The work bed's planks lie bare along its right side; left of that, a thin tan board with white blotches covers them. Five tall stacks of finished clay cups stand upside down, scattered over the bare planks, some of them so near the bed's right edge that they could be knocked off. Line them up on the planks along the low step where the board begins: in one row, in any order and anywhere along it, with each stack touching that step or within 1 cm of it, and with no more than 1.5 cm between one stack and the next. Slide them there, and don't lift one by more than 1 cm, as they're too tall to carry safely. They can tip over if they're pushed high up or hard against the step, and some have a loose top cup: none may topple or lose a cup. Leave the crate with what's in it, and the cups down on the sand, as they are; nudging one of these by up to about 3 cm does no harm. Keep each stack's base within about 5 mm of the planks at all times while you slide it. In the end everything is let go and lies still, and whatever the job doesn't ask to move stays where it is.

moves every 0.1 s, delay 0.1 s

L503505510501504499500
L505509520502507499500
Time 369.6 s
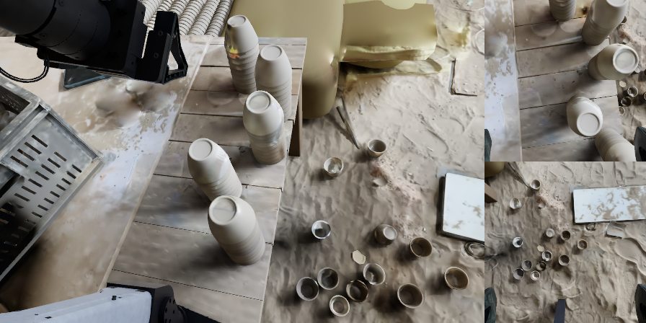C559 R575564280515588545594502466099 L454564321515589544595500468098

L509515533504511498500
L511518542505514497500
L512516543507516497500
L513513545508517496500
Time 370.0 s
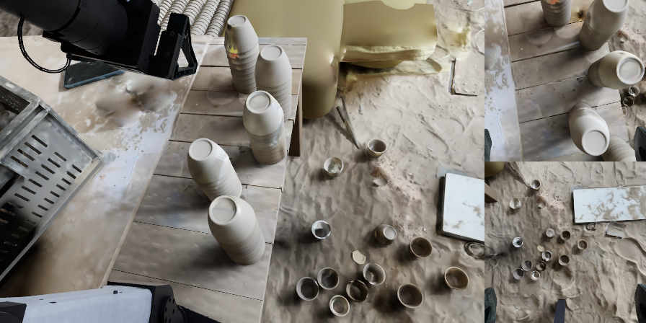C559 R575564280515588545594502466099 L456570331520589542591499459098

L515512545509518495500
L515512545509518495500
L515513546509518495500
L515513545509518495500
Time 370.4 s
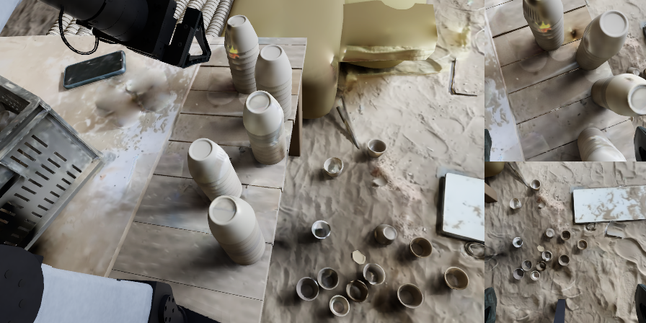C559 R575564280515588545594502466099 L460576343529586542584498445098

L515512545509518494500
L515509546510518494500
L515505547511519493500
L515502546511518493500
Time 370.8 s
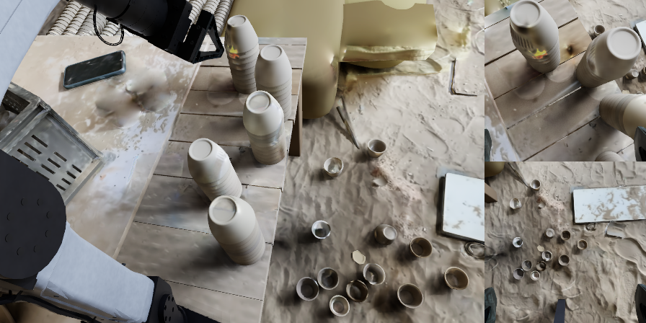C559 R575564280515588545594502466099 L464585357540583539573497432098

L514502542510517493500
L513502537509516493495
L511501531507514494500
L509498522506511495500
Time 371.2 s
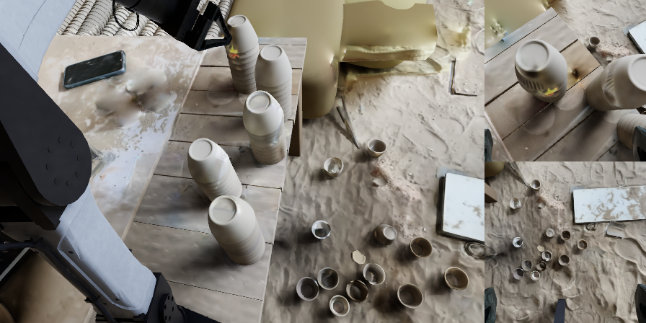C559 R575564280515588545594502466099 L466588367548580537564497423094

L508497518505509495500
L507498515504508495500
L506498515504508495500
L504501513503507496500
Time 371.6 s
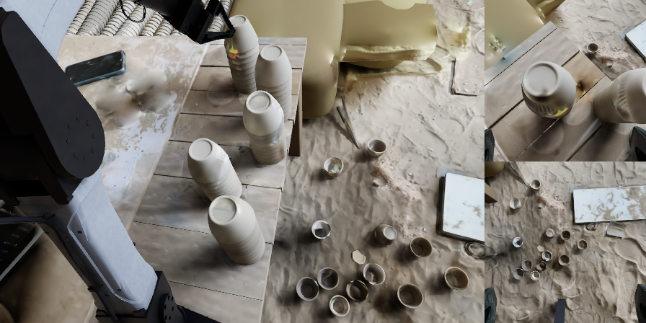C559 R575564280515588545594502466099 L468589373552577536559499419094

L504501510502506496500
L503498507502505496500
L503498507501505496500
L503499507501505496500
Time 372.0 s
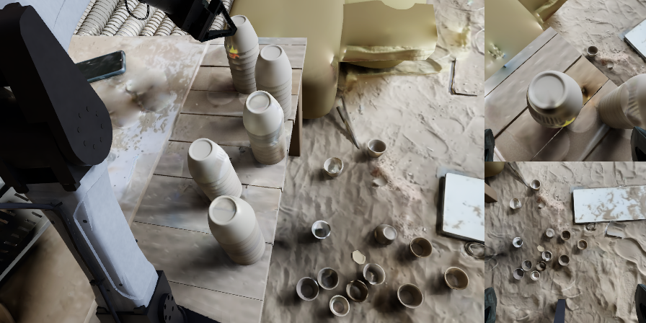C559 R575564280515588545594502466099 L469590375554576536556499417094

L503500508501505496500
L503501505500504496500
L502500503500503497500
L501498501500502497500
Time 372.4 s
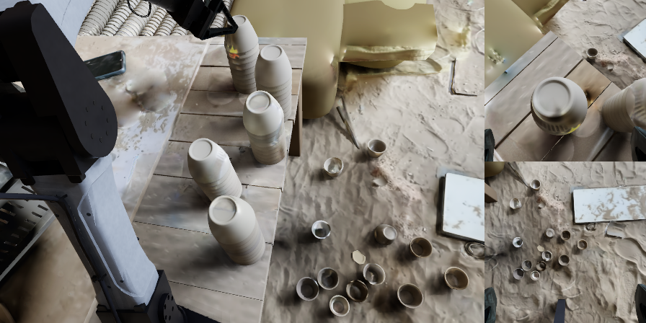C559 R575564280515588545594502466099 L469591377555576535554500416094

L501497500500502497500
L501497501500502497500
L501497501500502497500
L501498501500501497500
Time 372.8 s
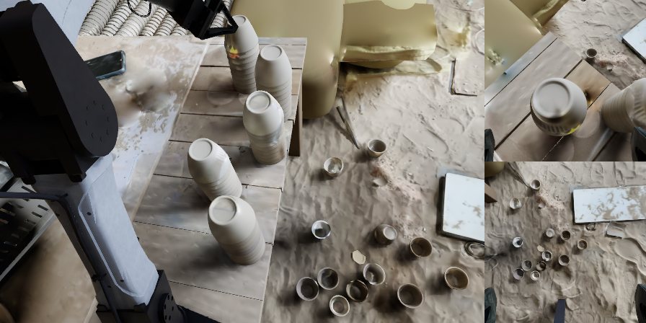C559 R575564280515588545594502466099 L469590377556575535553500415094

hold
hold
hold
L500502500
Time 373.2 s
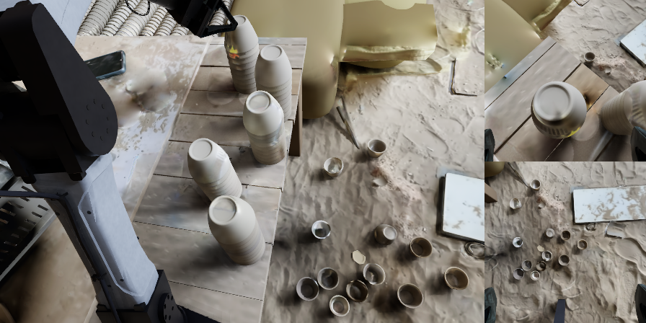C559 R575564280515588545594502466099 L470590377558574534553498415094

hold
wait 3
L502511502
L504521505
L507533508
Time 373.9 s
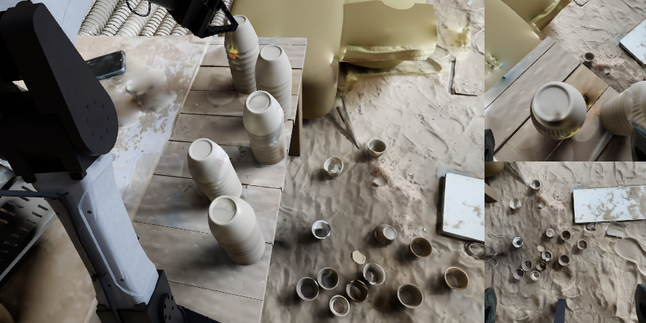C559 R575564280515588545594502466099 L470592377558574534552498415094

L509538511
L511539513
L512535512
L511522510
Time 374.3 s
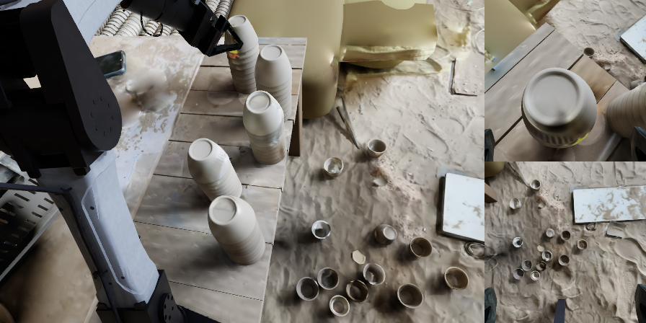C559 R575564280515588545594502466099 L471605379558575532552495415094

L510518510503499501500
L509515509503499501500
L508518507
L507518505
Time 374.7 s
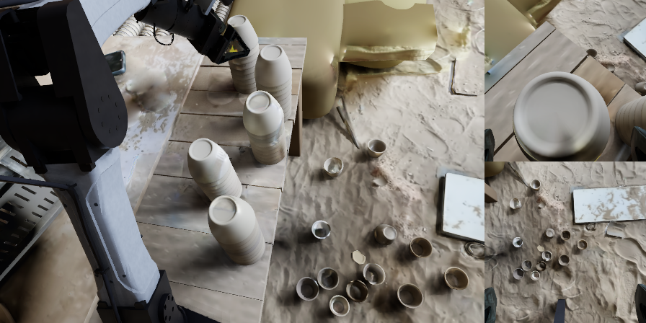C559 R575564280515588545594502466099 L473609381559574533552497415094

L506516504
L505513504
L505512503
L506513503
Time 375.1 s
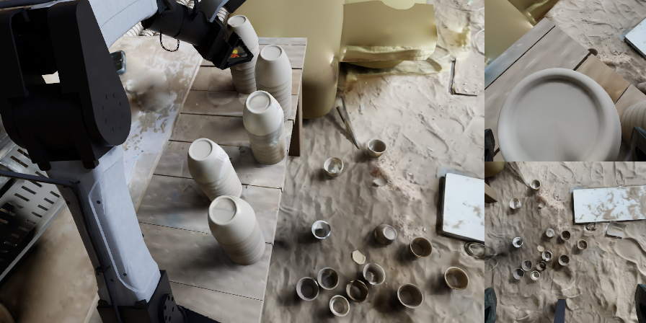C559 R575564280515588545594502466099 L474613382559573534552497415094

L506512502
L505512502
L505512502
L504510502
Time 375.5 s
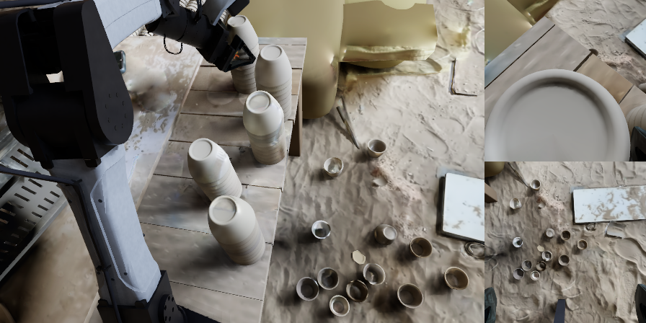C559 R575564280515588545594502466099 L474615382559573534552497414094

L504509501
L503507501
L503506501
L503506500
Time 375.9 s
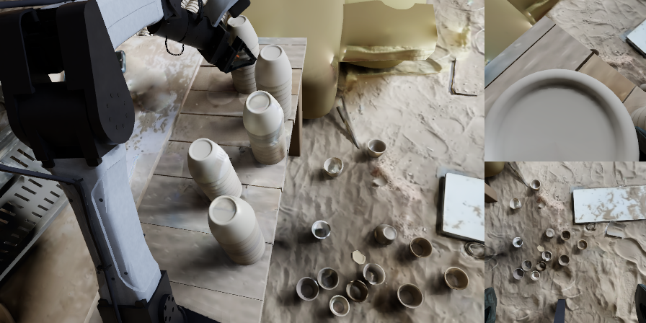C559 R575564280515588545594502466099 L474615382559573534552498415094

L503506500
L502506500
L501504500
L499502501
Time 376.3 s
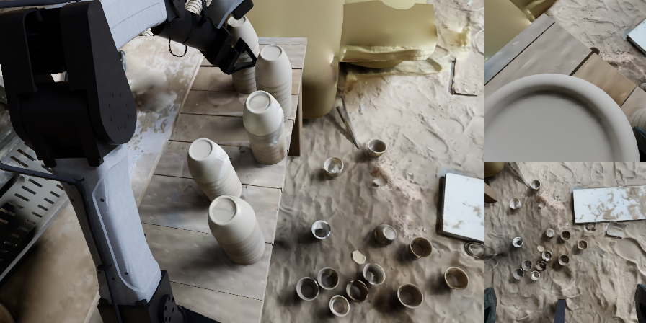C559 R575564280515588545594502466099 L475617382558574534552498415094

hold
hold
hold
hold
L500499500500500500469
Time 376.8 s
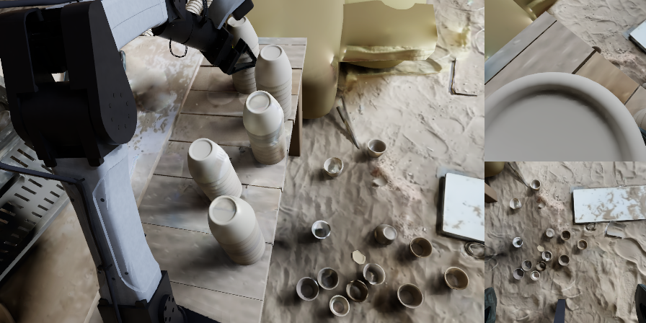C559 R575564280515588545594502466099 L475617382557574534553498415094

L500500500500500500469
L500500500500500500483
L500499500500500500494
L500499500500500500494
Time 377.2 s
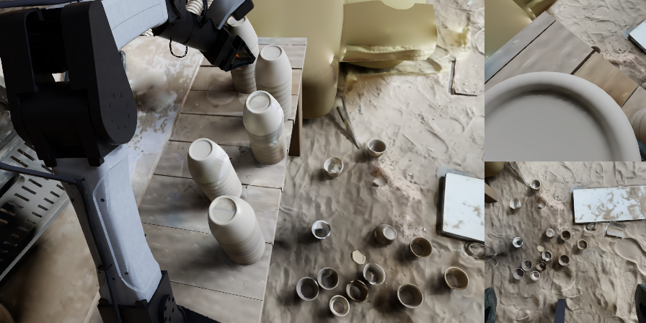C559 R575564280515588545594502466099 L475617382557574534553498415069

L500499500500500500494
L500499500
L500499500
L500499500
hold
L497498501500498500505
L494497501500496500500
L488497502500491500500
L484497503501487500500
L474497504501481500500
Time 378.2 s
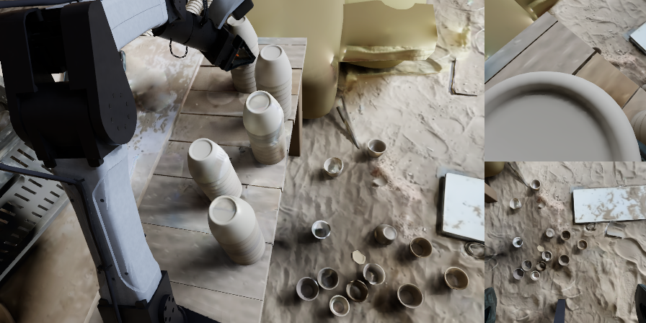C559 R575564280515588545594502466099 L475617383557574536556498417069

L466497506500476501500
L459497507499473502500
L453498508499470503500
L449498508499468503500
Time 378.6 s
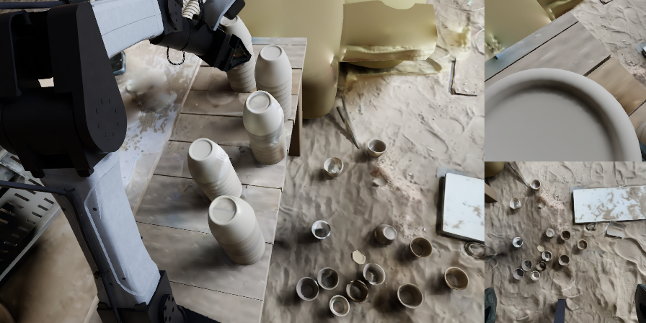C559 R575564280515588545594502466099 L470617384551572546570496429069

L448497508499467504500
L456497506499474504500
L459497506499476504500
L462497504500478504500
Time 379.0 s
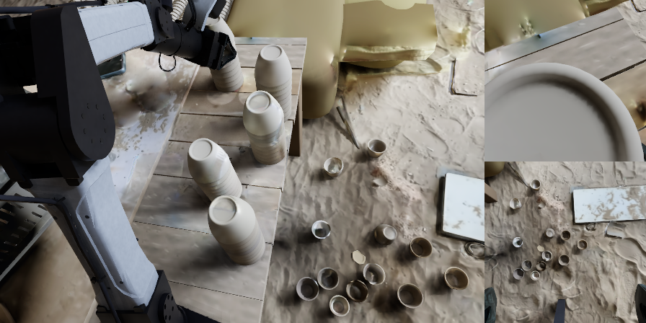C559 R575564280515588545594502466099 L462617386540573555584496446069

L463497503500479504500
L466497501500482504500
L467497501499484504500
L468497500499484504500
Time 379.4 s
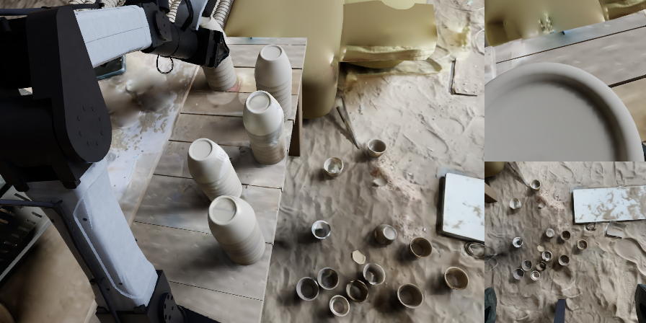C559 R575564280515588545594502466099 L457617387533573560590496456069

L469498500499485504500
L470498499499485504500
L470498499500486504500
L469499498500486504500
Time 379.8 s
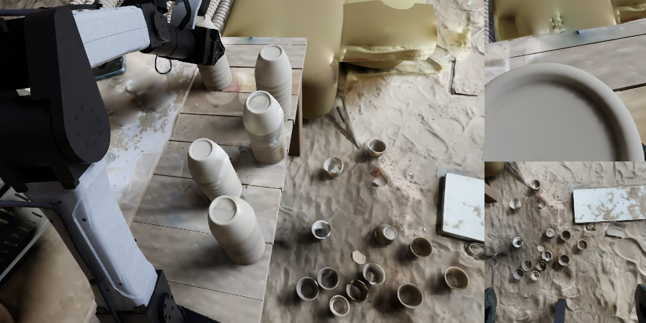C559 R575564280515588545594502466099 L455617388528573562593496463069

L471499498499488504500
L474499497499489504500
L476499497499491504500
L479499497499492504500
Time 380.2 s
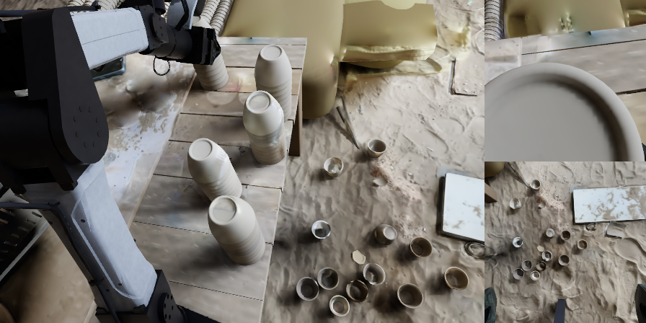C559 R575564280515588545594502466099 L453617388525573563594496467069

L480499496499493504500
L480499496499493504500
L482499496499494504500
L484499496499495503500
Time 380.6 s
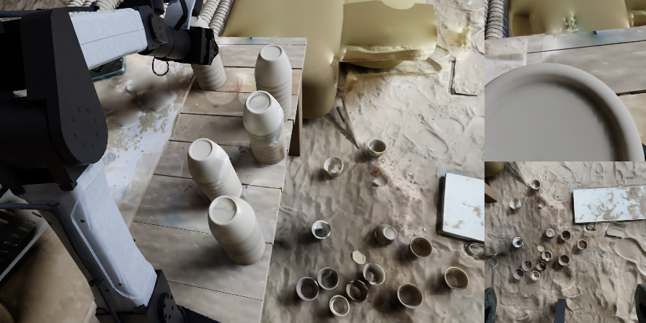C559 R575564280515588545594502466099 L451617388523573564595497470069

L487499496499496503500
L491498497499498503500
L496499499
L496499499
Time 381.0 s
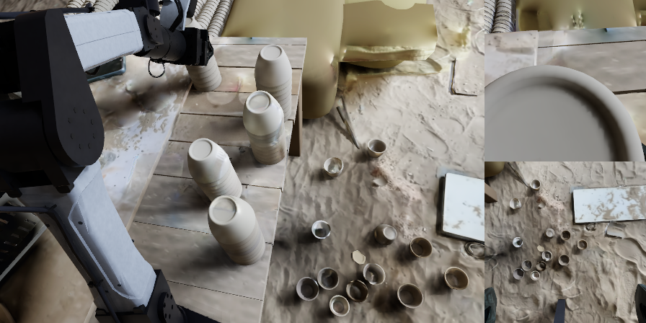C559 R575564280515588545594502466099 L449617387521574564596496473069

L496499499500500503524
L496499499500500503524
L500497501501501501515
L509494503503503498500
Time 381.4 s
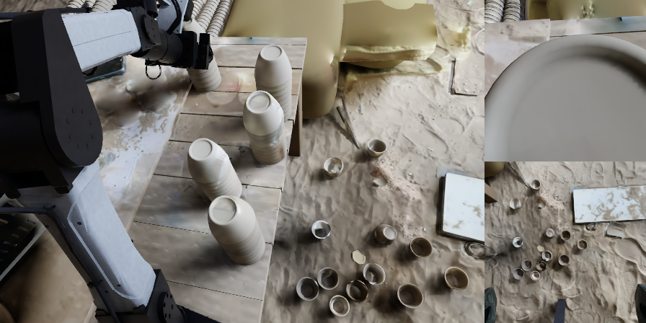C559 R575564280515588545594502466099 L445618386515577562597501475092

L509493504503503497500
L509494504503502497500
L509494504503502497500
L509494504503502497500
L508494504503502497500
L507494504503502498500
L506495504502502498500
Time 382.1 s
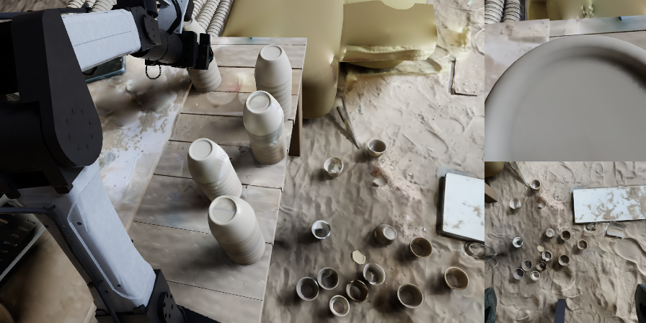C559 R575564280515588545594502466099 L446618386516576563597501475092

L505496502
L504497501
L503498501
L502498501
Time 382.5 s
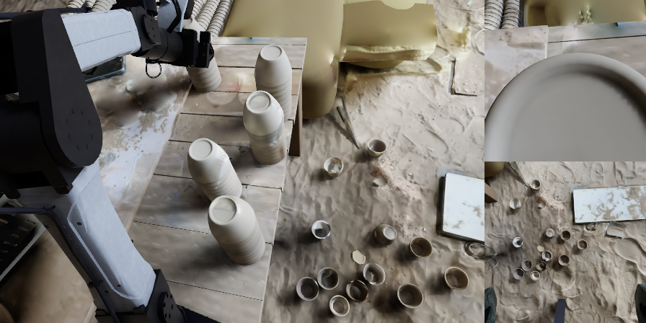C559 R575564280515588545594502466099 L446617387517575564597500474092

L501498501
hold
hold
hold
hold
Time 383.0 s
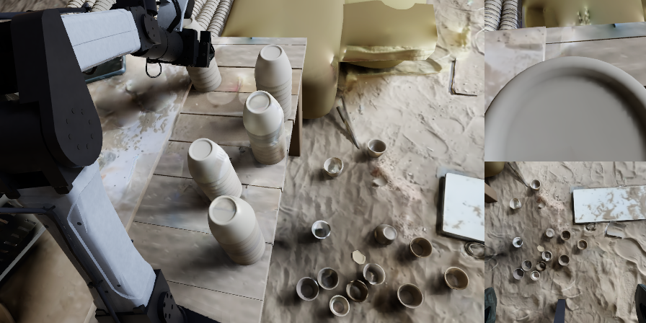C559 R575564280515588545594502466099 L447617387518575564596500474092

hold
L500502498
L500503498
L500502499
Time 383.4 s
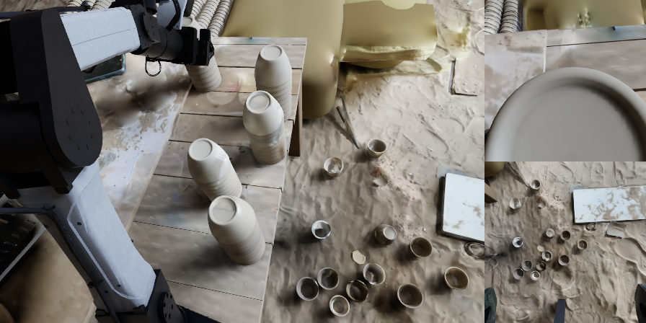C559 R575564280515588545594502466099 L447617387518575564596500474092

L500502499
hold
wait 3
L499489497
L498477493
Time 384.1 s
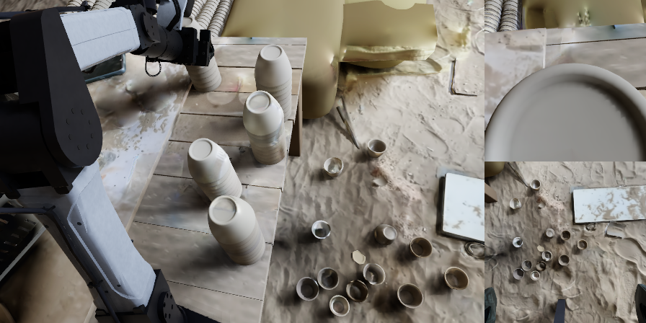C559 R575564280515588545594502466099 L447617387518575563596499474092

L497458489
L496441488
L496434485
L497437481
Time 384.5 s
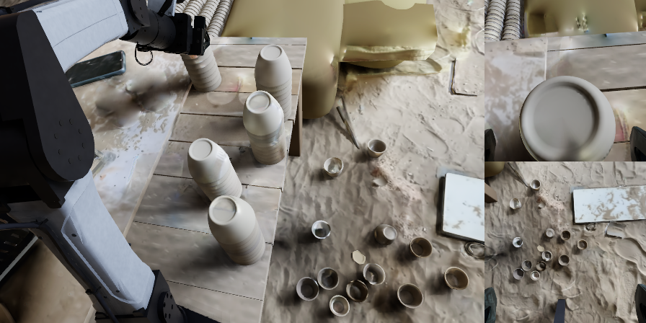C559 R575564280515588545594502466099 L447601385518573565596500473092

L508462473493500501500
L520483468488500502500
L526499466485499503500
L532508465483498503500
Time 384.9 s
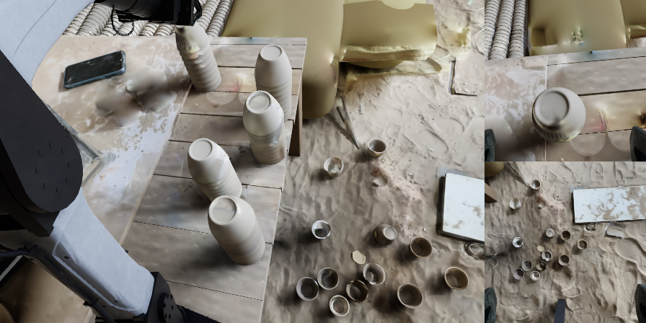C559 R575564280515588545594502466099 L452588378519576562596500471092

L529508467484497504500
L527506468486495505500
L516503476490495504500
L516503476490495504500
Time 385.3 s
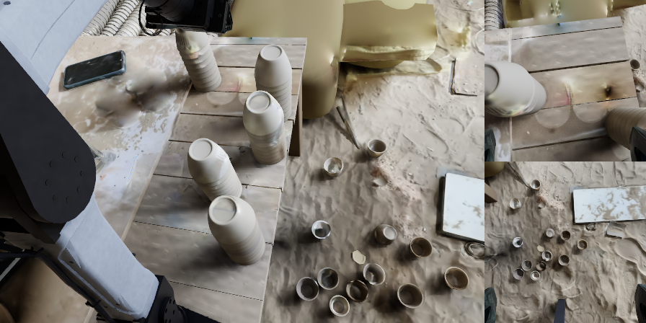C559 R575564280515588545594502466099 L465590369518584551595499469092

L518502476489494504500
L524502473488494505500
L519504479490496505500
L517511478488495505500
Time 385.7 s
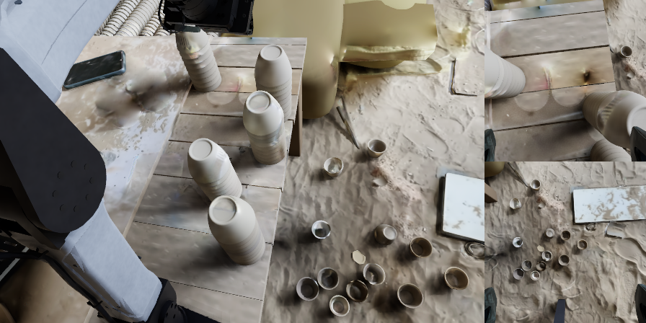C559 R575564280515588545594502466099 L475587362517588545595498468092

L514516479487495506500
L514518481487494506500
L511519485489496506500
L508519487489495506500
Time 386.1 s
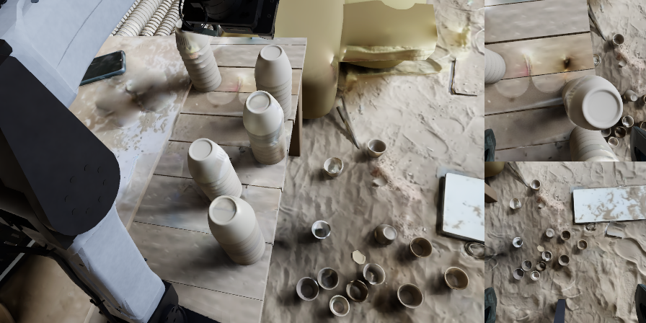C559 R575564280515588545594502466099 L482587356515591538595498469092

L504517489490495506500
L504515492492495505500
L503515492492496505500
L502515493493497505500
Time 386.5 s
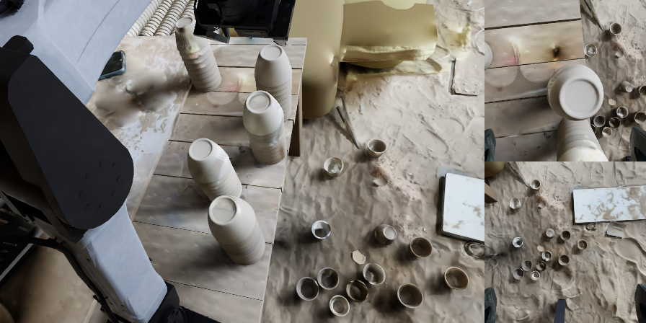C559 R575564280515588545594502466099 L485588353513593533596497471092

L500514496494497505500
L499515496494497505500
L500515496494497505500
L501515496494497505500
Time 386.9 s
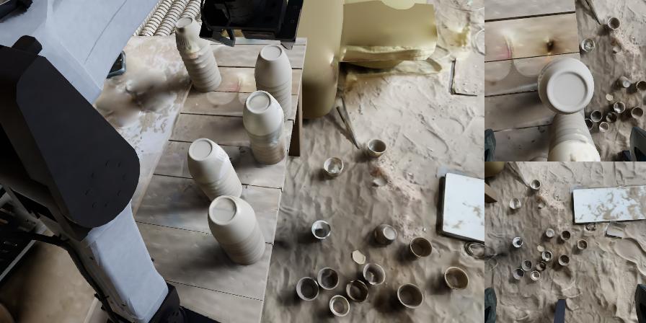C559 R575564280515588545594502466099 L487588352512594531596497471092

L500514496494497505500
L498514498495497505500
L496514500496497505500
L495514501496497505500
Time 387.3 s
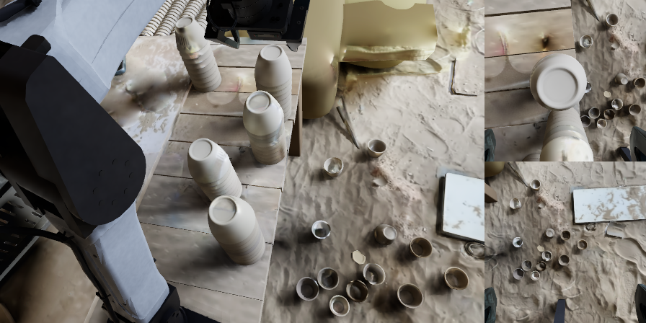C559 R575564280515588545594502466099 L489588351512595530596497472092

L495514501496497505500
L495514501496498505500
L495512500497498504500
L497507500498499502500
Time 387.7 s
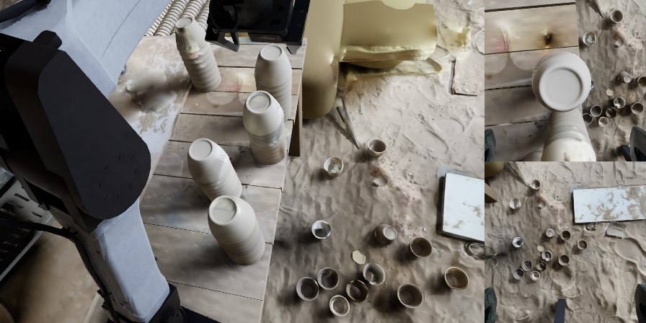C559 R575564280515588545594502466099 L488591351508596527596499473092

L498502499
L499502499
L499502499
hold
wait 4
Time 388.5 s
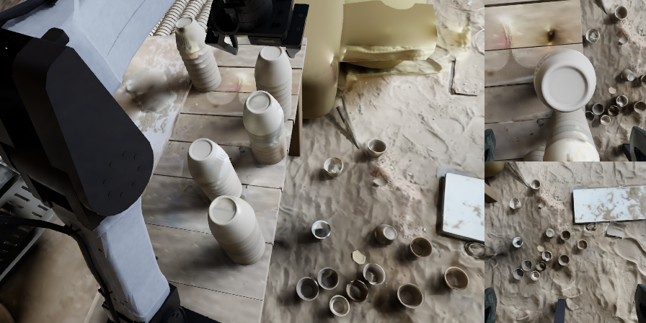C559 R575564280515588545594502466099 L487592351507596526596500474092

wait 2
L501498501
L501498501
L501498501
L501498501
L501498501
L501498501
L501498501
L501498501
L502510504
L504521508
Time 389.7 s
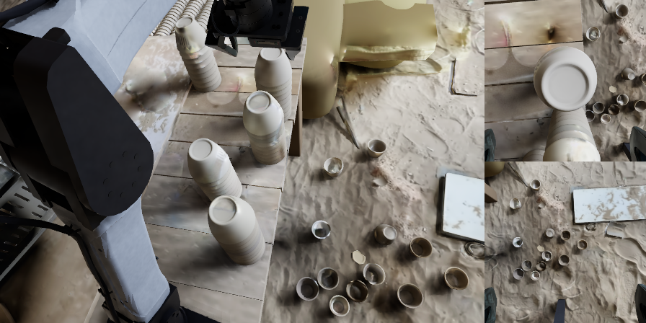C559 R575564280515588545594502466099 L488592351507596526596500474092

L505534511
L505539512
L505532511
L504530512
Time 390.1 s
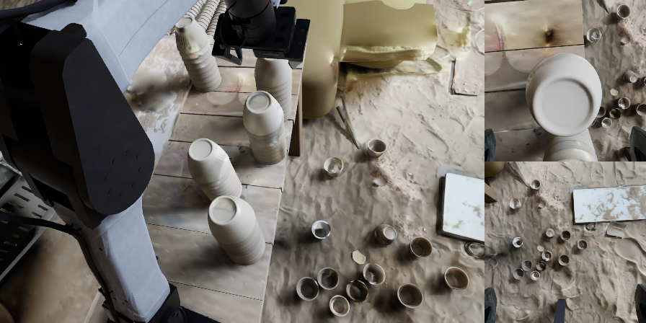C559 R575564280515588545594502466099 L488601353507596526596500474092

L504527511
L503526510
L501524508
L500521506
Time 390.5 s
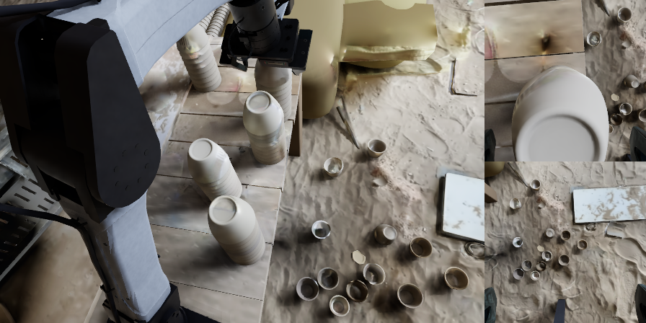C559 R575564280515588545594502466099 L490607355508596527596500474092

L500519505
L499519504
L498520504
L498519503
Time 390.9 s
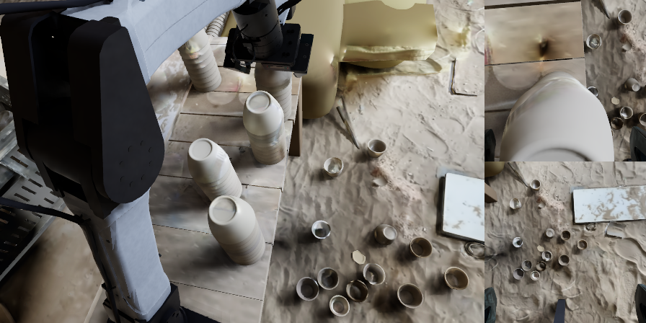C559 R575564280515588545594502466099 L490610357508596528596500474092

L498518503
L498518503
L497516502
L496515500
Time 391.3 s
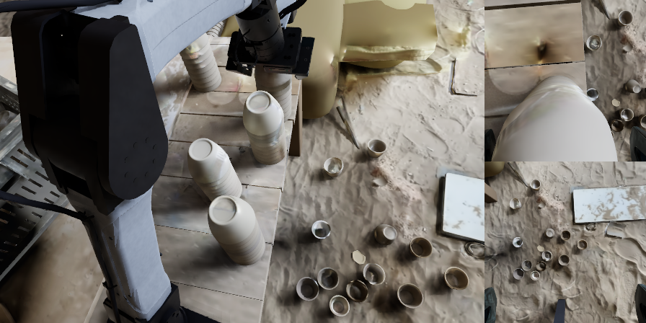C559 R575564280515588545594502466099 L491612358508595529596500474092

L496512500
L496511499
L496510499
L496510499
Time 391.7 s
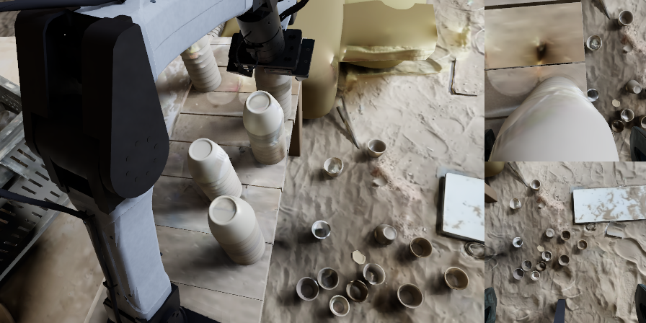C559 R575564280515588545594502466099 L491613358508596528596500474092

L496510499
L497507499
L499503500
hold
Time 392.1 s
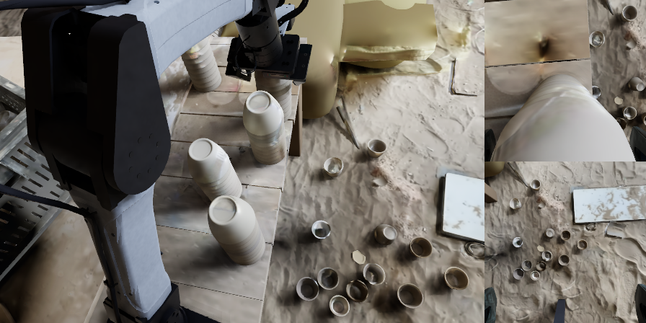C559 R575564280515588545594502466099 L490615358507596526596500474092

hold
hold
L500499500500500500471
L501499500500500500471
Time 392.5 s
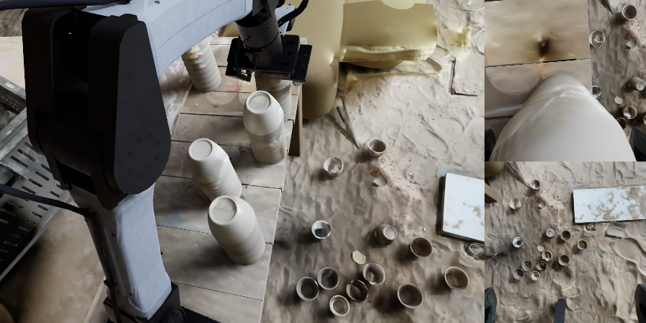C559 R575564280515588545594502466099 L490615358507596526596500473079

L500499500500500500485
hold
hold
hold
L500499500500500500506
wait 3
L497499501
L493498502
L486498504
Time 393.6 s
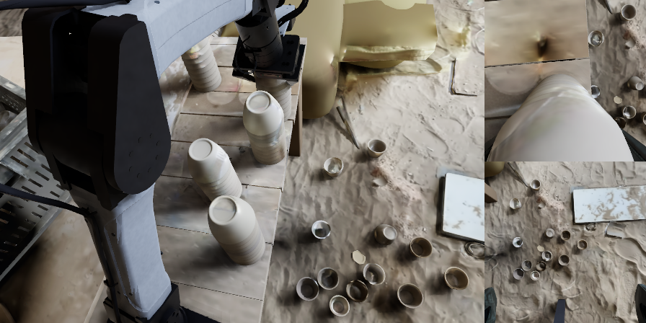C559 R575564280515588545594502466099 L490615358508596526596499473068

L478498506
L471499507
L465499508
L464499507
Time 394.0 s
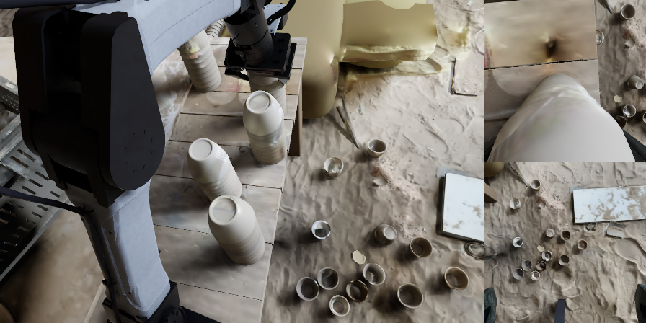C559 R575564280515588545594502466099 L484615360509596525596498473068

L466498505
L467498504
L466497503
L465497503501500503500
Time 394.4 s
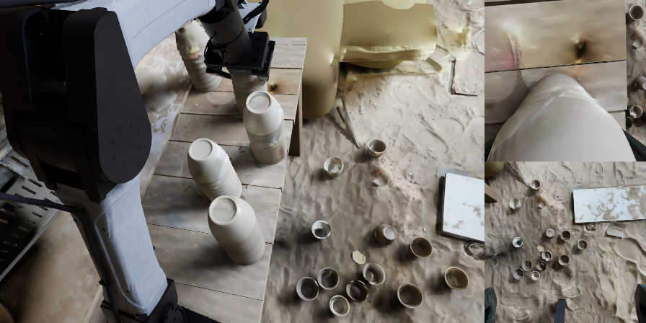C559 R575564280515588545594502466099 L476616362510596525596497473068

L464497503501500503500
L464497503501500503500
L464497503502500503500
L466497503502500503500
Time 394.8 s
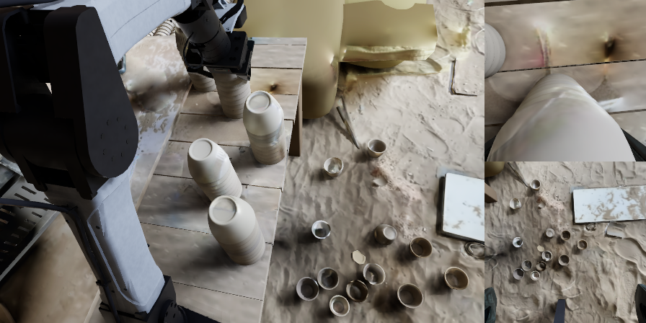C559 R575564280515588545594502466099 L467616364510596525596496474068

L466497503501500503500
L466496503501500503500
L466496504501501503500
L469496505502501503500
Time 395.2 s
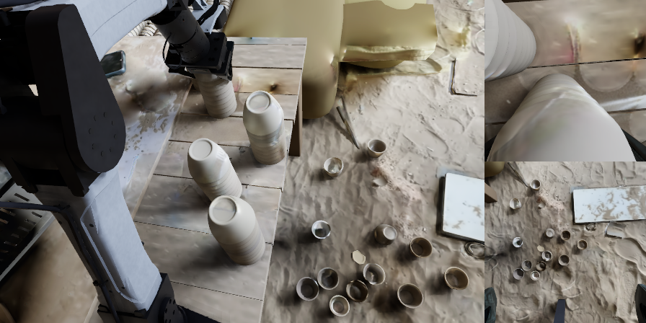C559 R575564280515588545594502466099 L456616365510596525597496474068

L473496506502501503500
L478496506502501503500
L481495506502501503500
L483495507502501502500
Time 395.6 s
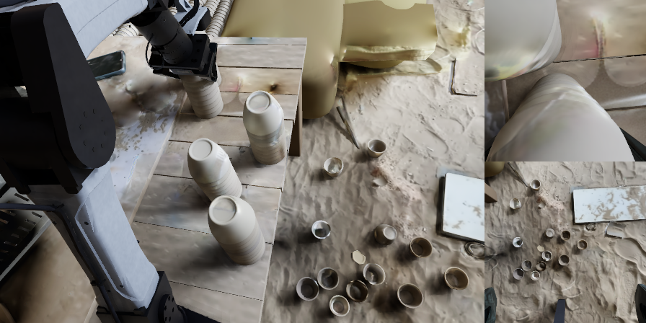C559 R575564280515588545594502466099 L451616366510596524596497473068

L484495507502500502500
L485495507502499502500
L488495507502499502500
L489496507503500502500
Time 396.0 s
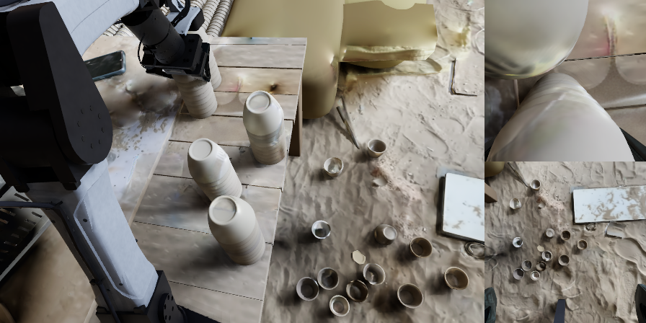C559 R575564280515588545594502466099 L448616367510597524596497473068

L488496507503500502500
L489496507503499502500
L490496506503499502500
L492496506503499502500
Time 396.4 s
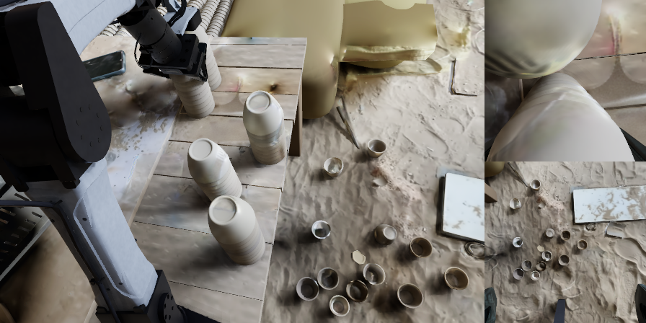C559 R575564280515588545594502466099 L447616367510597524596497473068

L493496506503499502500
L493496506503499502500
L493496506503499502500
L493496506503499502500
L494496506503499502500
L497496505502500502500
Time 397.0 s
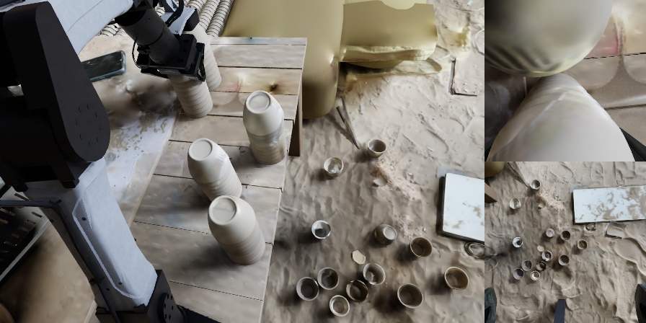C559 R575564280515588545594502466099 L445616367510597524596497473068

L498497505
L499497504
L499497504
L499497504
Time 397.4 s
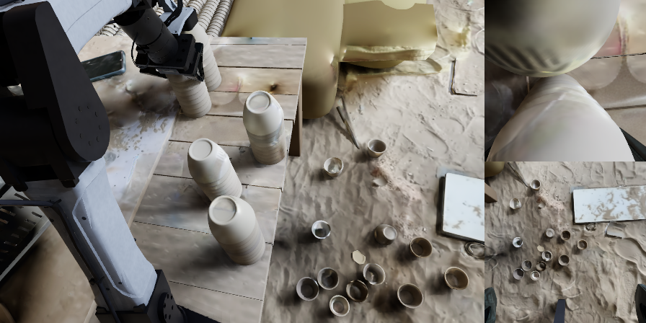C559 R575564280515588545594502466099 L445616367509597524596497473068

L499497504
L499497504
L499497504
L499497504
L499497504
L499497504502499501525
L499497503502499501525
L502500499500500498515
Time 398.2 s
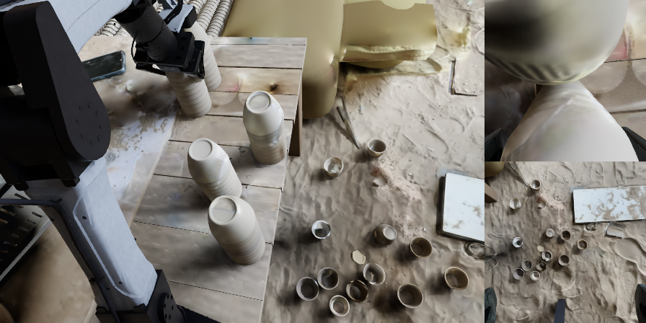C559 R575564280515588545594502466099 L443613372504595531596504474092

L507507487495500496500
L508509484493501495500
L507509484493500495500
L507508485494500496500
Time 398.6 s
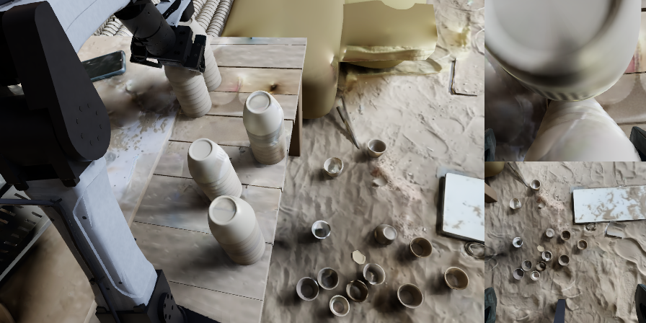C559 R575564280515588545594502466099 L443614371505595530596503473092

L505505489495500497500
L504501493498500498500
L503498498
L502498500
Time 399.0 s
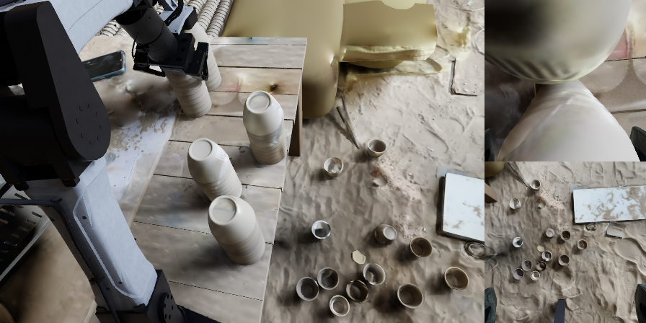C559 R575564280515588545594502466099 L445616368507596525596500473092

L501496501
L500496502
L500496502
L500498502
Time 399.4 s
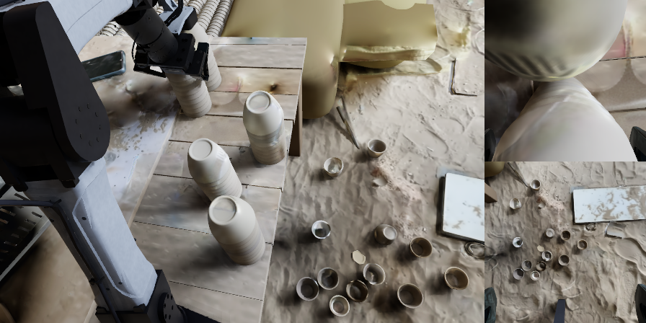C559 R575564280515588545594502466099 L445615368508596526596499473092

hold
hold
hold
L499488498
L498476494
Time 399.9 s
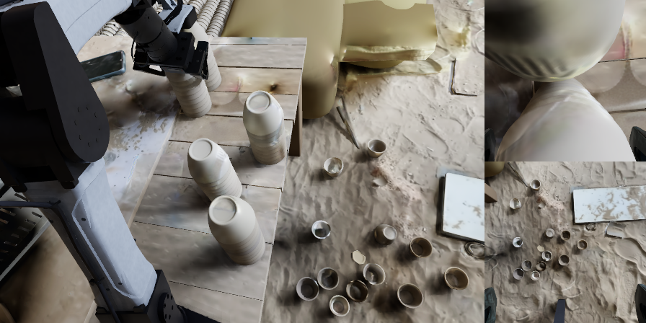C559 R575564280515588545594502466099 L445615368508596526596500473092

L497458489
L496442486
L497435482
L498436475
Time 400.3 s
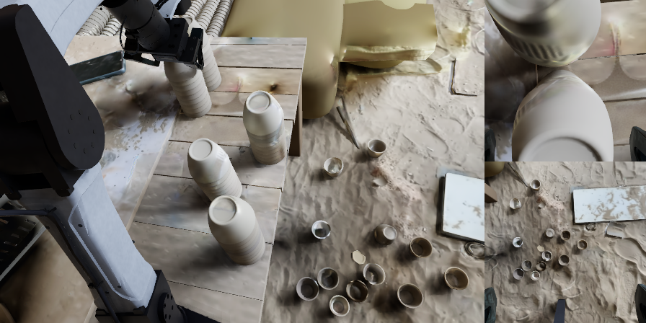C559 R575564280515588545594502466099 L445600366508595530596501473092

L509460466496500500500
L520481461494500500500
L528496458493500500500
L534504461494500501500
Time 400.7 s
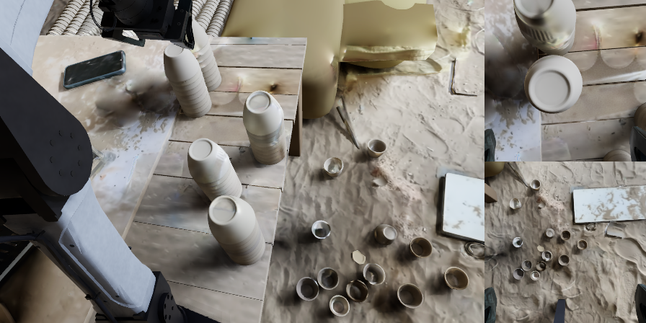C559 R575564280515588545594502466099 L450588357509595530596499473092

L532506465496499501500
L529506468498497502500
L518503481499497502500
L519502484501496502500
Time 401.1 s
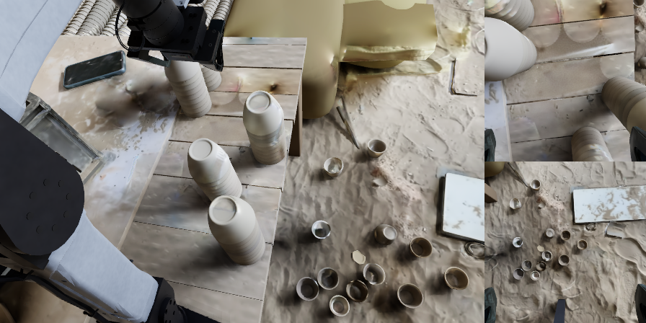C559 R575564280515588545594502466099 L462590345510596525595498470092

L521503483501497502500
L526506475500497502500
L521502482
L519501484501496502500
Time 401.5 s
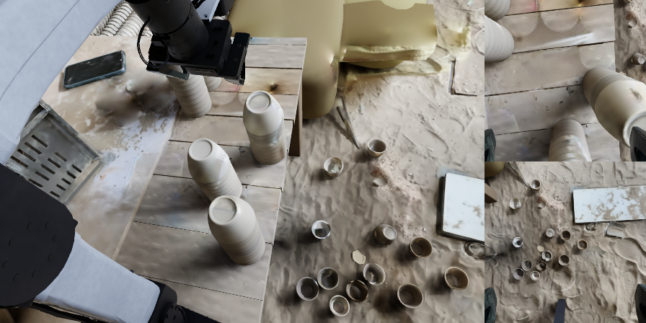C559 R575564280515588545594502466099 L471590337510596525595498469092

L516503486501496502500
L517505484500496503500
L514504488500497502500
L510502492501497502500
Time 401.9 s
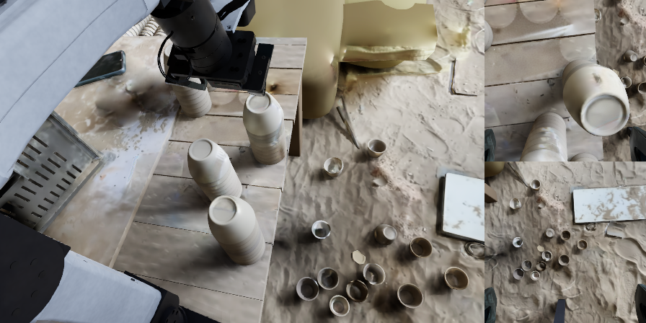C559 R575564280515588545594502466099 L477590332510596526596498471092

L507503493501497503500
L506503493501497503500
L506502494501498503500
L504502496501498503500
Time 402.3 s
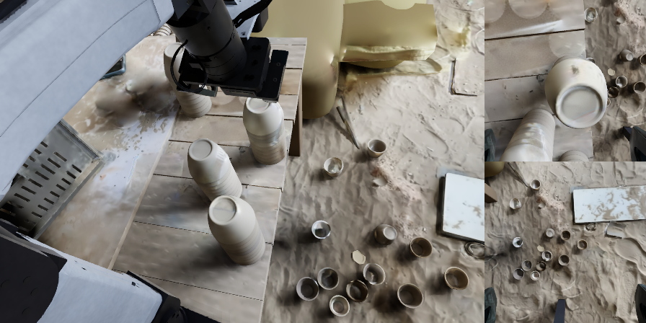C559 R575564280515588545594502466099 L480591328510596526596498472092

L501502498501498503500
L502503498500498503500
L502503497500498503500
L503503497500499503500
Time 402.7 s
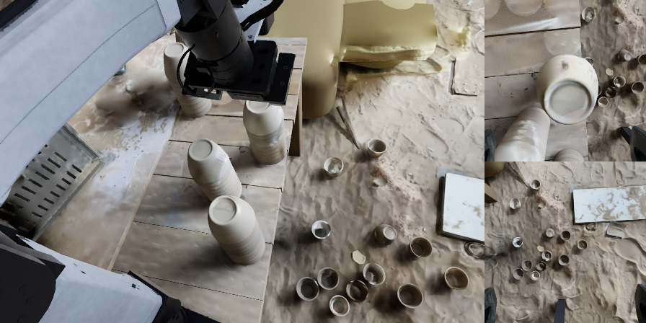C559 R575564280515588545594502466099 L482591327510596526596498473092

L502503497500499503500
L499502499501499503500
L497502500501499503500
L496502501501499503500
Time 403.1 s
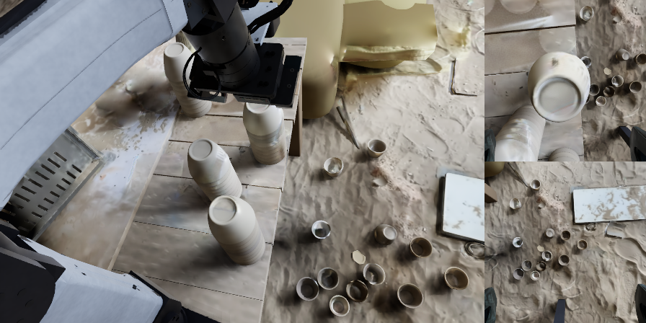C559 R575564280515588545594502466099 L483591326510596526596497473092

L497502502501499503500
L497502503501499503500
L497502502500499503500
L498502502
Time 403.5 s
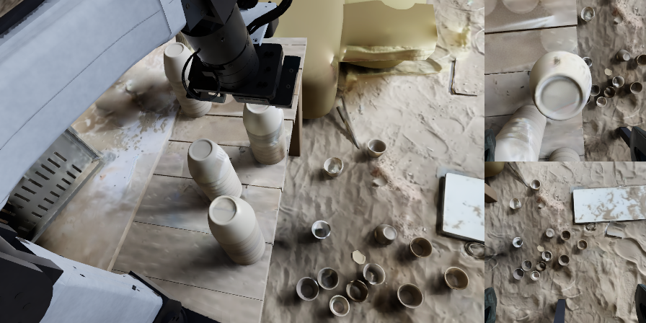C559 R575564280515588545594502466099 L483591326509596527596498474092

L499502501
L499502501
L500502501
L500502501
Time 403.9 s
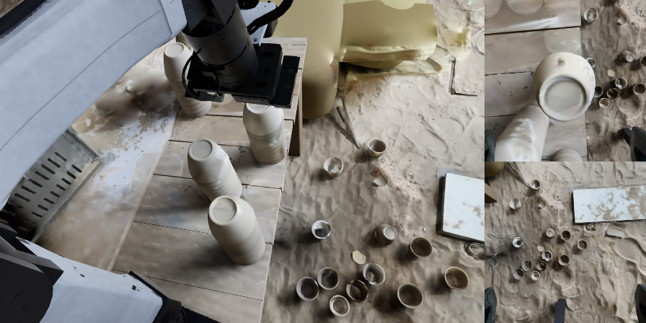C559 R575564280515588545594502466099 L482591326508596528597500474092

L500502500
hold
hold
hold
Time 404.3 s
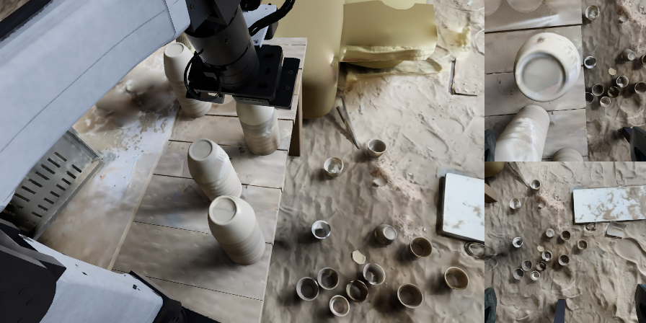C559 R575564280515588545594502466099 L482592326507596526597500474092

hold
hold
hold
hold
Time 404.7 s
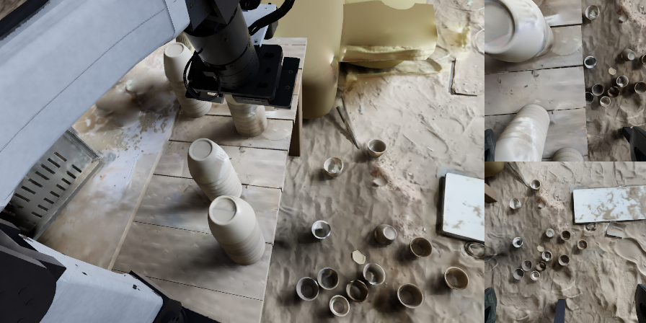C559 R575564280515588545594502466099 L482591326507596526597500474092

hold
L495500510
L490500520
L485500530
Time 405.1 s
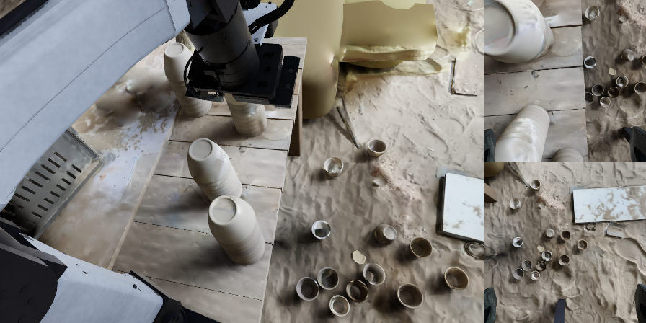C559 R575564280515588545594502466099 L482591328507596527597500475092

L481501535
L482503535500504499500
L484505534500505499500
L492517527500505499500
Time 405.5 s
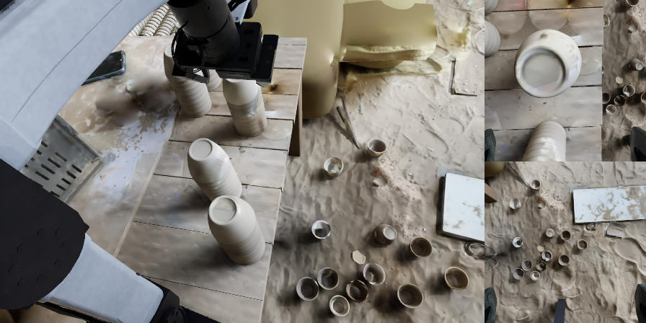C559 R575564280515588545594502466099 L474592340505596526597501478092

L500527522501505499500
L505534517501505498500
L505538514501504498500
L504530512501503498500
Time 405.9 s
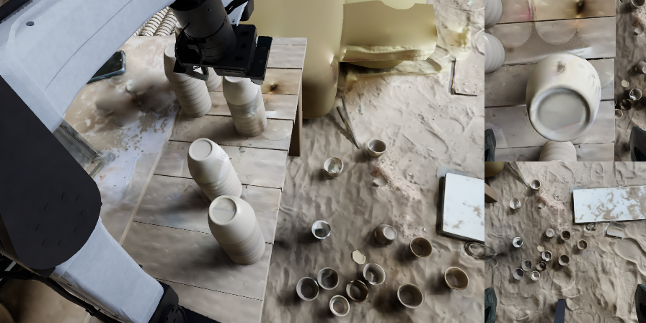C559 R575564280515588545594502466099 L474601345505597525597501475092

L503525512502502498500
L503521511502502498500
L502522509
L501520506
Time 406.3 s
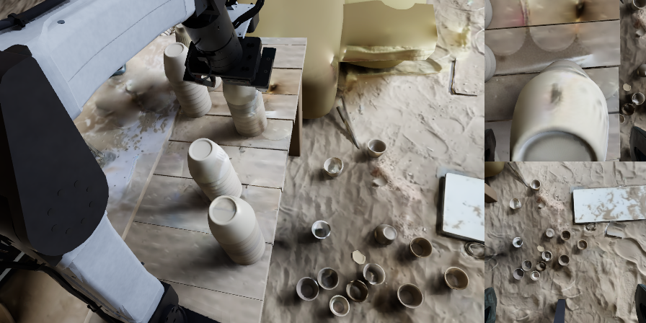C559 R575564280515588545594502466099 L475606348506596527597501474092

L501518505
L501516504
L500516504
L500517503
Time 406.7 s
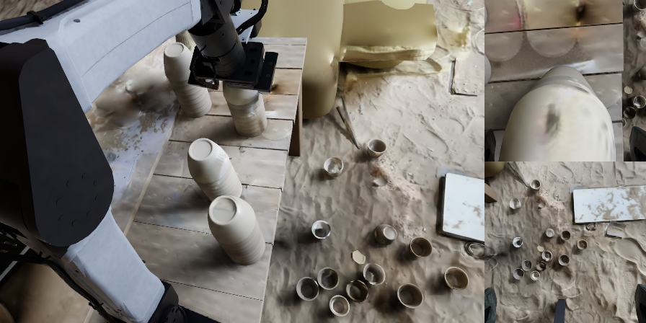C559 R575564280515588545594502466099 L476610349506596527597501474092

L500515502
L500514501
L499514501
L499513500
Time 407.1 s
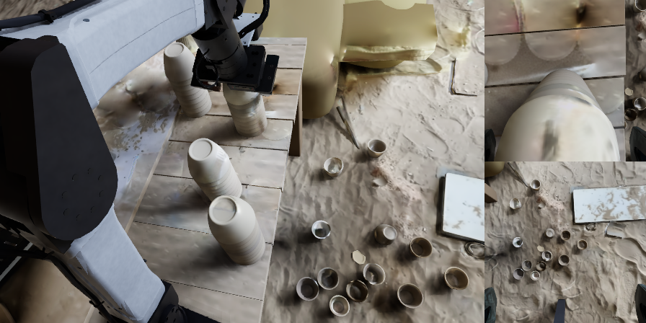C559 R575564280515588545594502466099 L476612350506596528597501474092

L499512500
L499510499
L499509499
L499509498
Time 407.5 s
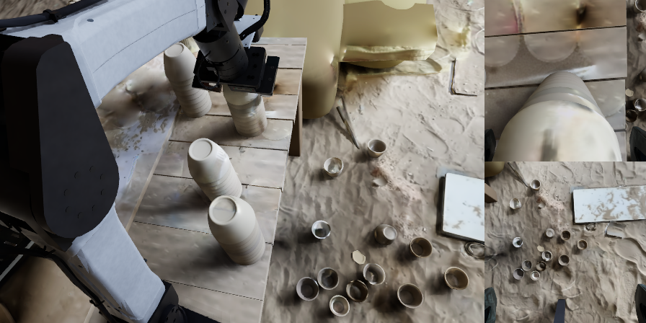C559 R575564280515588545594502466099 L476612351506596528597501474092

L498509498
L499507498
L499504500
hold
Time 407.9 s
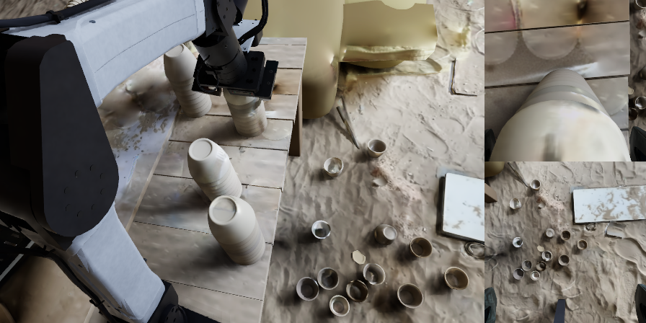C559 R575564280515588545594502466099 L475614350507596526596500473092

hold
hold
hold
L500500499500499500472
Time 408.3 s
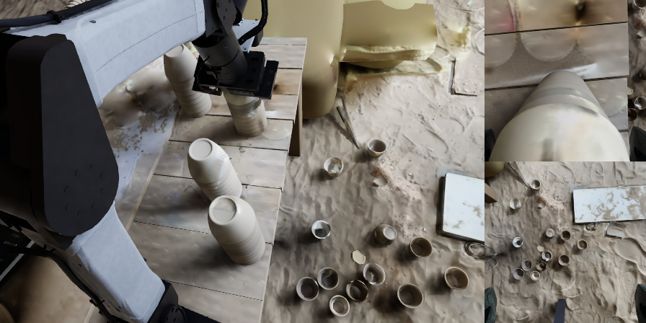C559 R575564280515588545594502466099 L476615350507596527596500473092

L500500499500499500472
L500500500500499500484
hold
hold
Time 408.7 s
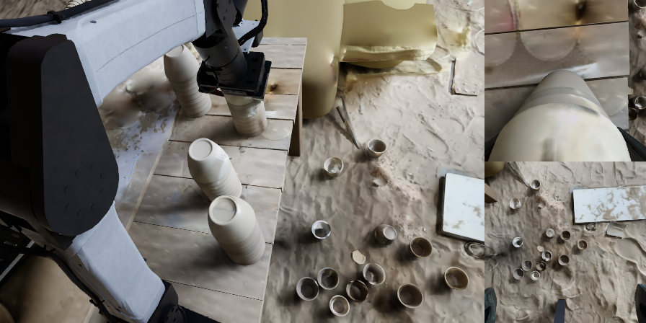C559 R575564280515588545594502466099 L475615350507596526596500473068

hold
L500499500500500500506
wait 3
L497498499
L494497497
L486497495
L479497493
L471497490
L465498488
L463498488
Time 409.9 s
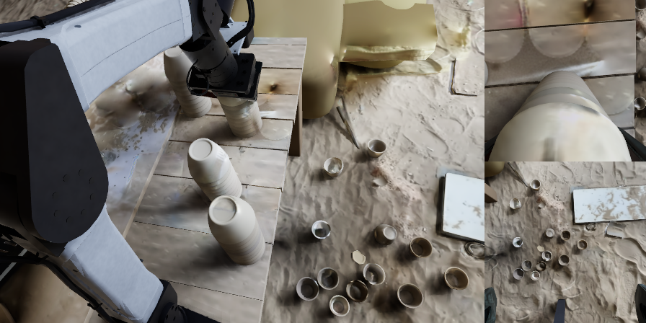C559 R575564280515588545594502466099 L470615349510596527597498474068

L464497489500501503500
L466496491500502502500
L467496492500502502500
L467496495500503502500
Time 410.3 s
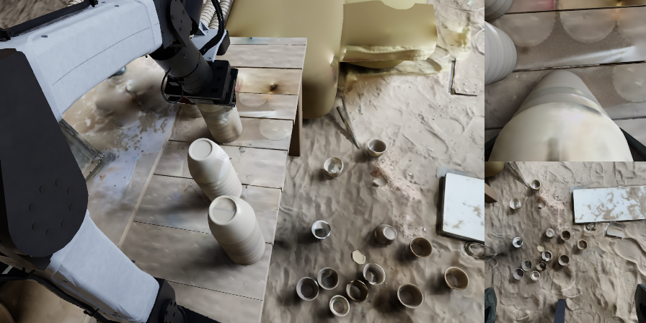C559 R575564280515588545594502466099 L458615348510596527597497476068

L467496496500503503500
L468495497500503503500
L469495498500503503500
L478495497500503503500
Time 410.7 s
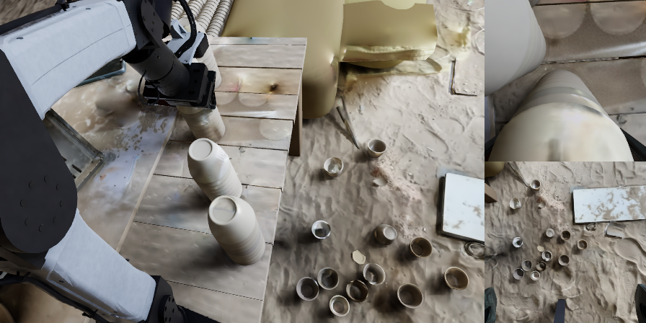C559 R575564280515588545594502466099 L450615348509596526597497476068

L481495500501503502500
L483495502501503502500
L482495503501503502500
L483495504501502502500
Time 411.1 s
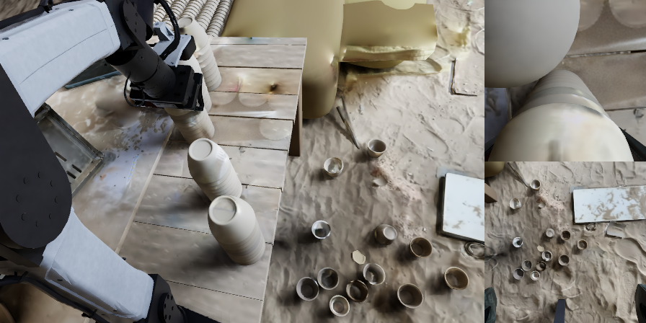C559 R575564280515588545594502466099 L445615348510596526597497475068

L486495505501502502500
L487494506501502502500
L487495507501502502500
L489495506501502502500
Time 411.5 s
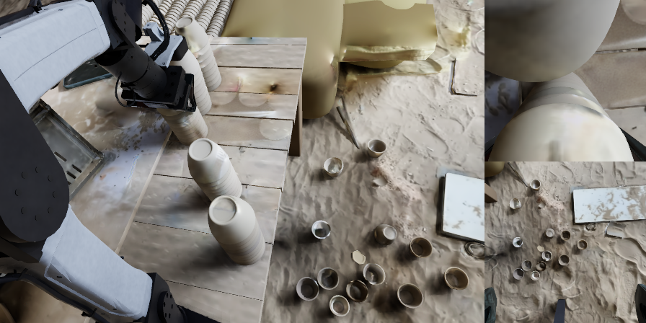C559 R575564280515588545594502466099 L442615348510596525597497475068

L490495507501502502500
L490496507501501502500
L491496506
L493496505
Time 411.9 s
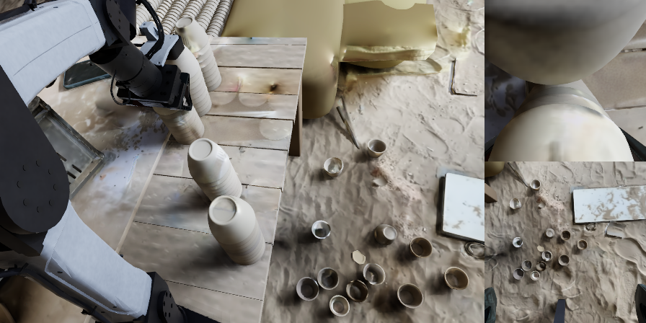C559 R575564280515588545594502466099 L440615349510596525597497474068

L495496504502501502500
L495496504
L495496504
L495496504
L495496504
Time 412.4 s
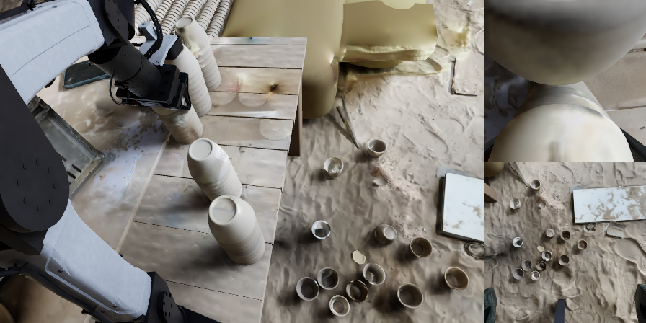C559 R575564280515588545594502466099 L440615349510596525596497474068

L495496504
L496496504
L497496504
L498496504
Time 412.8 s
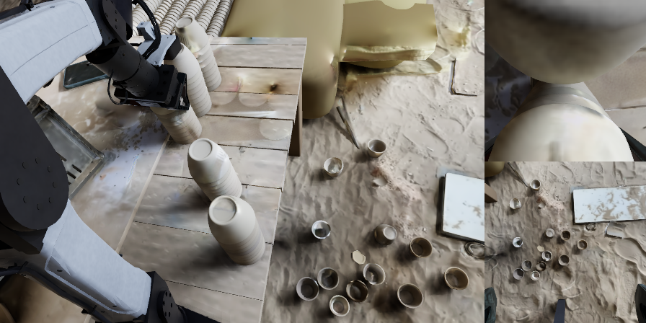C559 R575564280515588545594502466099 L439615349510596525596497473068

L499496503
L499496503
L499496503
L499496503
L499496503
L499496503
L499496503
L499496503501500501526
L499496503501500501526
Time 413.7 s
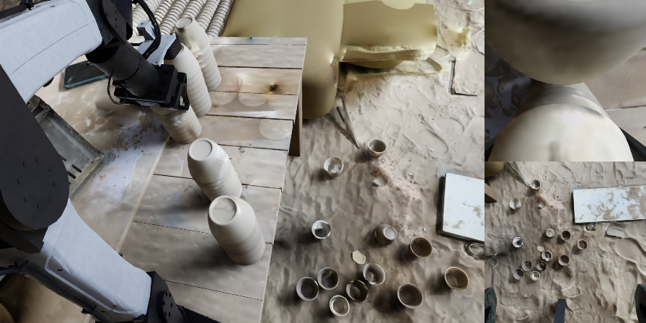C559 R575564280515588545594502466099 L438614350508596526596500473078

L502500500500500499515
L507509491496501496500
L508510488495501496500
L507510488495501496500
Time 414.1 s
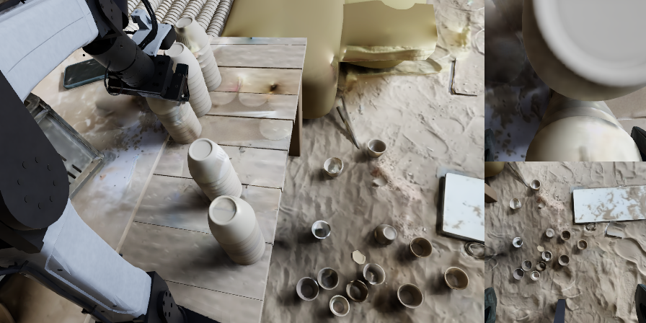C559 R575564280515588545594502466099 L437612353505595530596503474093

L507509490496501496500
L506505493497500497500
L504502496
L503500497
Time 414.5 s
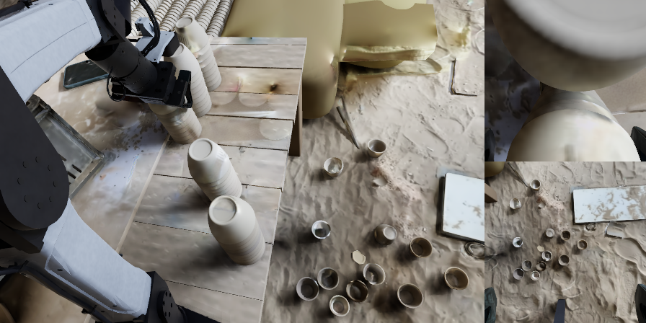C559 R575564280515588545594502466099 L438614350507596527596500473093

L501500499
hold
hold
hold
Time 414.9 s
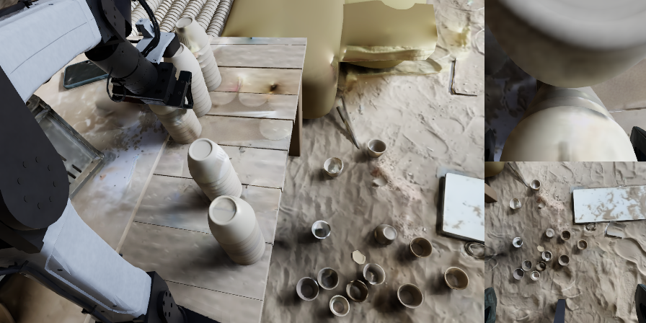C559 R575564280515588545594502466099 L438614350508596526596499473093

L499487497
L498475494
L497456490
L495438489503500500500
L497432483503499500500
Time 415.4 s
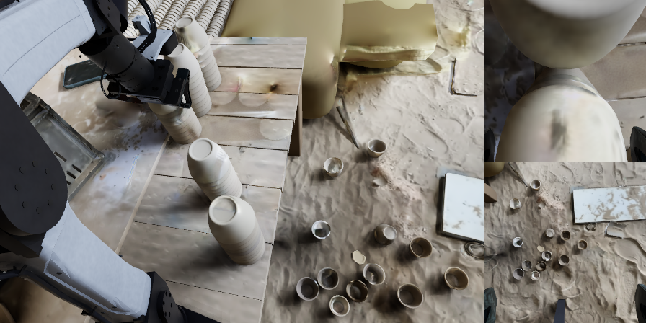C559 R575564280515588545594502466099 L439606348508596525596499473093

L499435474
L508459463499497500500
L516480458497494500500
L522495455497492500500
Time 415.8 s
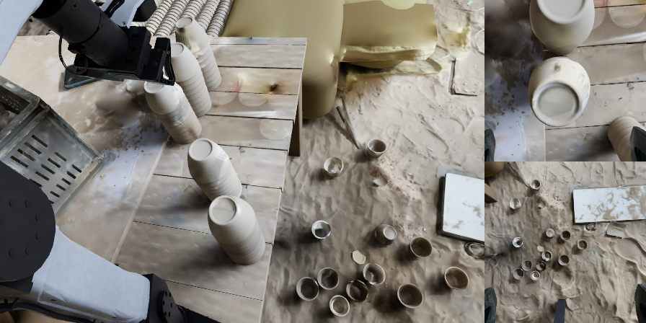C559 R575564280515588545594502466099 L440589340508595529597499476093

L517501468497493501500
L514503472498492502500
L513503474499490502500
L517504467500489503500
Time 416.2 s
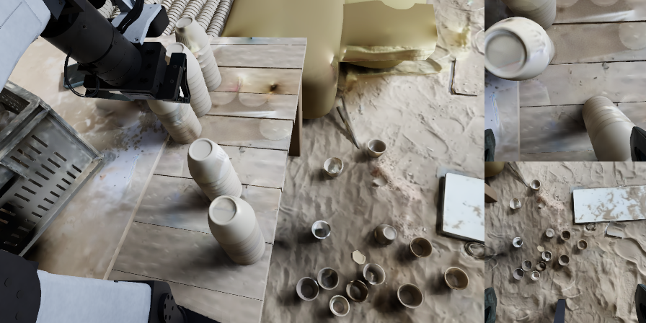C559 R575564280515588545594502466099 L448590329508596526598498480093

L513500476501491502500
L511500477501490502500
L510502479501489503500
L511505476500490503500
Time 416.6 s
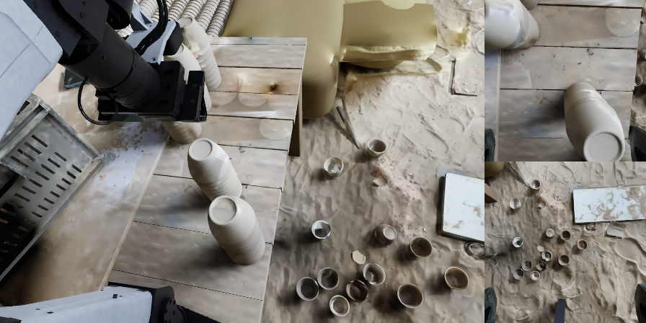C559 R575564280515588545594502466099 L455590320506596527599497486093

L507502482501492503500
L503500486501491503500
L502501489501492503500
L503502489500493503500
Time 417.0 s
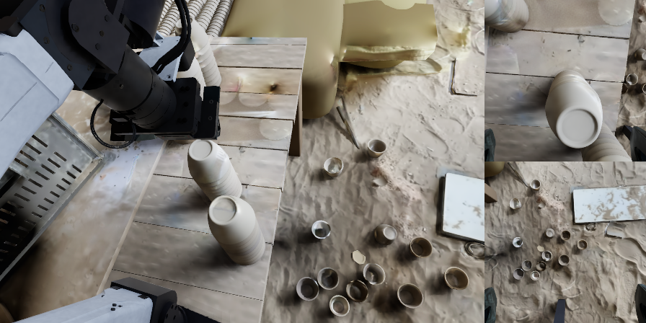C559 R575564280515588545594502466099 L459591313505596527600497491093

L500502490500494503500
L499501493501494504500
L497501495501495504500
L498501495501496504500
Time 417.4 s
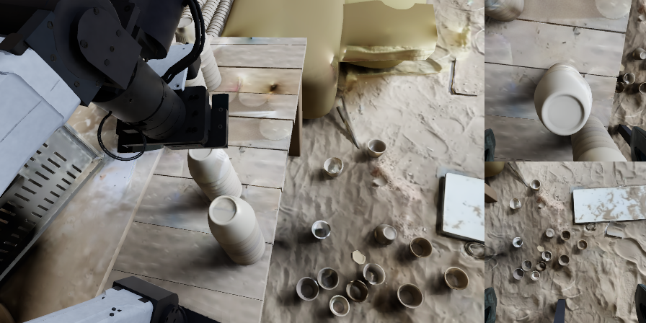C559 R575564280515588545594502466099 L462591310504596527600497494093

L498501495501496503500
L499501494501497503500
L497501496501497503500
L496501499501497504500
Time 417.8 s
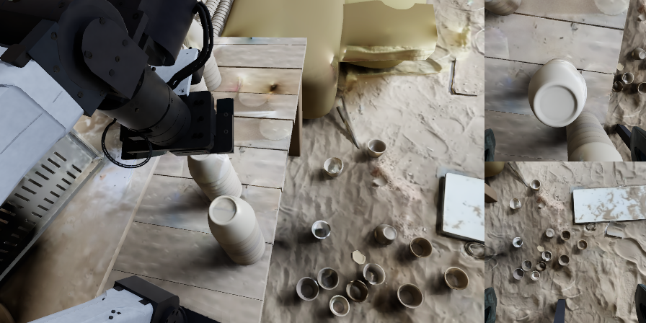C559 R575564280515588545594502466099 L463591308504596527600497496093

L495501501501497504500
L495501501501498504500
L494501501501499504500
L494501502501499504500
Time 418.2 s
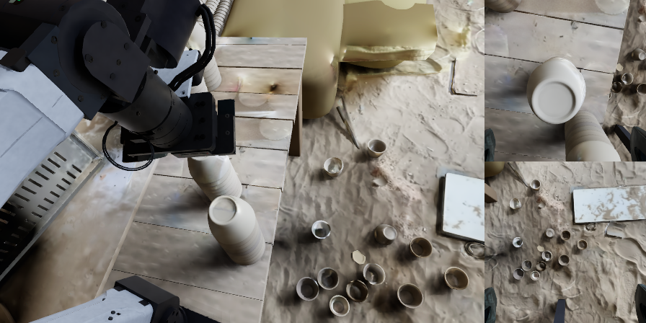C559 R575564280515588545594502466099 L463591308503596527600498498093

L495501501501499503500
L497501501
hold
hold
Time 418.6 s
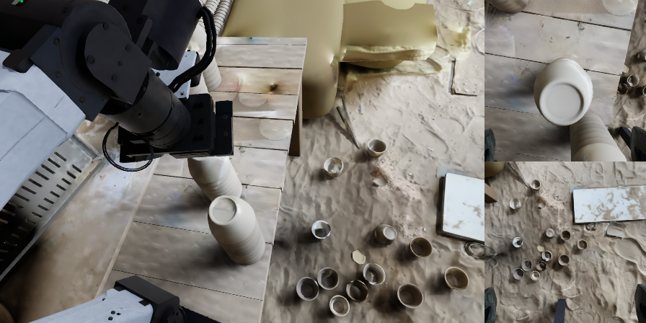C559 R575564280515588545594502466099 L461591308500596528600500498093

hold
hold
hold
L501511502
L501523504
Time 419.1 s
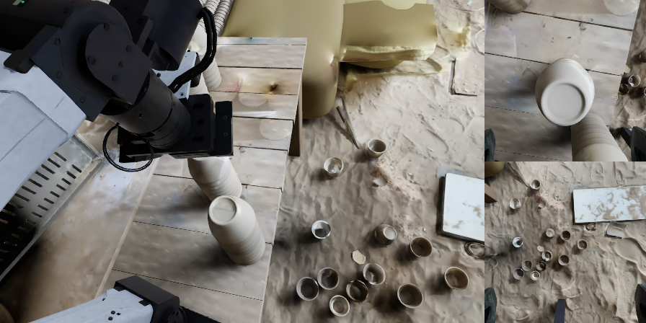C559 R575564280515588545594502466099 L461592308500596528600501498093

L501534507
L502535512
L504522513504501498500
L505517515505501497500
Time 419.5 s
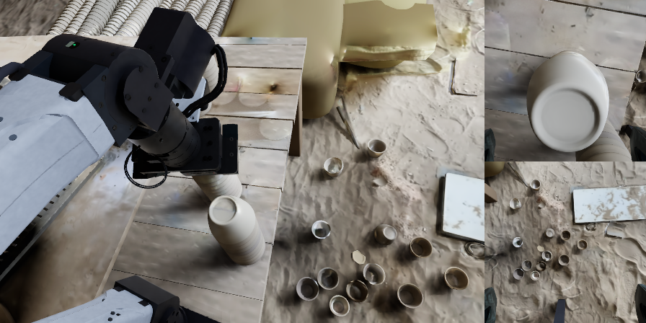C559 R575564280515588545594502466099 L461604307498597524600502498093

L504515516504501498500
L503518513503501498500
L502515511
L502513510
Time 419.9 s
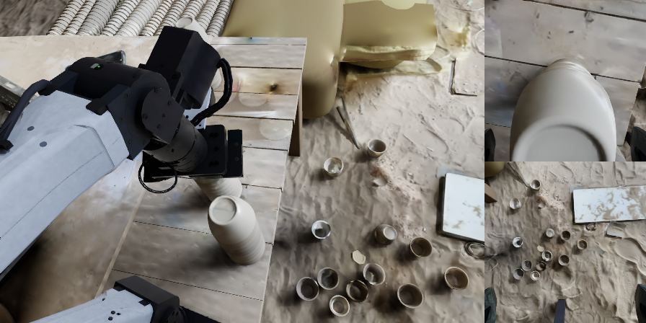C559 R575564280515588545594502466099 L461609309499596526600501499093

L502510510
L502510509
L502510508
L502510507
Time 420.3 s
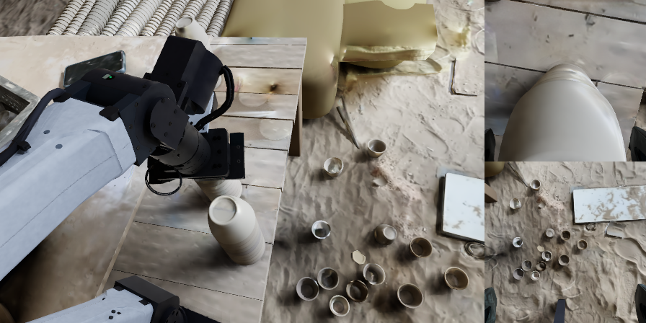C559 R575564280515588545594502466099 L461612310499596528600501499093

L501510506
L501510506
L501507506
L501505505
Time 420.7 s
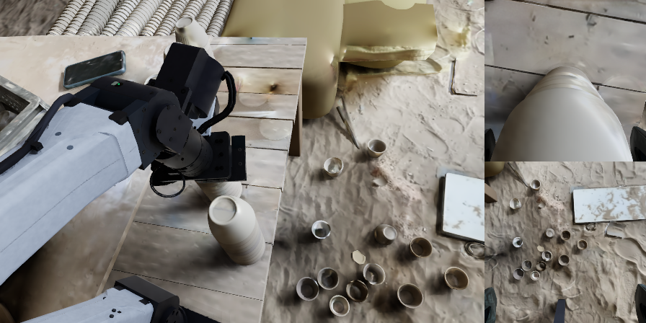C559 R575564280515588545594502466099 L461615311499596528600501499093

L501502505
L501502504
L501502503
L501502503
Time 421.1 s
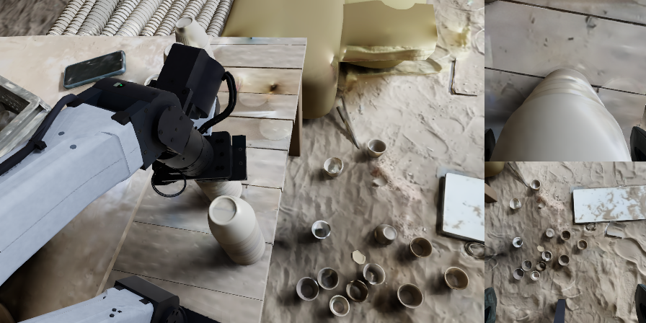C559 R575564280515588545594502466099 L461615312499596528600501499093

L501502502
L501501501
hold
hold
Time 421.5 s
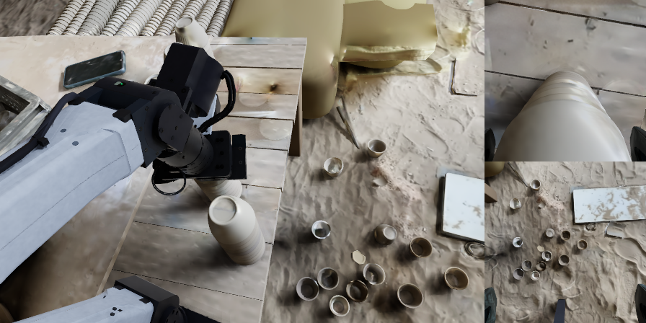C559 R575564280515588545594502466099 L462615312500596528600500498093

hold
hold
hold
L500500500500499500470
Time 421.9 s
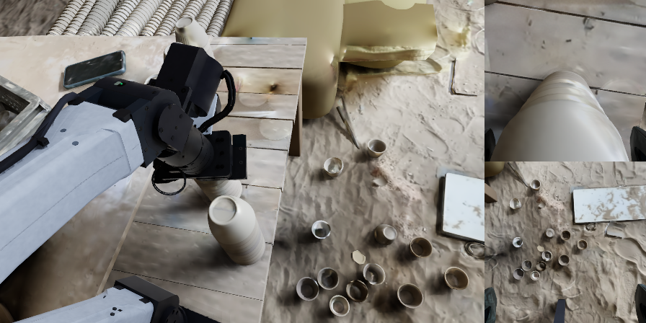C559 R575564280515588545594502466099 L462615312501596528600500497093

L500500500500499500470
L500500500500499500484
L500500500500499500495
L500500500500500500494
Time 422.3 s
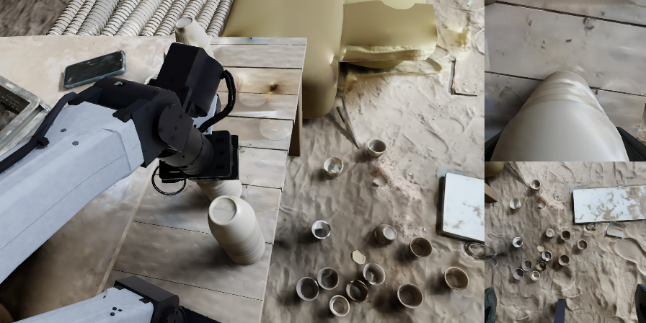C559 R575564280515588545594502466099 L462615312501596528600500497069

L500500500500500500494
L500498500500500500504
L500496500
L500496500
L500496500
L500496500
L500496500
L500496500
L500496500
L500496500
L500496501
L501497502
L501497503
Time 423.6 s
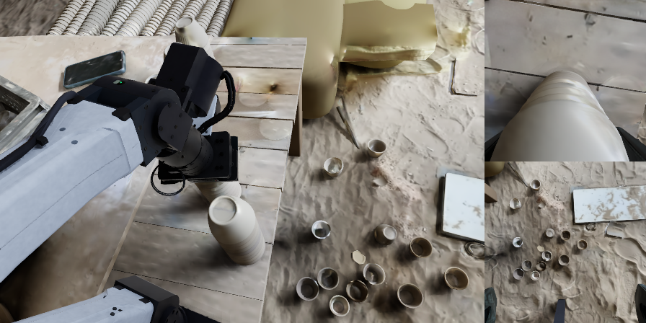C559 R575564280515588545594502466099 L461615311500597526600501497069

L501497504
L501497504
L501497504
L501497504
L501497504
L501497504
L501497504
L499498506
L496499508502501500500
L491499511502503500500
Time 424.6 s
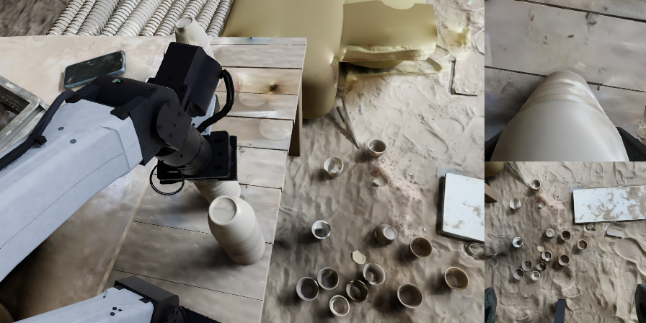C559 R575564280515588545594502466099 L460615312500597526600500499069

L488499514502505500500
L486499516502506500500
L487499517502508500500
L488499517502509499500
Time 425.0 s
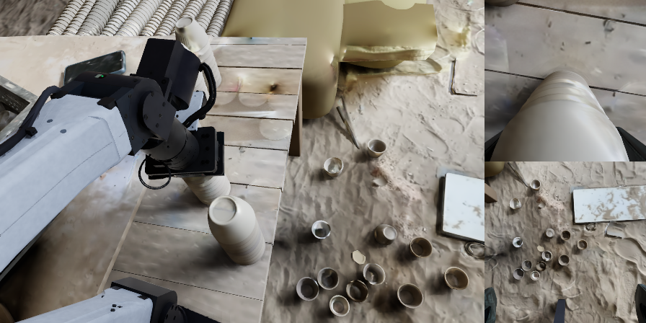C559 R575564280515588545594502466099 L455615314500597525600501498069

L488499517502510499500
L488499517502510499500
L488499518503510499500
L488499518503510499500
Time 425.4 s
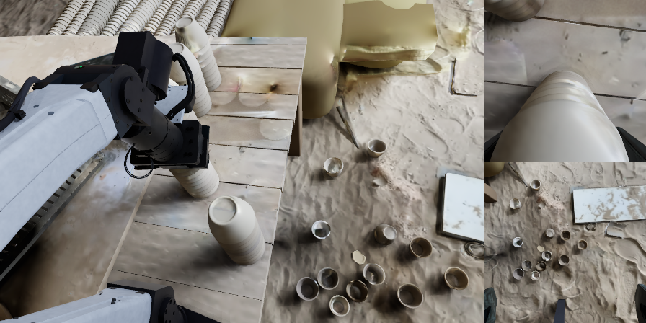C559 R575564280515588545594502466099 L449615318501597525600501493069

L488499518503510499500
L488499518503510499500
L488499518503510499500
L488499518503510499500
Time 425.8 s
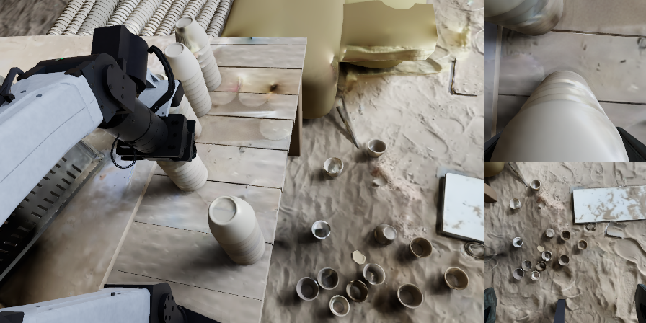C559 R575564280515588545594502466099 L443615322502597525599501488069

L488499518502510499500
L489499518503510498500
L490499517503509498500
L494499514503508498500
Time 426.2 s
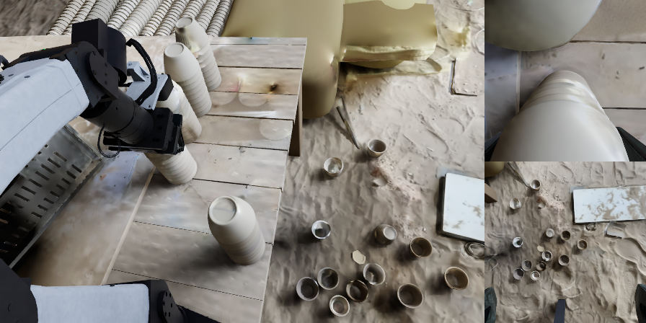C559 R575564280515588545594502466099 L437615327504597525598501483069

L497499512502508498500
L499499511502507498500
L498500510502506497500
L498500509502506497500
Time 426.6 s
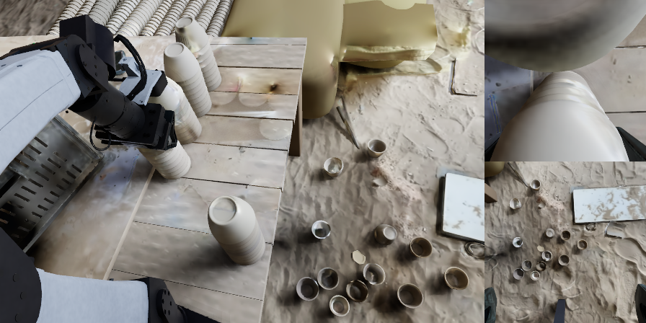C559 R575564280515588545594502466099 L434615329504597525598501478069

L500500507502505497500
L501500507502505498500
L499500508502504498500
L500500507502504498500
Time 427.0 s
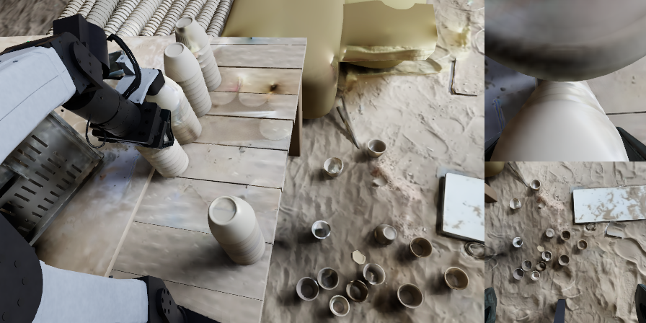C559 R575564280515588545594502466099 L433615330507597525597499476069

L500500506502503499500
L500500505502502500500
L500500505
L500500505
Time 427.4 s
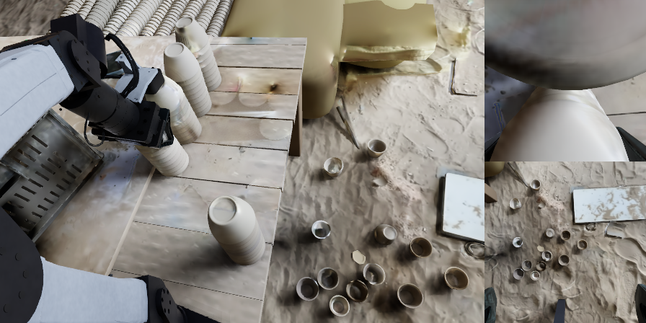C559 R575564280515588545594502466099 L433615331508597525597499475069

L500500505
L500500505
L500500505
L500500504
L500500503
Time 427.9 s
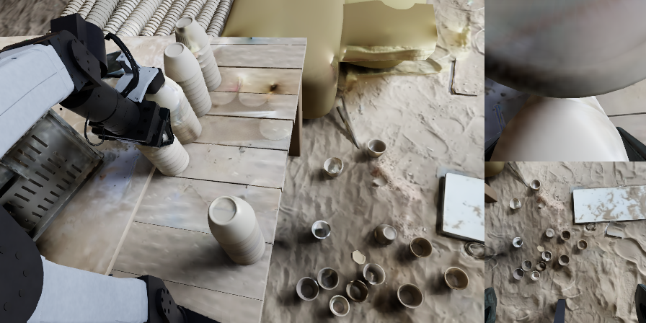C559 R575564280515588545594502466099 L433615331508596525596499474069

hold
hold
hold
hold
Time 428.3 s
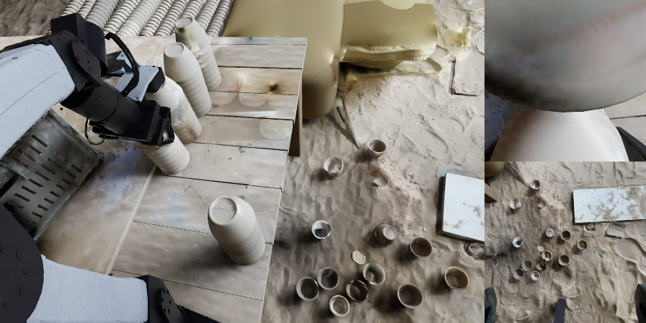C559 R575564280515588545594502466099 L433615332508596526596499473069

hold
hold
L499500500500500500524
L500500500500500500524
L500501497499500500515
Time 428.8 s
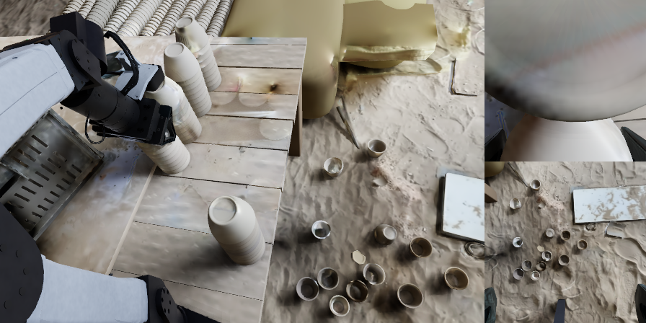C559 R575564280515588545594502466099 L433614335507595530596501474092

L503506489495500499500
L503507486494500499500
L503507486494500499500
L503507487495500499500
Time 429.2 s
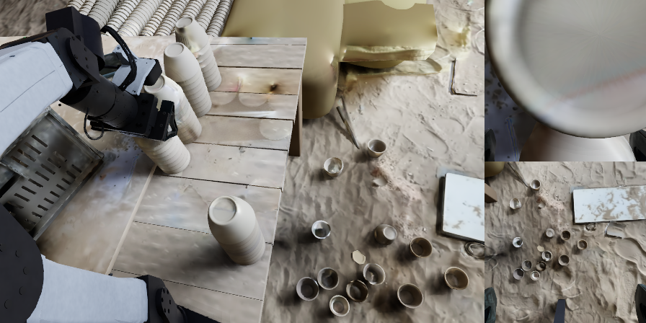C559 R575564280515588545594502466099 L432614335507595530596501474092

L503506489496500499500
L502505492497500499500
L502502496
hold
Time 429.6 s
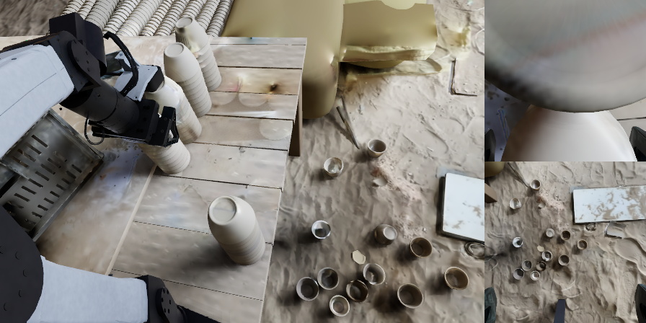C559 R575564280515588545594502466099 L433615332508596526596499474092

hold
hold
L500489498
L499477495
L498459492
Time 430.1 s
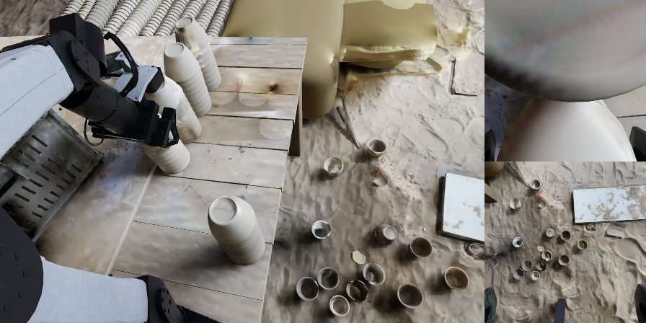C559 R575564280515588545594502466099 L433614330508596525596499474092

L496444492
L497438489502502500500
L499441482500503499500
L510459473500510497500
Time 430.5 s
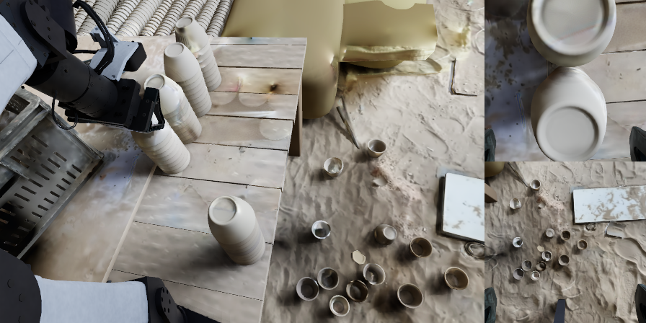C559 R575564280515588545594502466099 L432596329507595530596502474092

L520473466502516496500
L529489464504521495500
L532497466506524494500
L534503470506525493500
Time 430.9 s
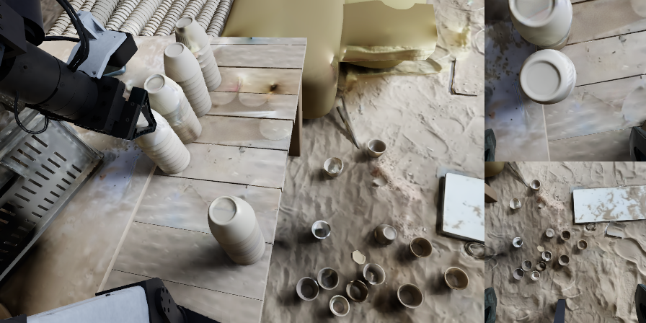C559 R575564280515588545594502466099 L437589318513593533592501460092

L535503474507526493500
L536502476508526492500
L536501476508526492500
L536500476508526491500
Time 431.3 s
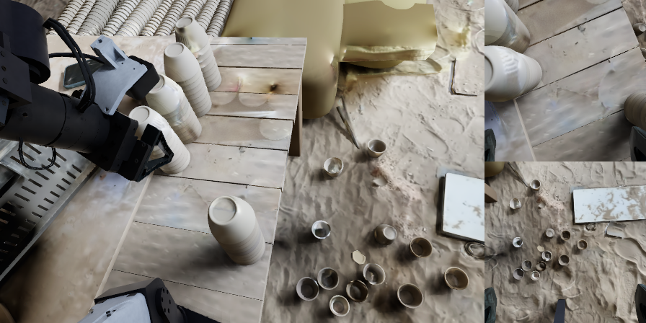C559 R575564280515588545594502466099 L446590309526590535580500441092

L537500475507526490500
L537500474507526490500
L537500473506527489500
L536500473506526489500
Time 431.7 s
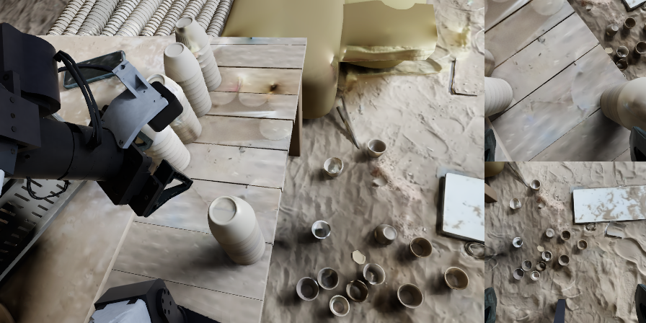C559 R575564280515588545594502466099 L456591300540585534564501423092

L534499475505524489500
L528498481503519490500
L524497484502517491500
L521497486502515491500
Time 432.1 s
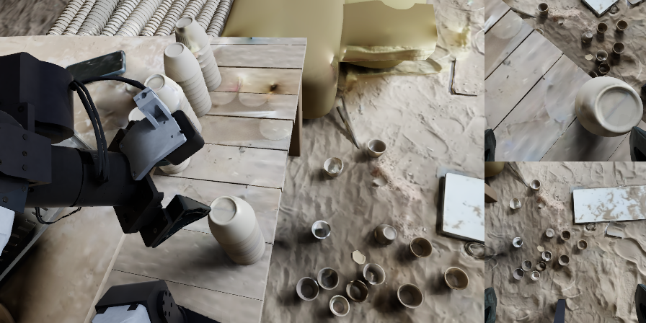C559 R575564280515588545594502466099 L463591294551580530549501413092

L520499486501513492500
L517498489501510493500
L515497491500509493500
L513497492500508494500
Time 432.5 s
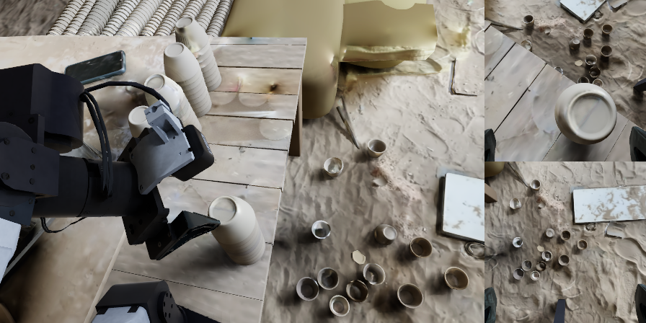C559 R575564280515588545594502466099 L467591290557578526540501408092

L513498492500508494500
L513499491500508494500
L513498492500508494500
L512497492500508494500
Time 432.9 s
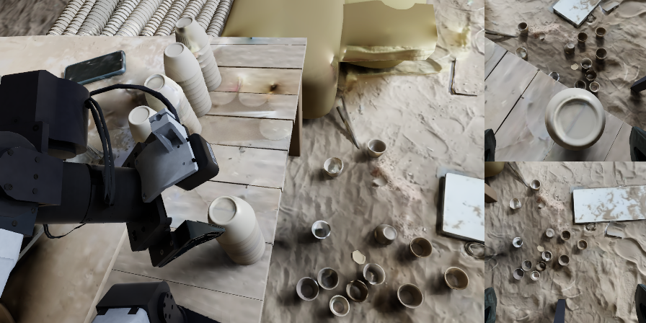C559 R575564280515588545594502466099 L469592288560576524535501406092

L510497495499506495500
L508497496499504495500
L507497497499503496500
L507498498499503496500
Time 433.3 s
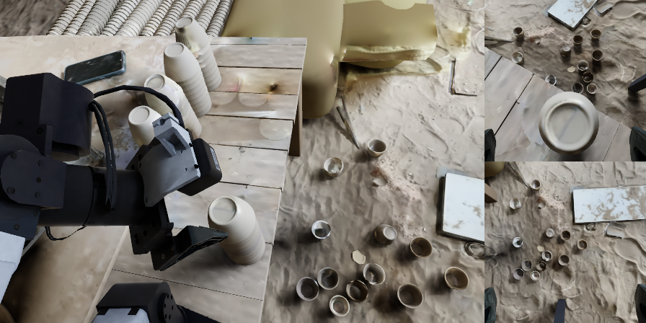C559 R575564280515588545594502466099 L470591287562576522533501405092

L506498498499503496500
L506498498499503496500
L505498499499502497500
L504499500499501498500
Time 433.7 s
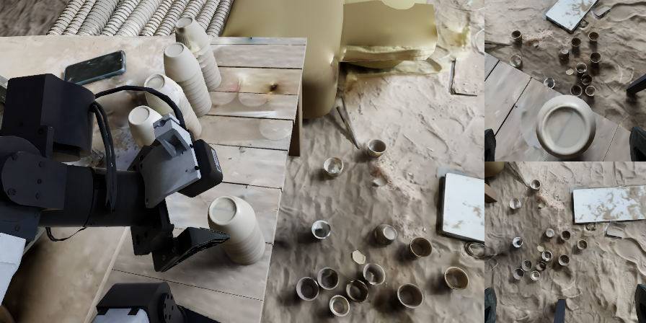C559 R575564280515588545594502466099 L471591287564574521531501405092

L502499500
hold
hold
hold
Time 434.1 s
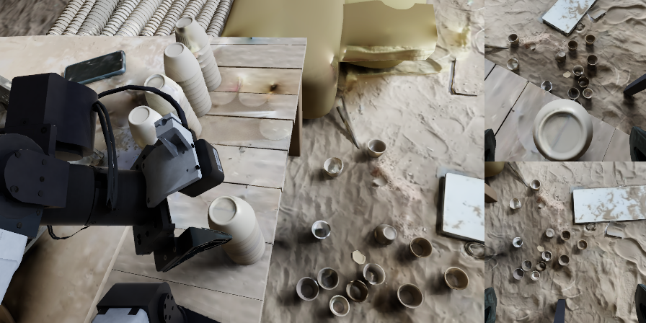C559 R575564280515588545594502466099 L471591287565574520530500404092

hold
L501512501
L502523501
L503535502
L503535505
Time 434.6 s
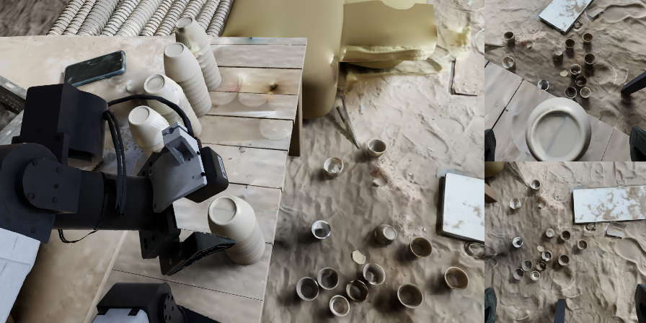C559 R575564280515588545594502466099 L472598285565574517529496404092

L502524508504499500500
L501519510505499500500
L501517511505499501500
L501518508504499501500
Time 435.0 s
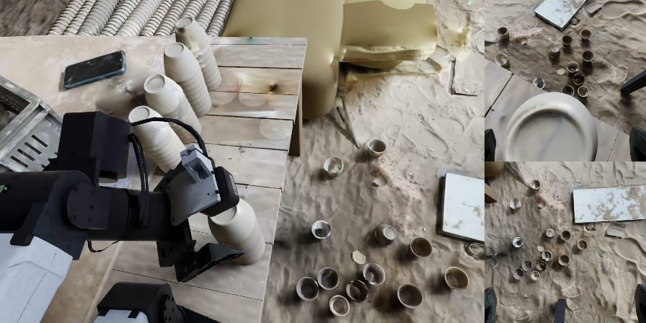C559 R575564280515588545594502466099 L473606286566574517529496404092

L501513507504499501500
L500510508504498501500
L500509508504498501500
L499510506503498501500
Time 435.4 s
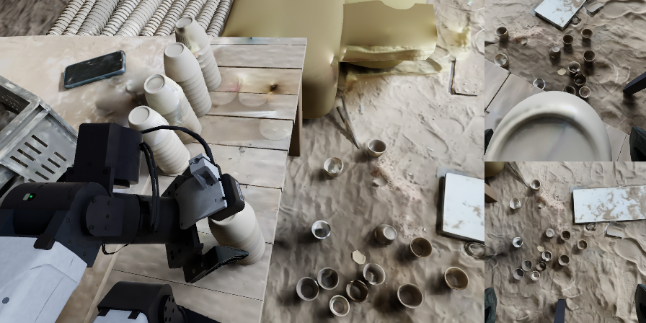C559 R575564280515588545594502466099 L474611286566573517529496404092

L499510506503498502500
L499508506503499502500
L499508506503499502500
L498509506503498502500
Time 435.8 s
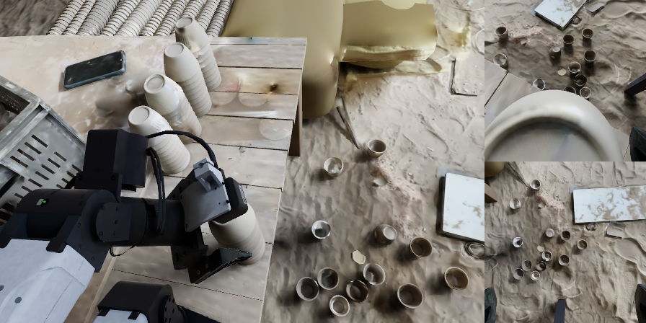C559 R575564280515588545594502466099 L474613286566573517529497404092

L498507505503498502500
L498504505503499502500
L498501505503499502500
L497501505502499502500
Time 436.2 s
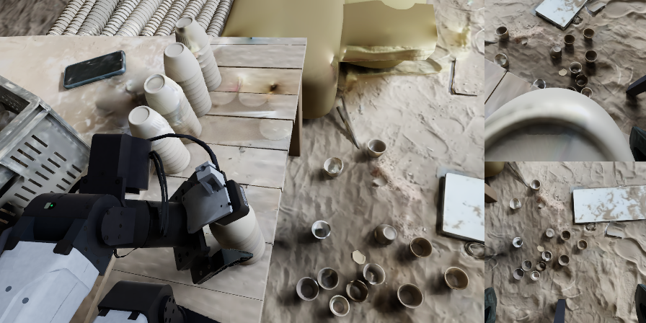C559 R575564280515588545594502466099 L474615287567572518529497404092

L497501504502499502500
L497501504502499502500
L498501503502499502500
L498501503
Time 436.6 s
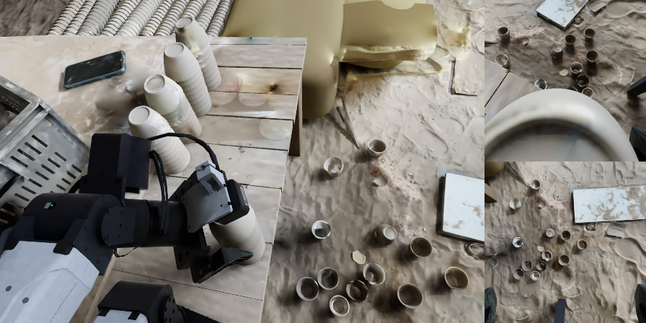C559 R575564280515588545594502466099 L474615287566573519529498404092

L498501502
hold
hold
hold
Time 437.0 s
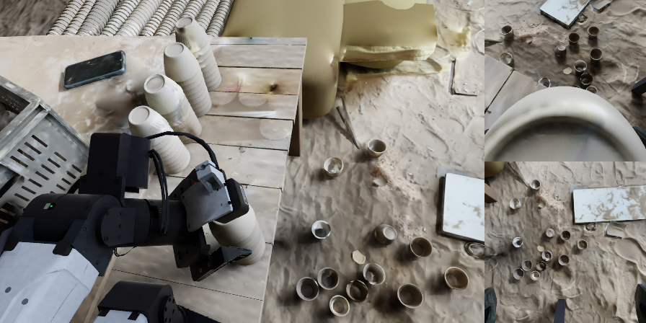C559 R575564280515588545594502466099 L474615288565573520530500405092

hold
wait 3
L500500500500500500472
L500500500500500500472
L500500500500500500484
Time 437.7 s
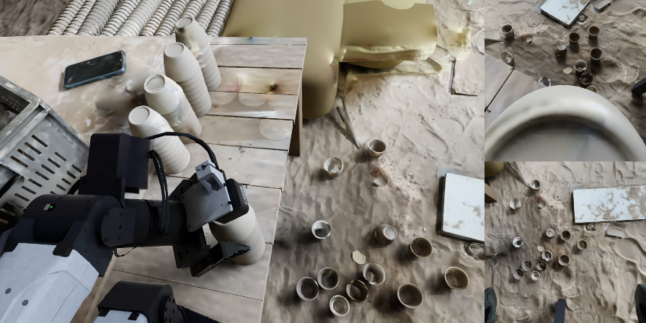C559 R575564280515588545594502466099 L474615287565573520530499405068

hold
hold
hold
L500500500500500500506
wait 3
L498498502500498500500
L495497504500496500500
L490497507500492500500
L484497511500487500500
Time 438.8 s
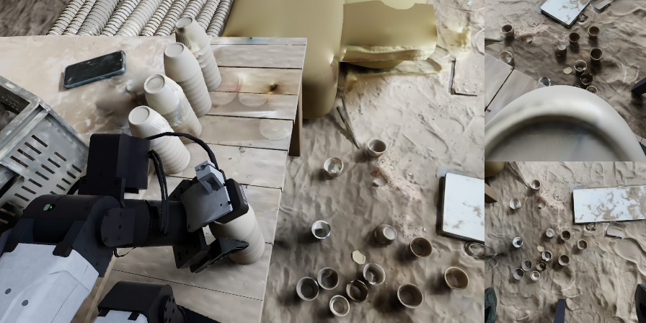C559 R575564280515588545594502466099 L473615288564573521532499405068

L478497515500483500500
L474497517500480500500
L472497518500478500500
L471497519501478500500
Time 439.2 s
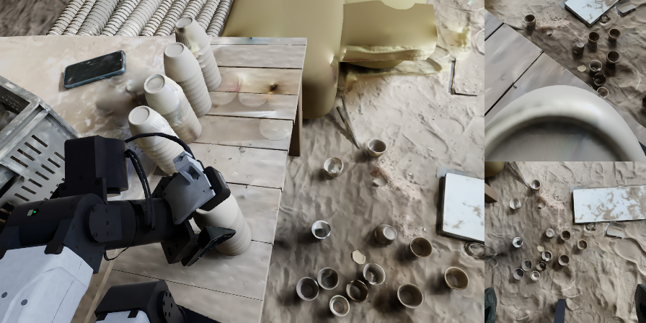C559 R575564280515588545594502466099 L465615293558574534552499414068

L471497520501477500500
L470496521501477500500
L469496523501476501500
L467496524502475501500
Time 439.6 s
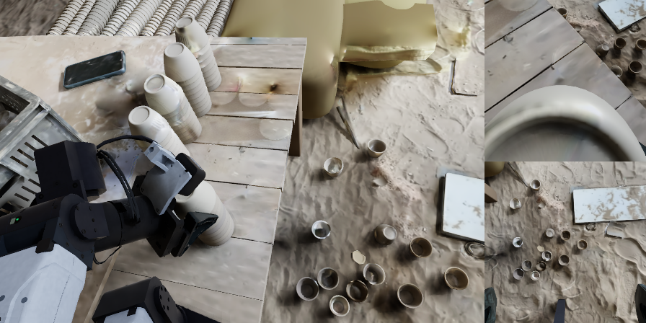C559 R575564280515588545594502466099 L456615298549574546571497429068

L466497526502474501500
L464496527502474501500
L464496527502474502500
L463496527503474502500
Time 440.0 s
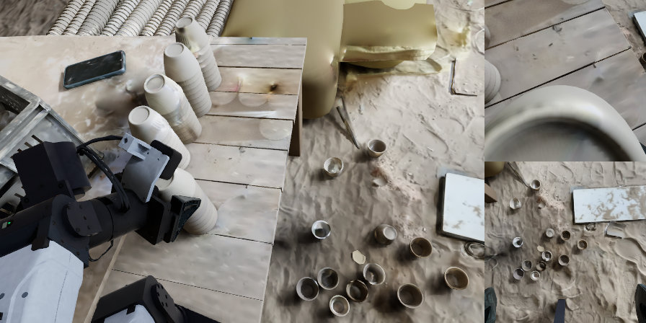C559 R575564280515588545594502466099 L448615303537574556586496449068

L462496526503474503500
L462496526503474503500
L470496521503480503500
L472496519502481502500
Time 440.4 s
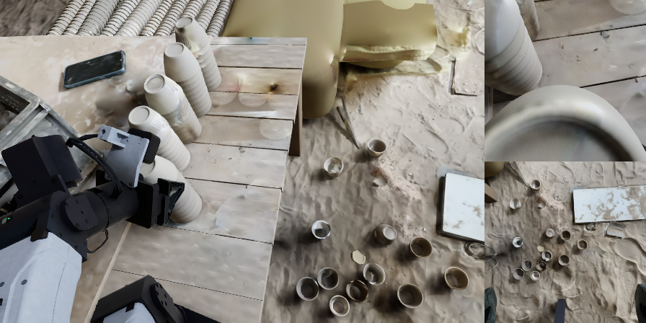C559 R575564280515588545594502466099 L440615309523575562595497469068

L473495517502482502500
L473495517502483503500
L477495513502486504500
L478496512502487504500
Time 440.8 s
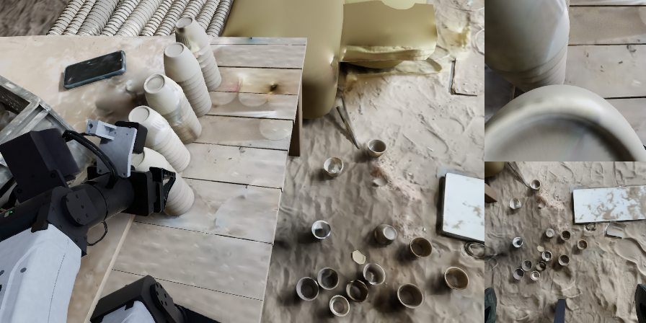C559 R575564280515588545594502466099 L435615312516574565598496481068

L479496510502489504500
L480496511502489504500
L480496511502490504500
L482496509502491504500
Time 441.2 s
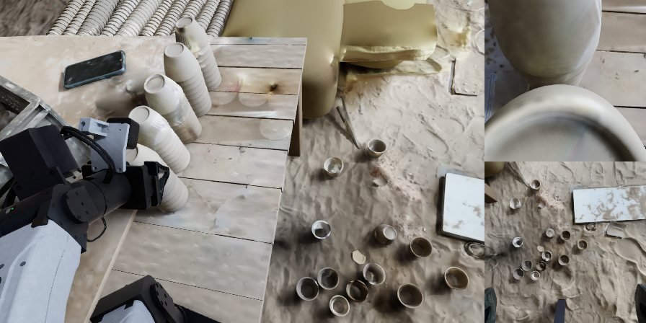C559 R575564280515588545594502466099 L433615314511574566599496488068

L483497509501491504500
L482497508501491504500
L484497507501492504500
L487497506501494504500
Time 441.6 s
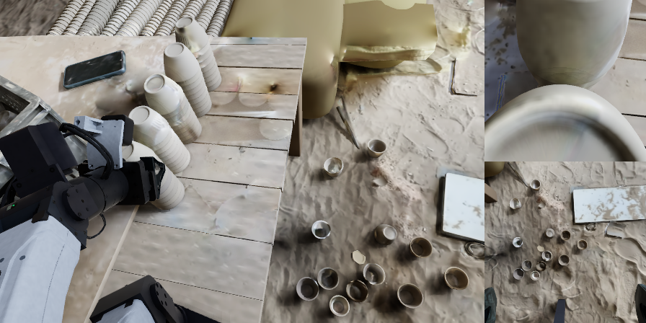C559 R575564280515588545594502466099 L430615315508574567600496494068

L488497504501495504500
L489497504501496504500
L490497504501497504500
L490498504501497504500
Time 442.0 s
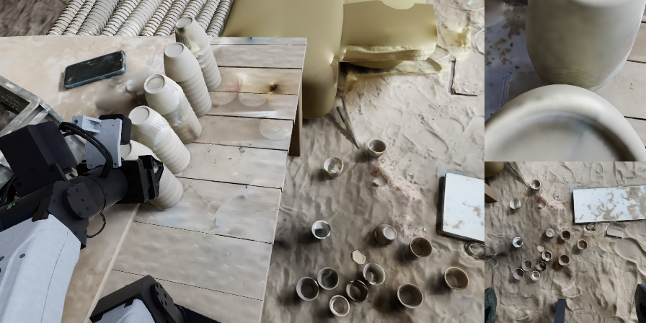C559 R575564280515588545594502466099 L430615316506574567600496495068

L491497503501497504500
L493497502501498503500
L495498501
L497499500
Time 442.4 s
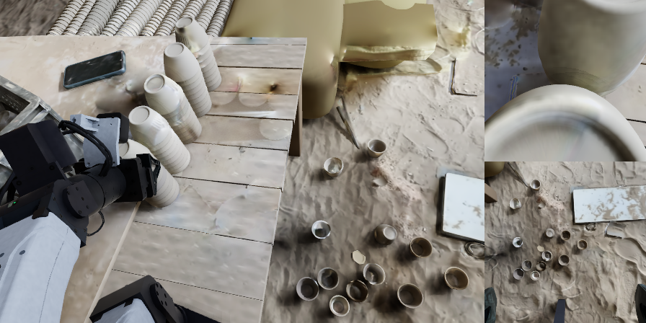C559 R575564280515588545594502466099 L428615316503574567600498497068

hold
hold
hold
L500499500499500500526
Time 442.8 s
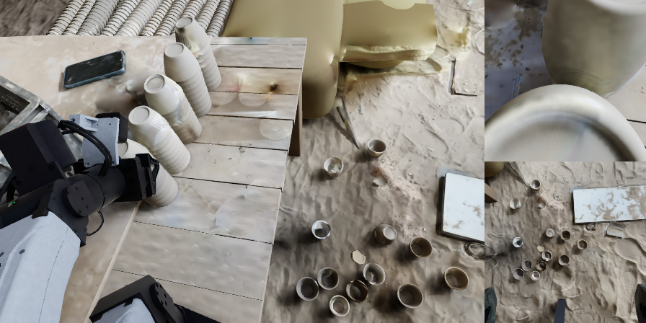C559 R575564280515588545594502466099 L428615316503574567600498498068

L500499500499500501526
L502498501500501500515
L505497501
L506498501501503498500
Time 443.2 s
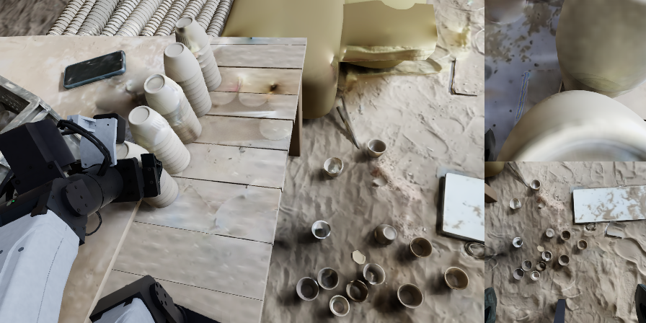C559 R575564280515588545594502466099 L426616316499575566600501501093

L507498501501503498500
L506498501501503498500
L505498501501502498500
L504486499
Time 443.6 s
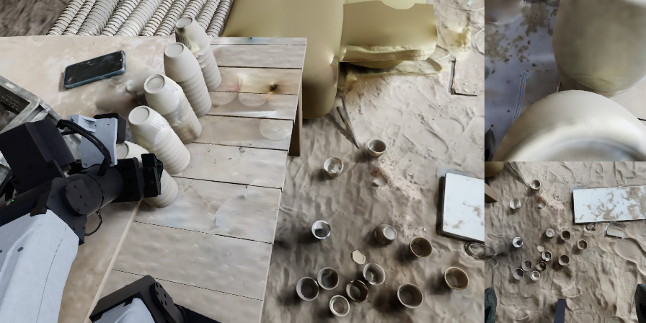C559 R575564280515588545594502466099 L427615316501575566600500499093

L503475497
L501459495
L501452491
L502454487
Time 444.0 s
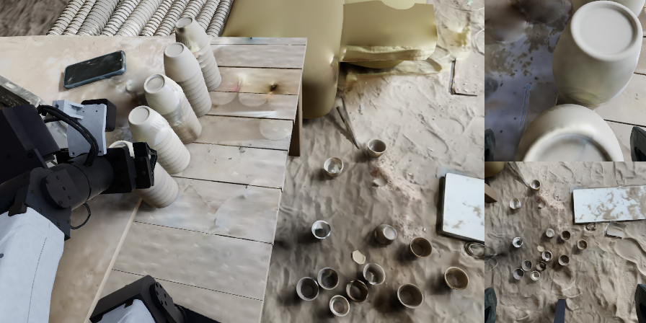C559 R575564280515588545594502466099 L427602317501572570600501498093

L502459484496500498500
L503469483494500498500
L503476484494500497500
L503487487494500497500
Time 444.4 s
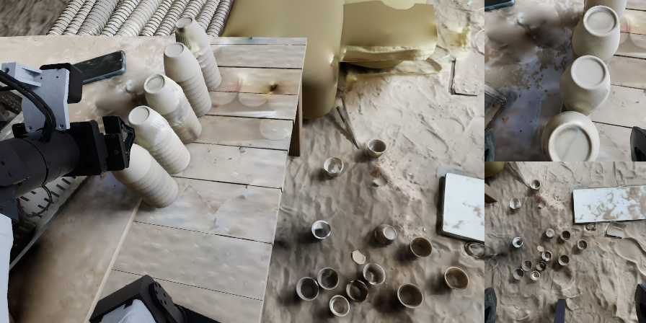C559 R575564280515588545594502466099 L427585314500571571600502498093

L502493490494500497500
L502502492495500497500
L501505495495499498500
L500507497496499499500
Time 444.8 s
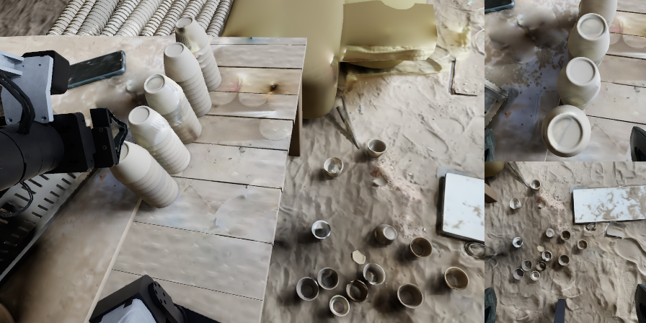C559 R575564280515588545594502466099 L428582312501572569600500497093

L499505498
L498504499
L497504500
L498503500
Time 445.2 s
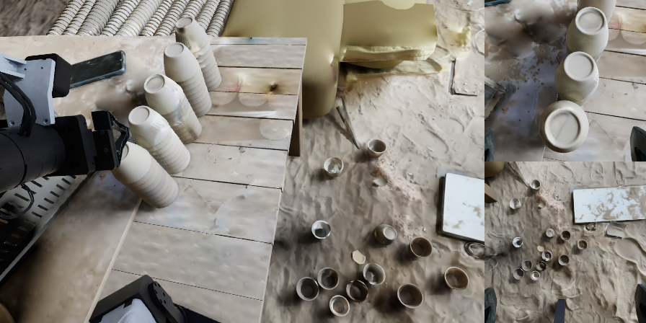C559 R575564280515588545594502466099 L428583312502573568600500497093

L498502500
L498501500
hold
hold
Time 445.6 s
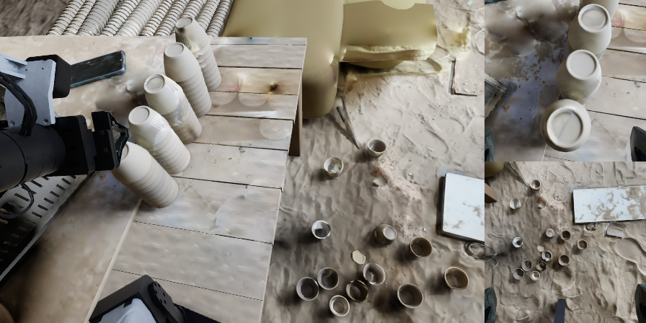C559 R575564280515588545594502466099 L427583312501574567600500498093

hold
hold
hold
hold
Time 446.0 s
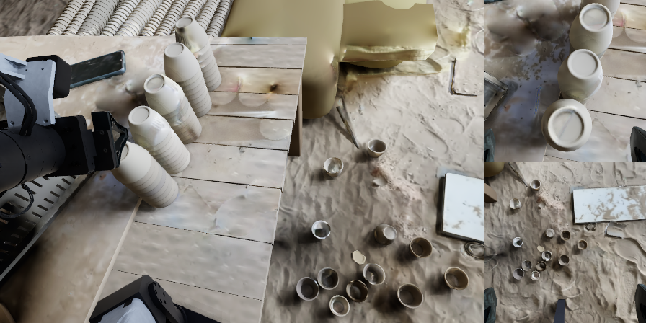C559 R575564280515588545594502466099 L427583312501574567600500498093

hold
hold
hold
hold
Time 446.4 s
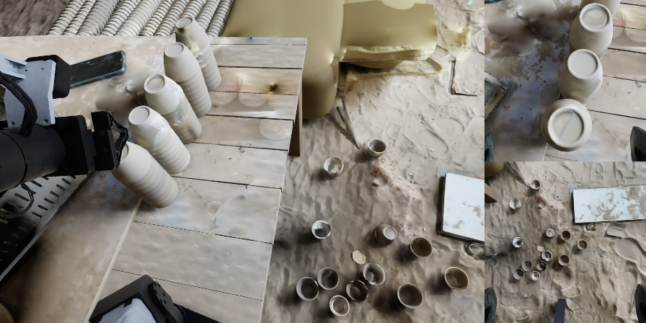C559 R575564280515588545594502466099 L427583312501574567600500499093

hold
hold
hold
hold
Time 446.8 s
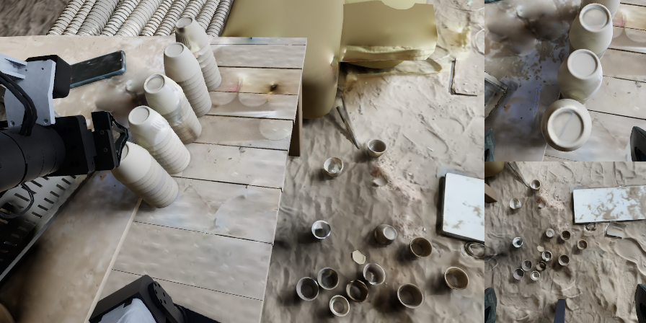C559 R575564280515588545594502466099 L427583312501574567600500499093

done
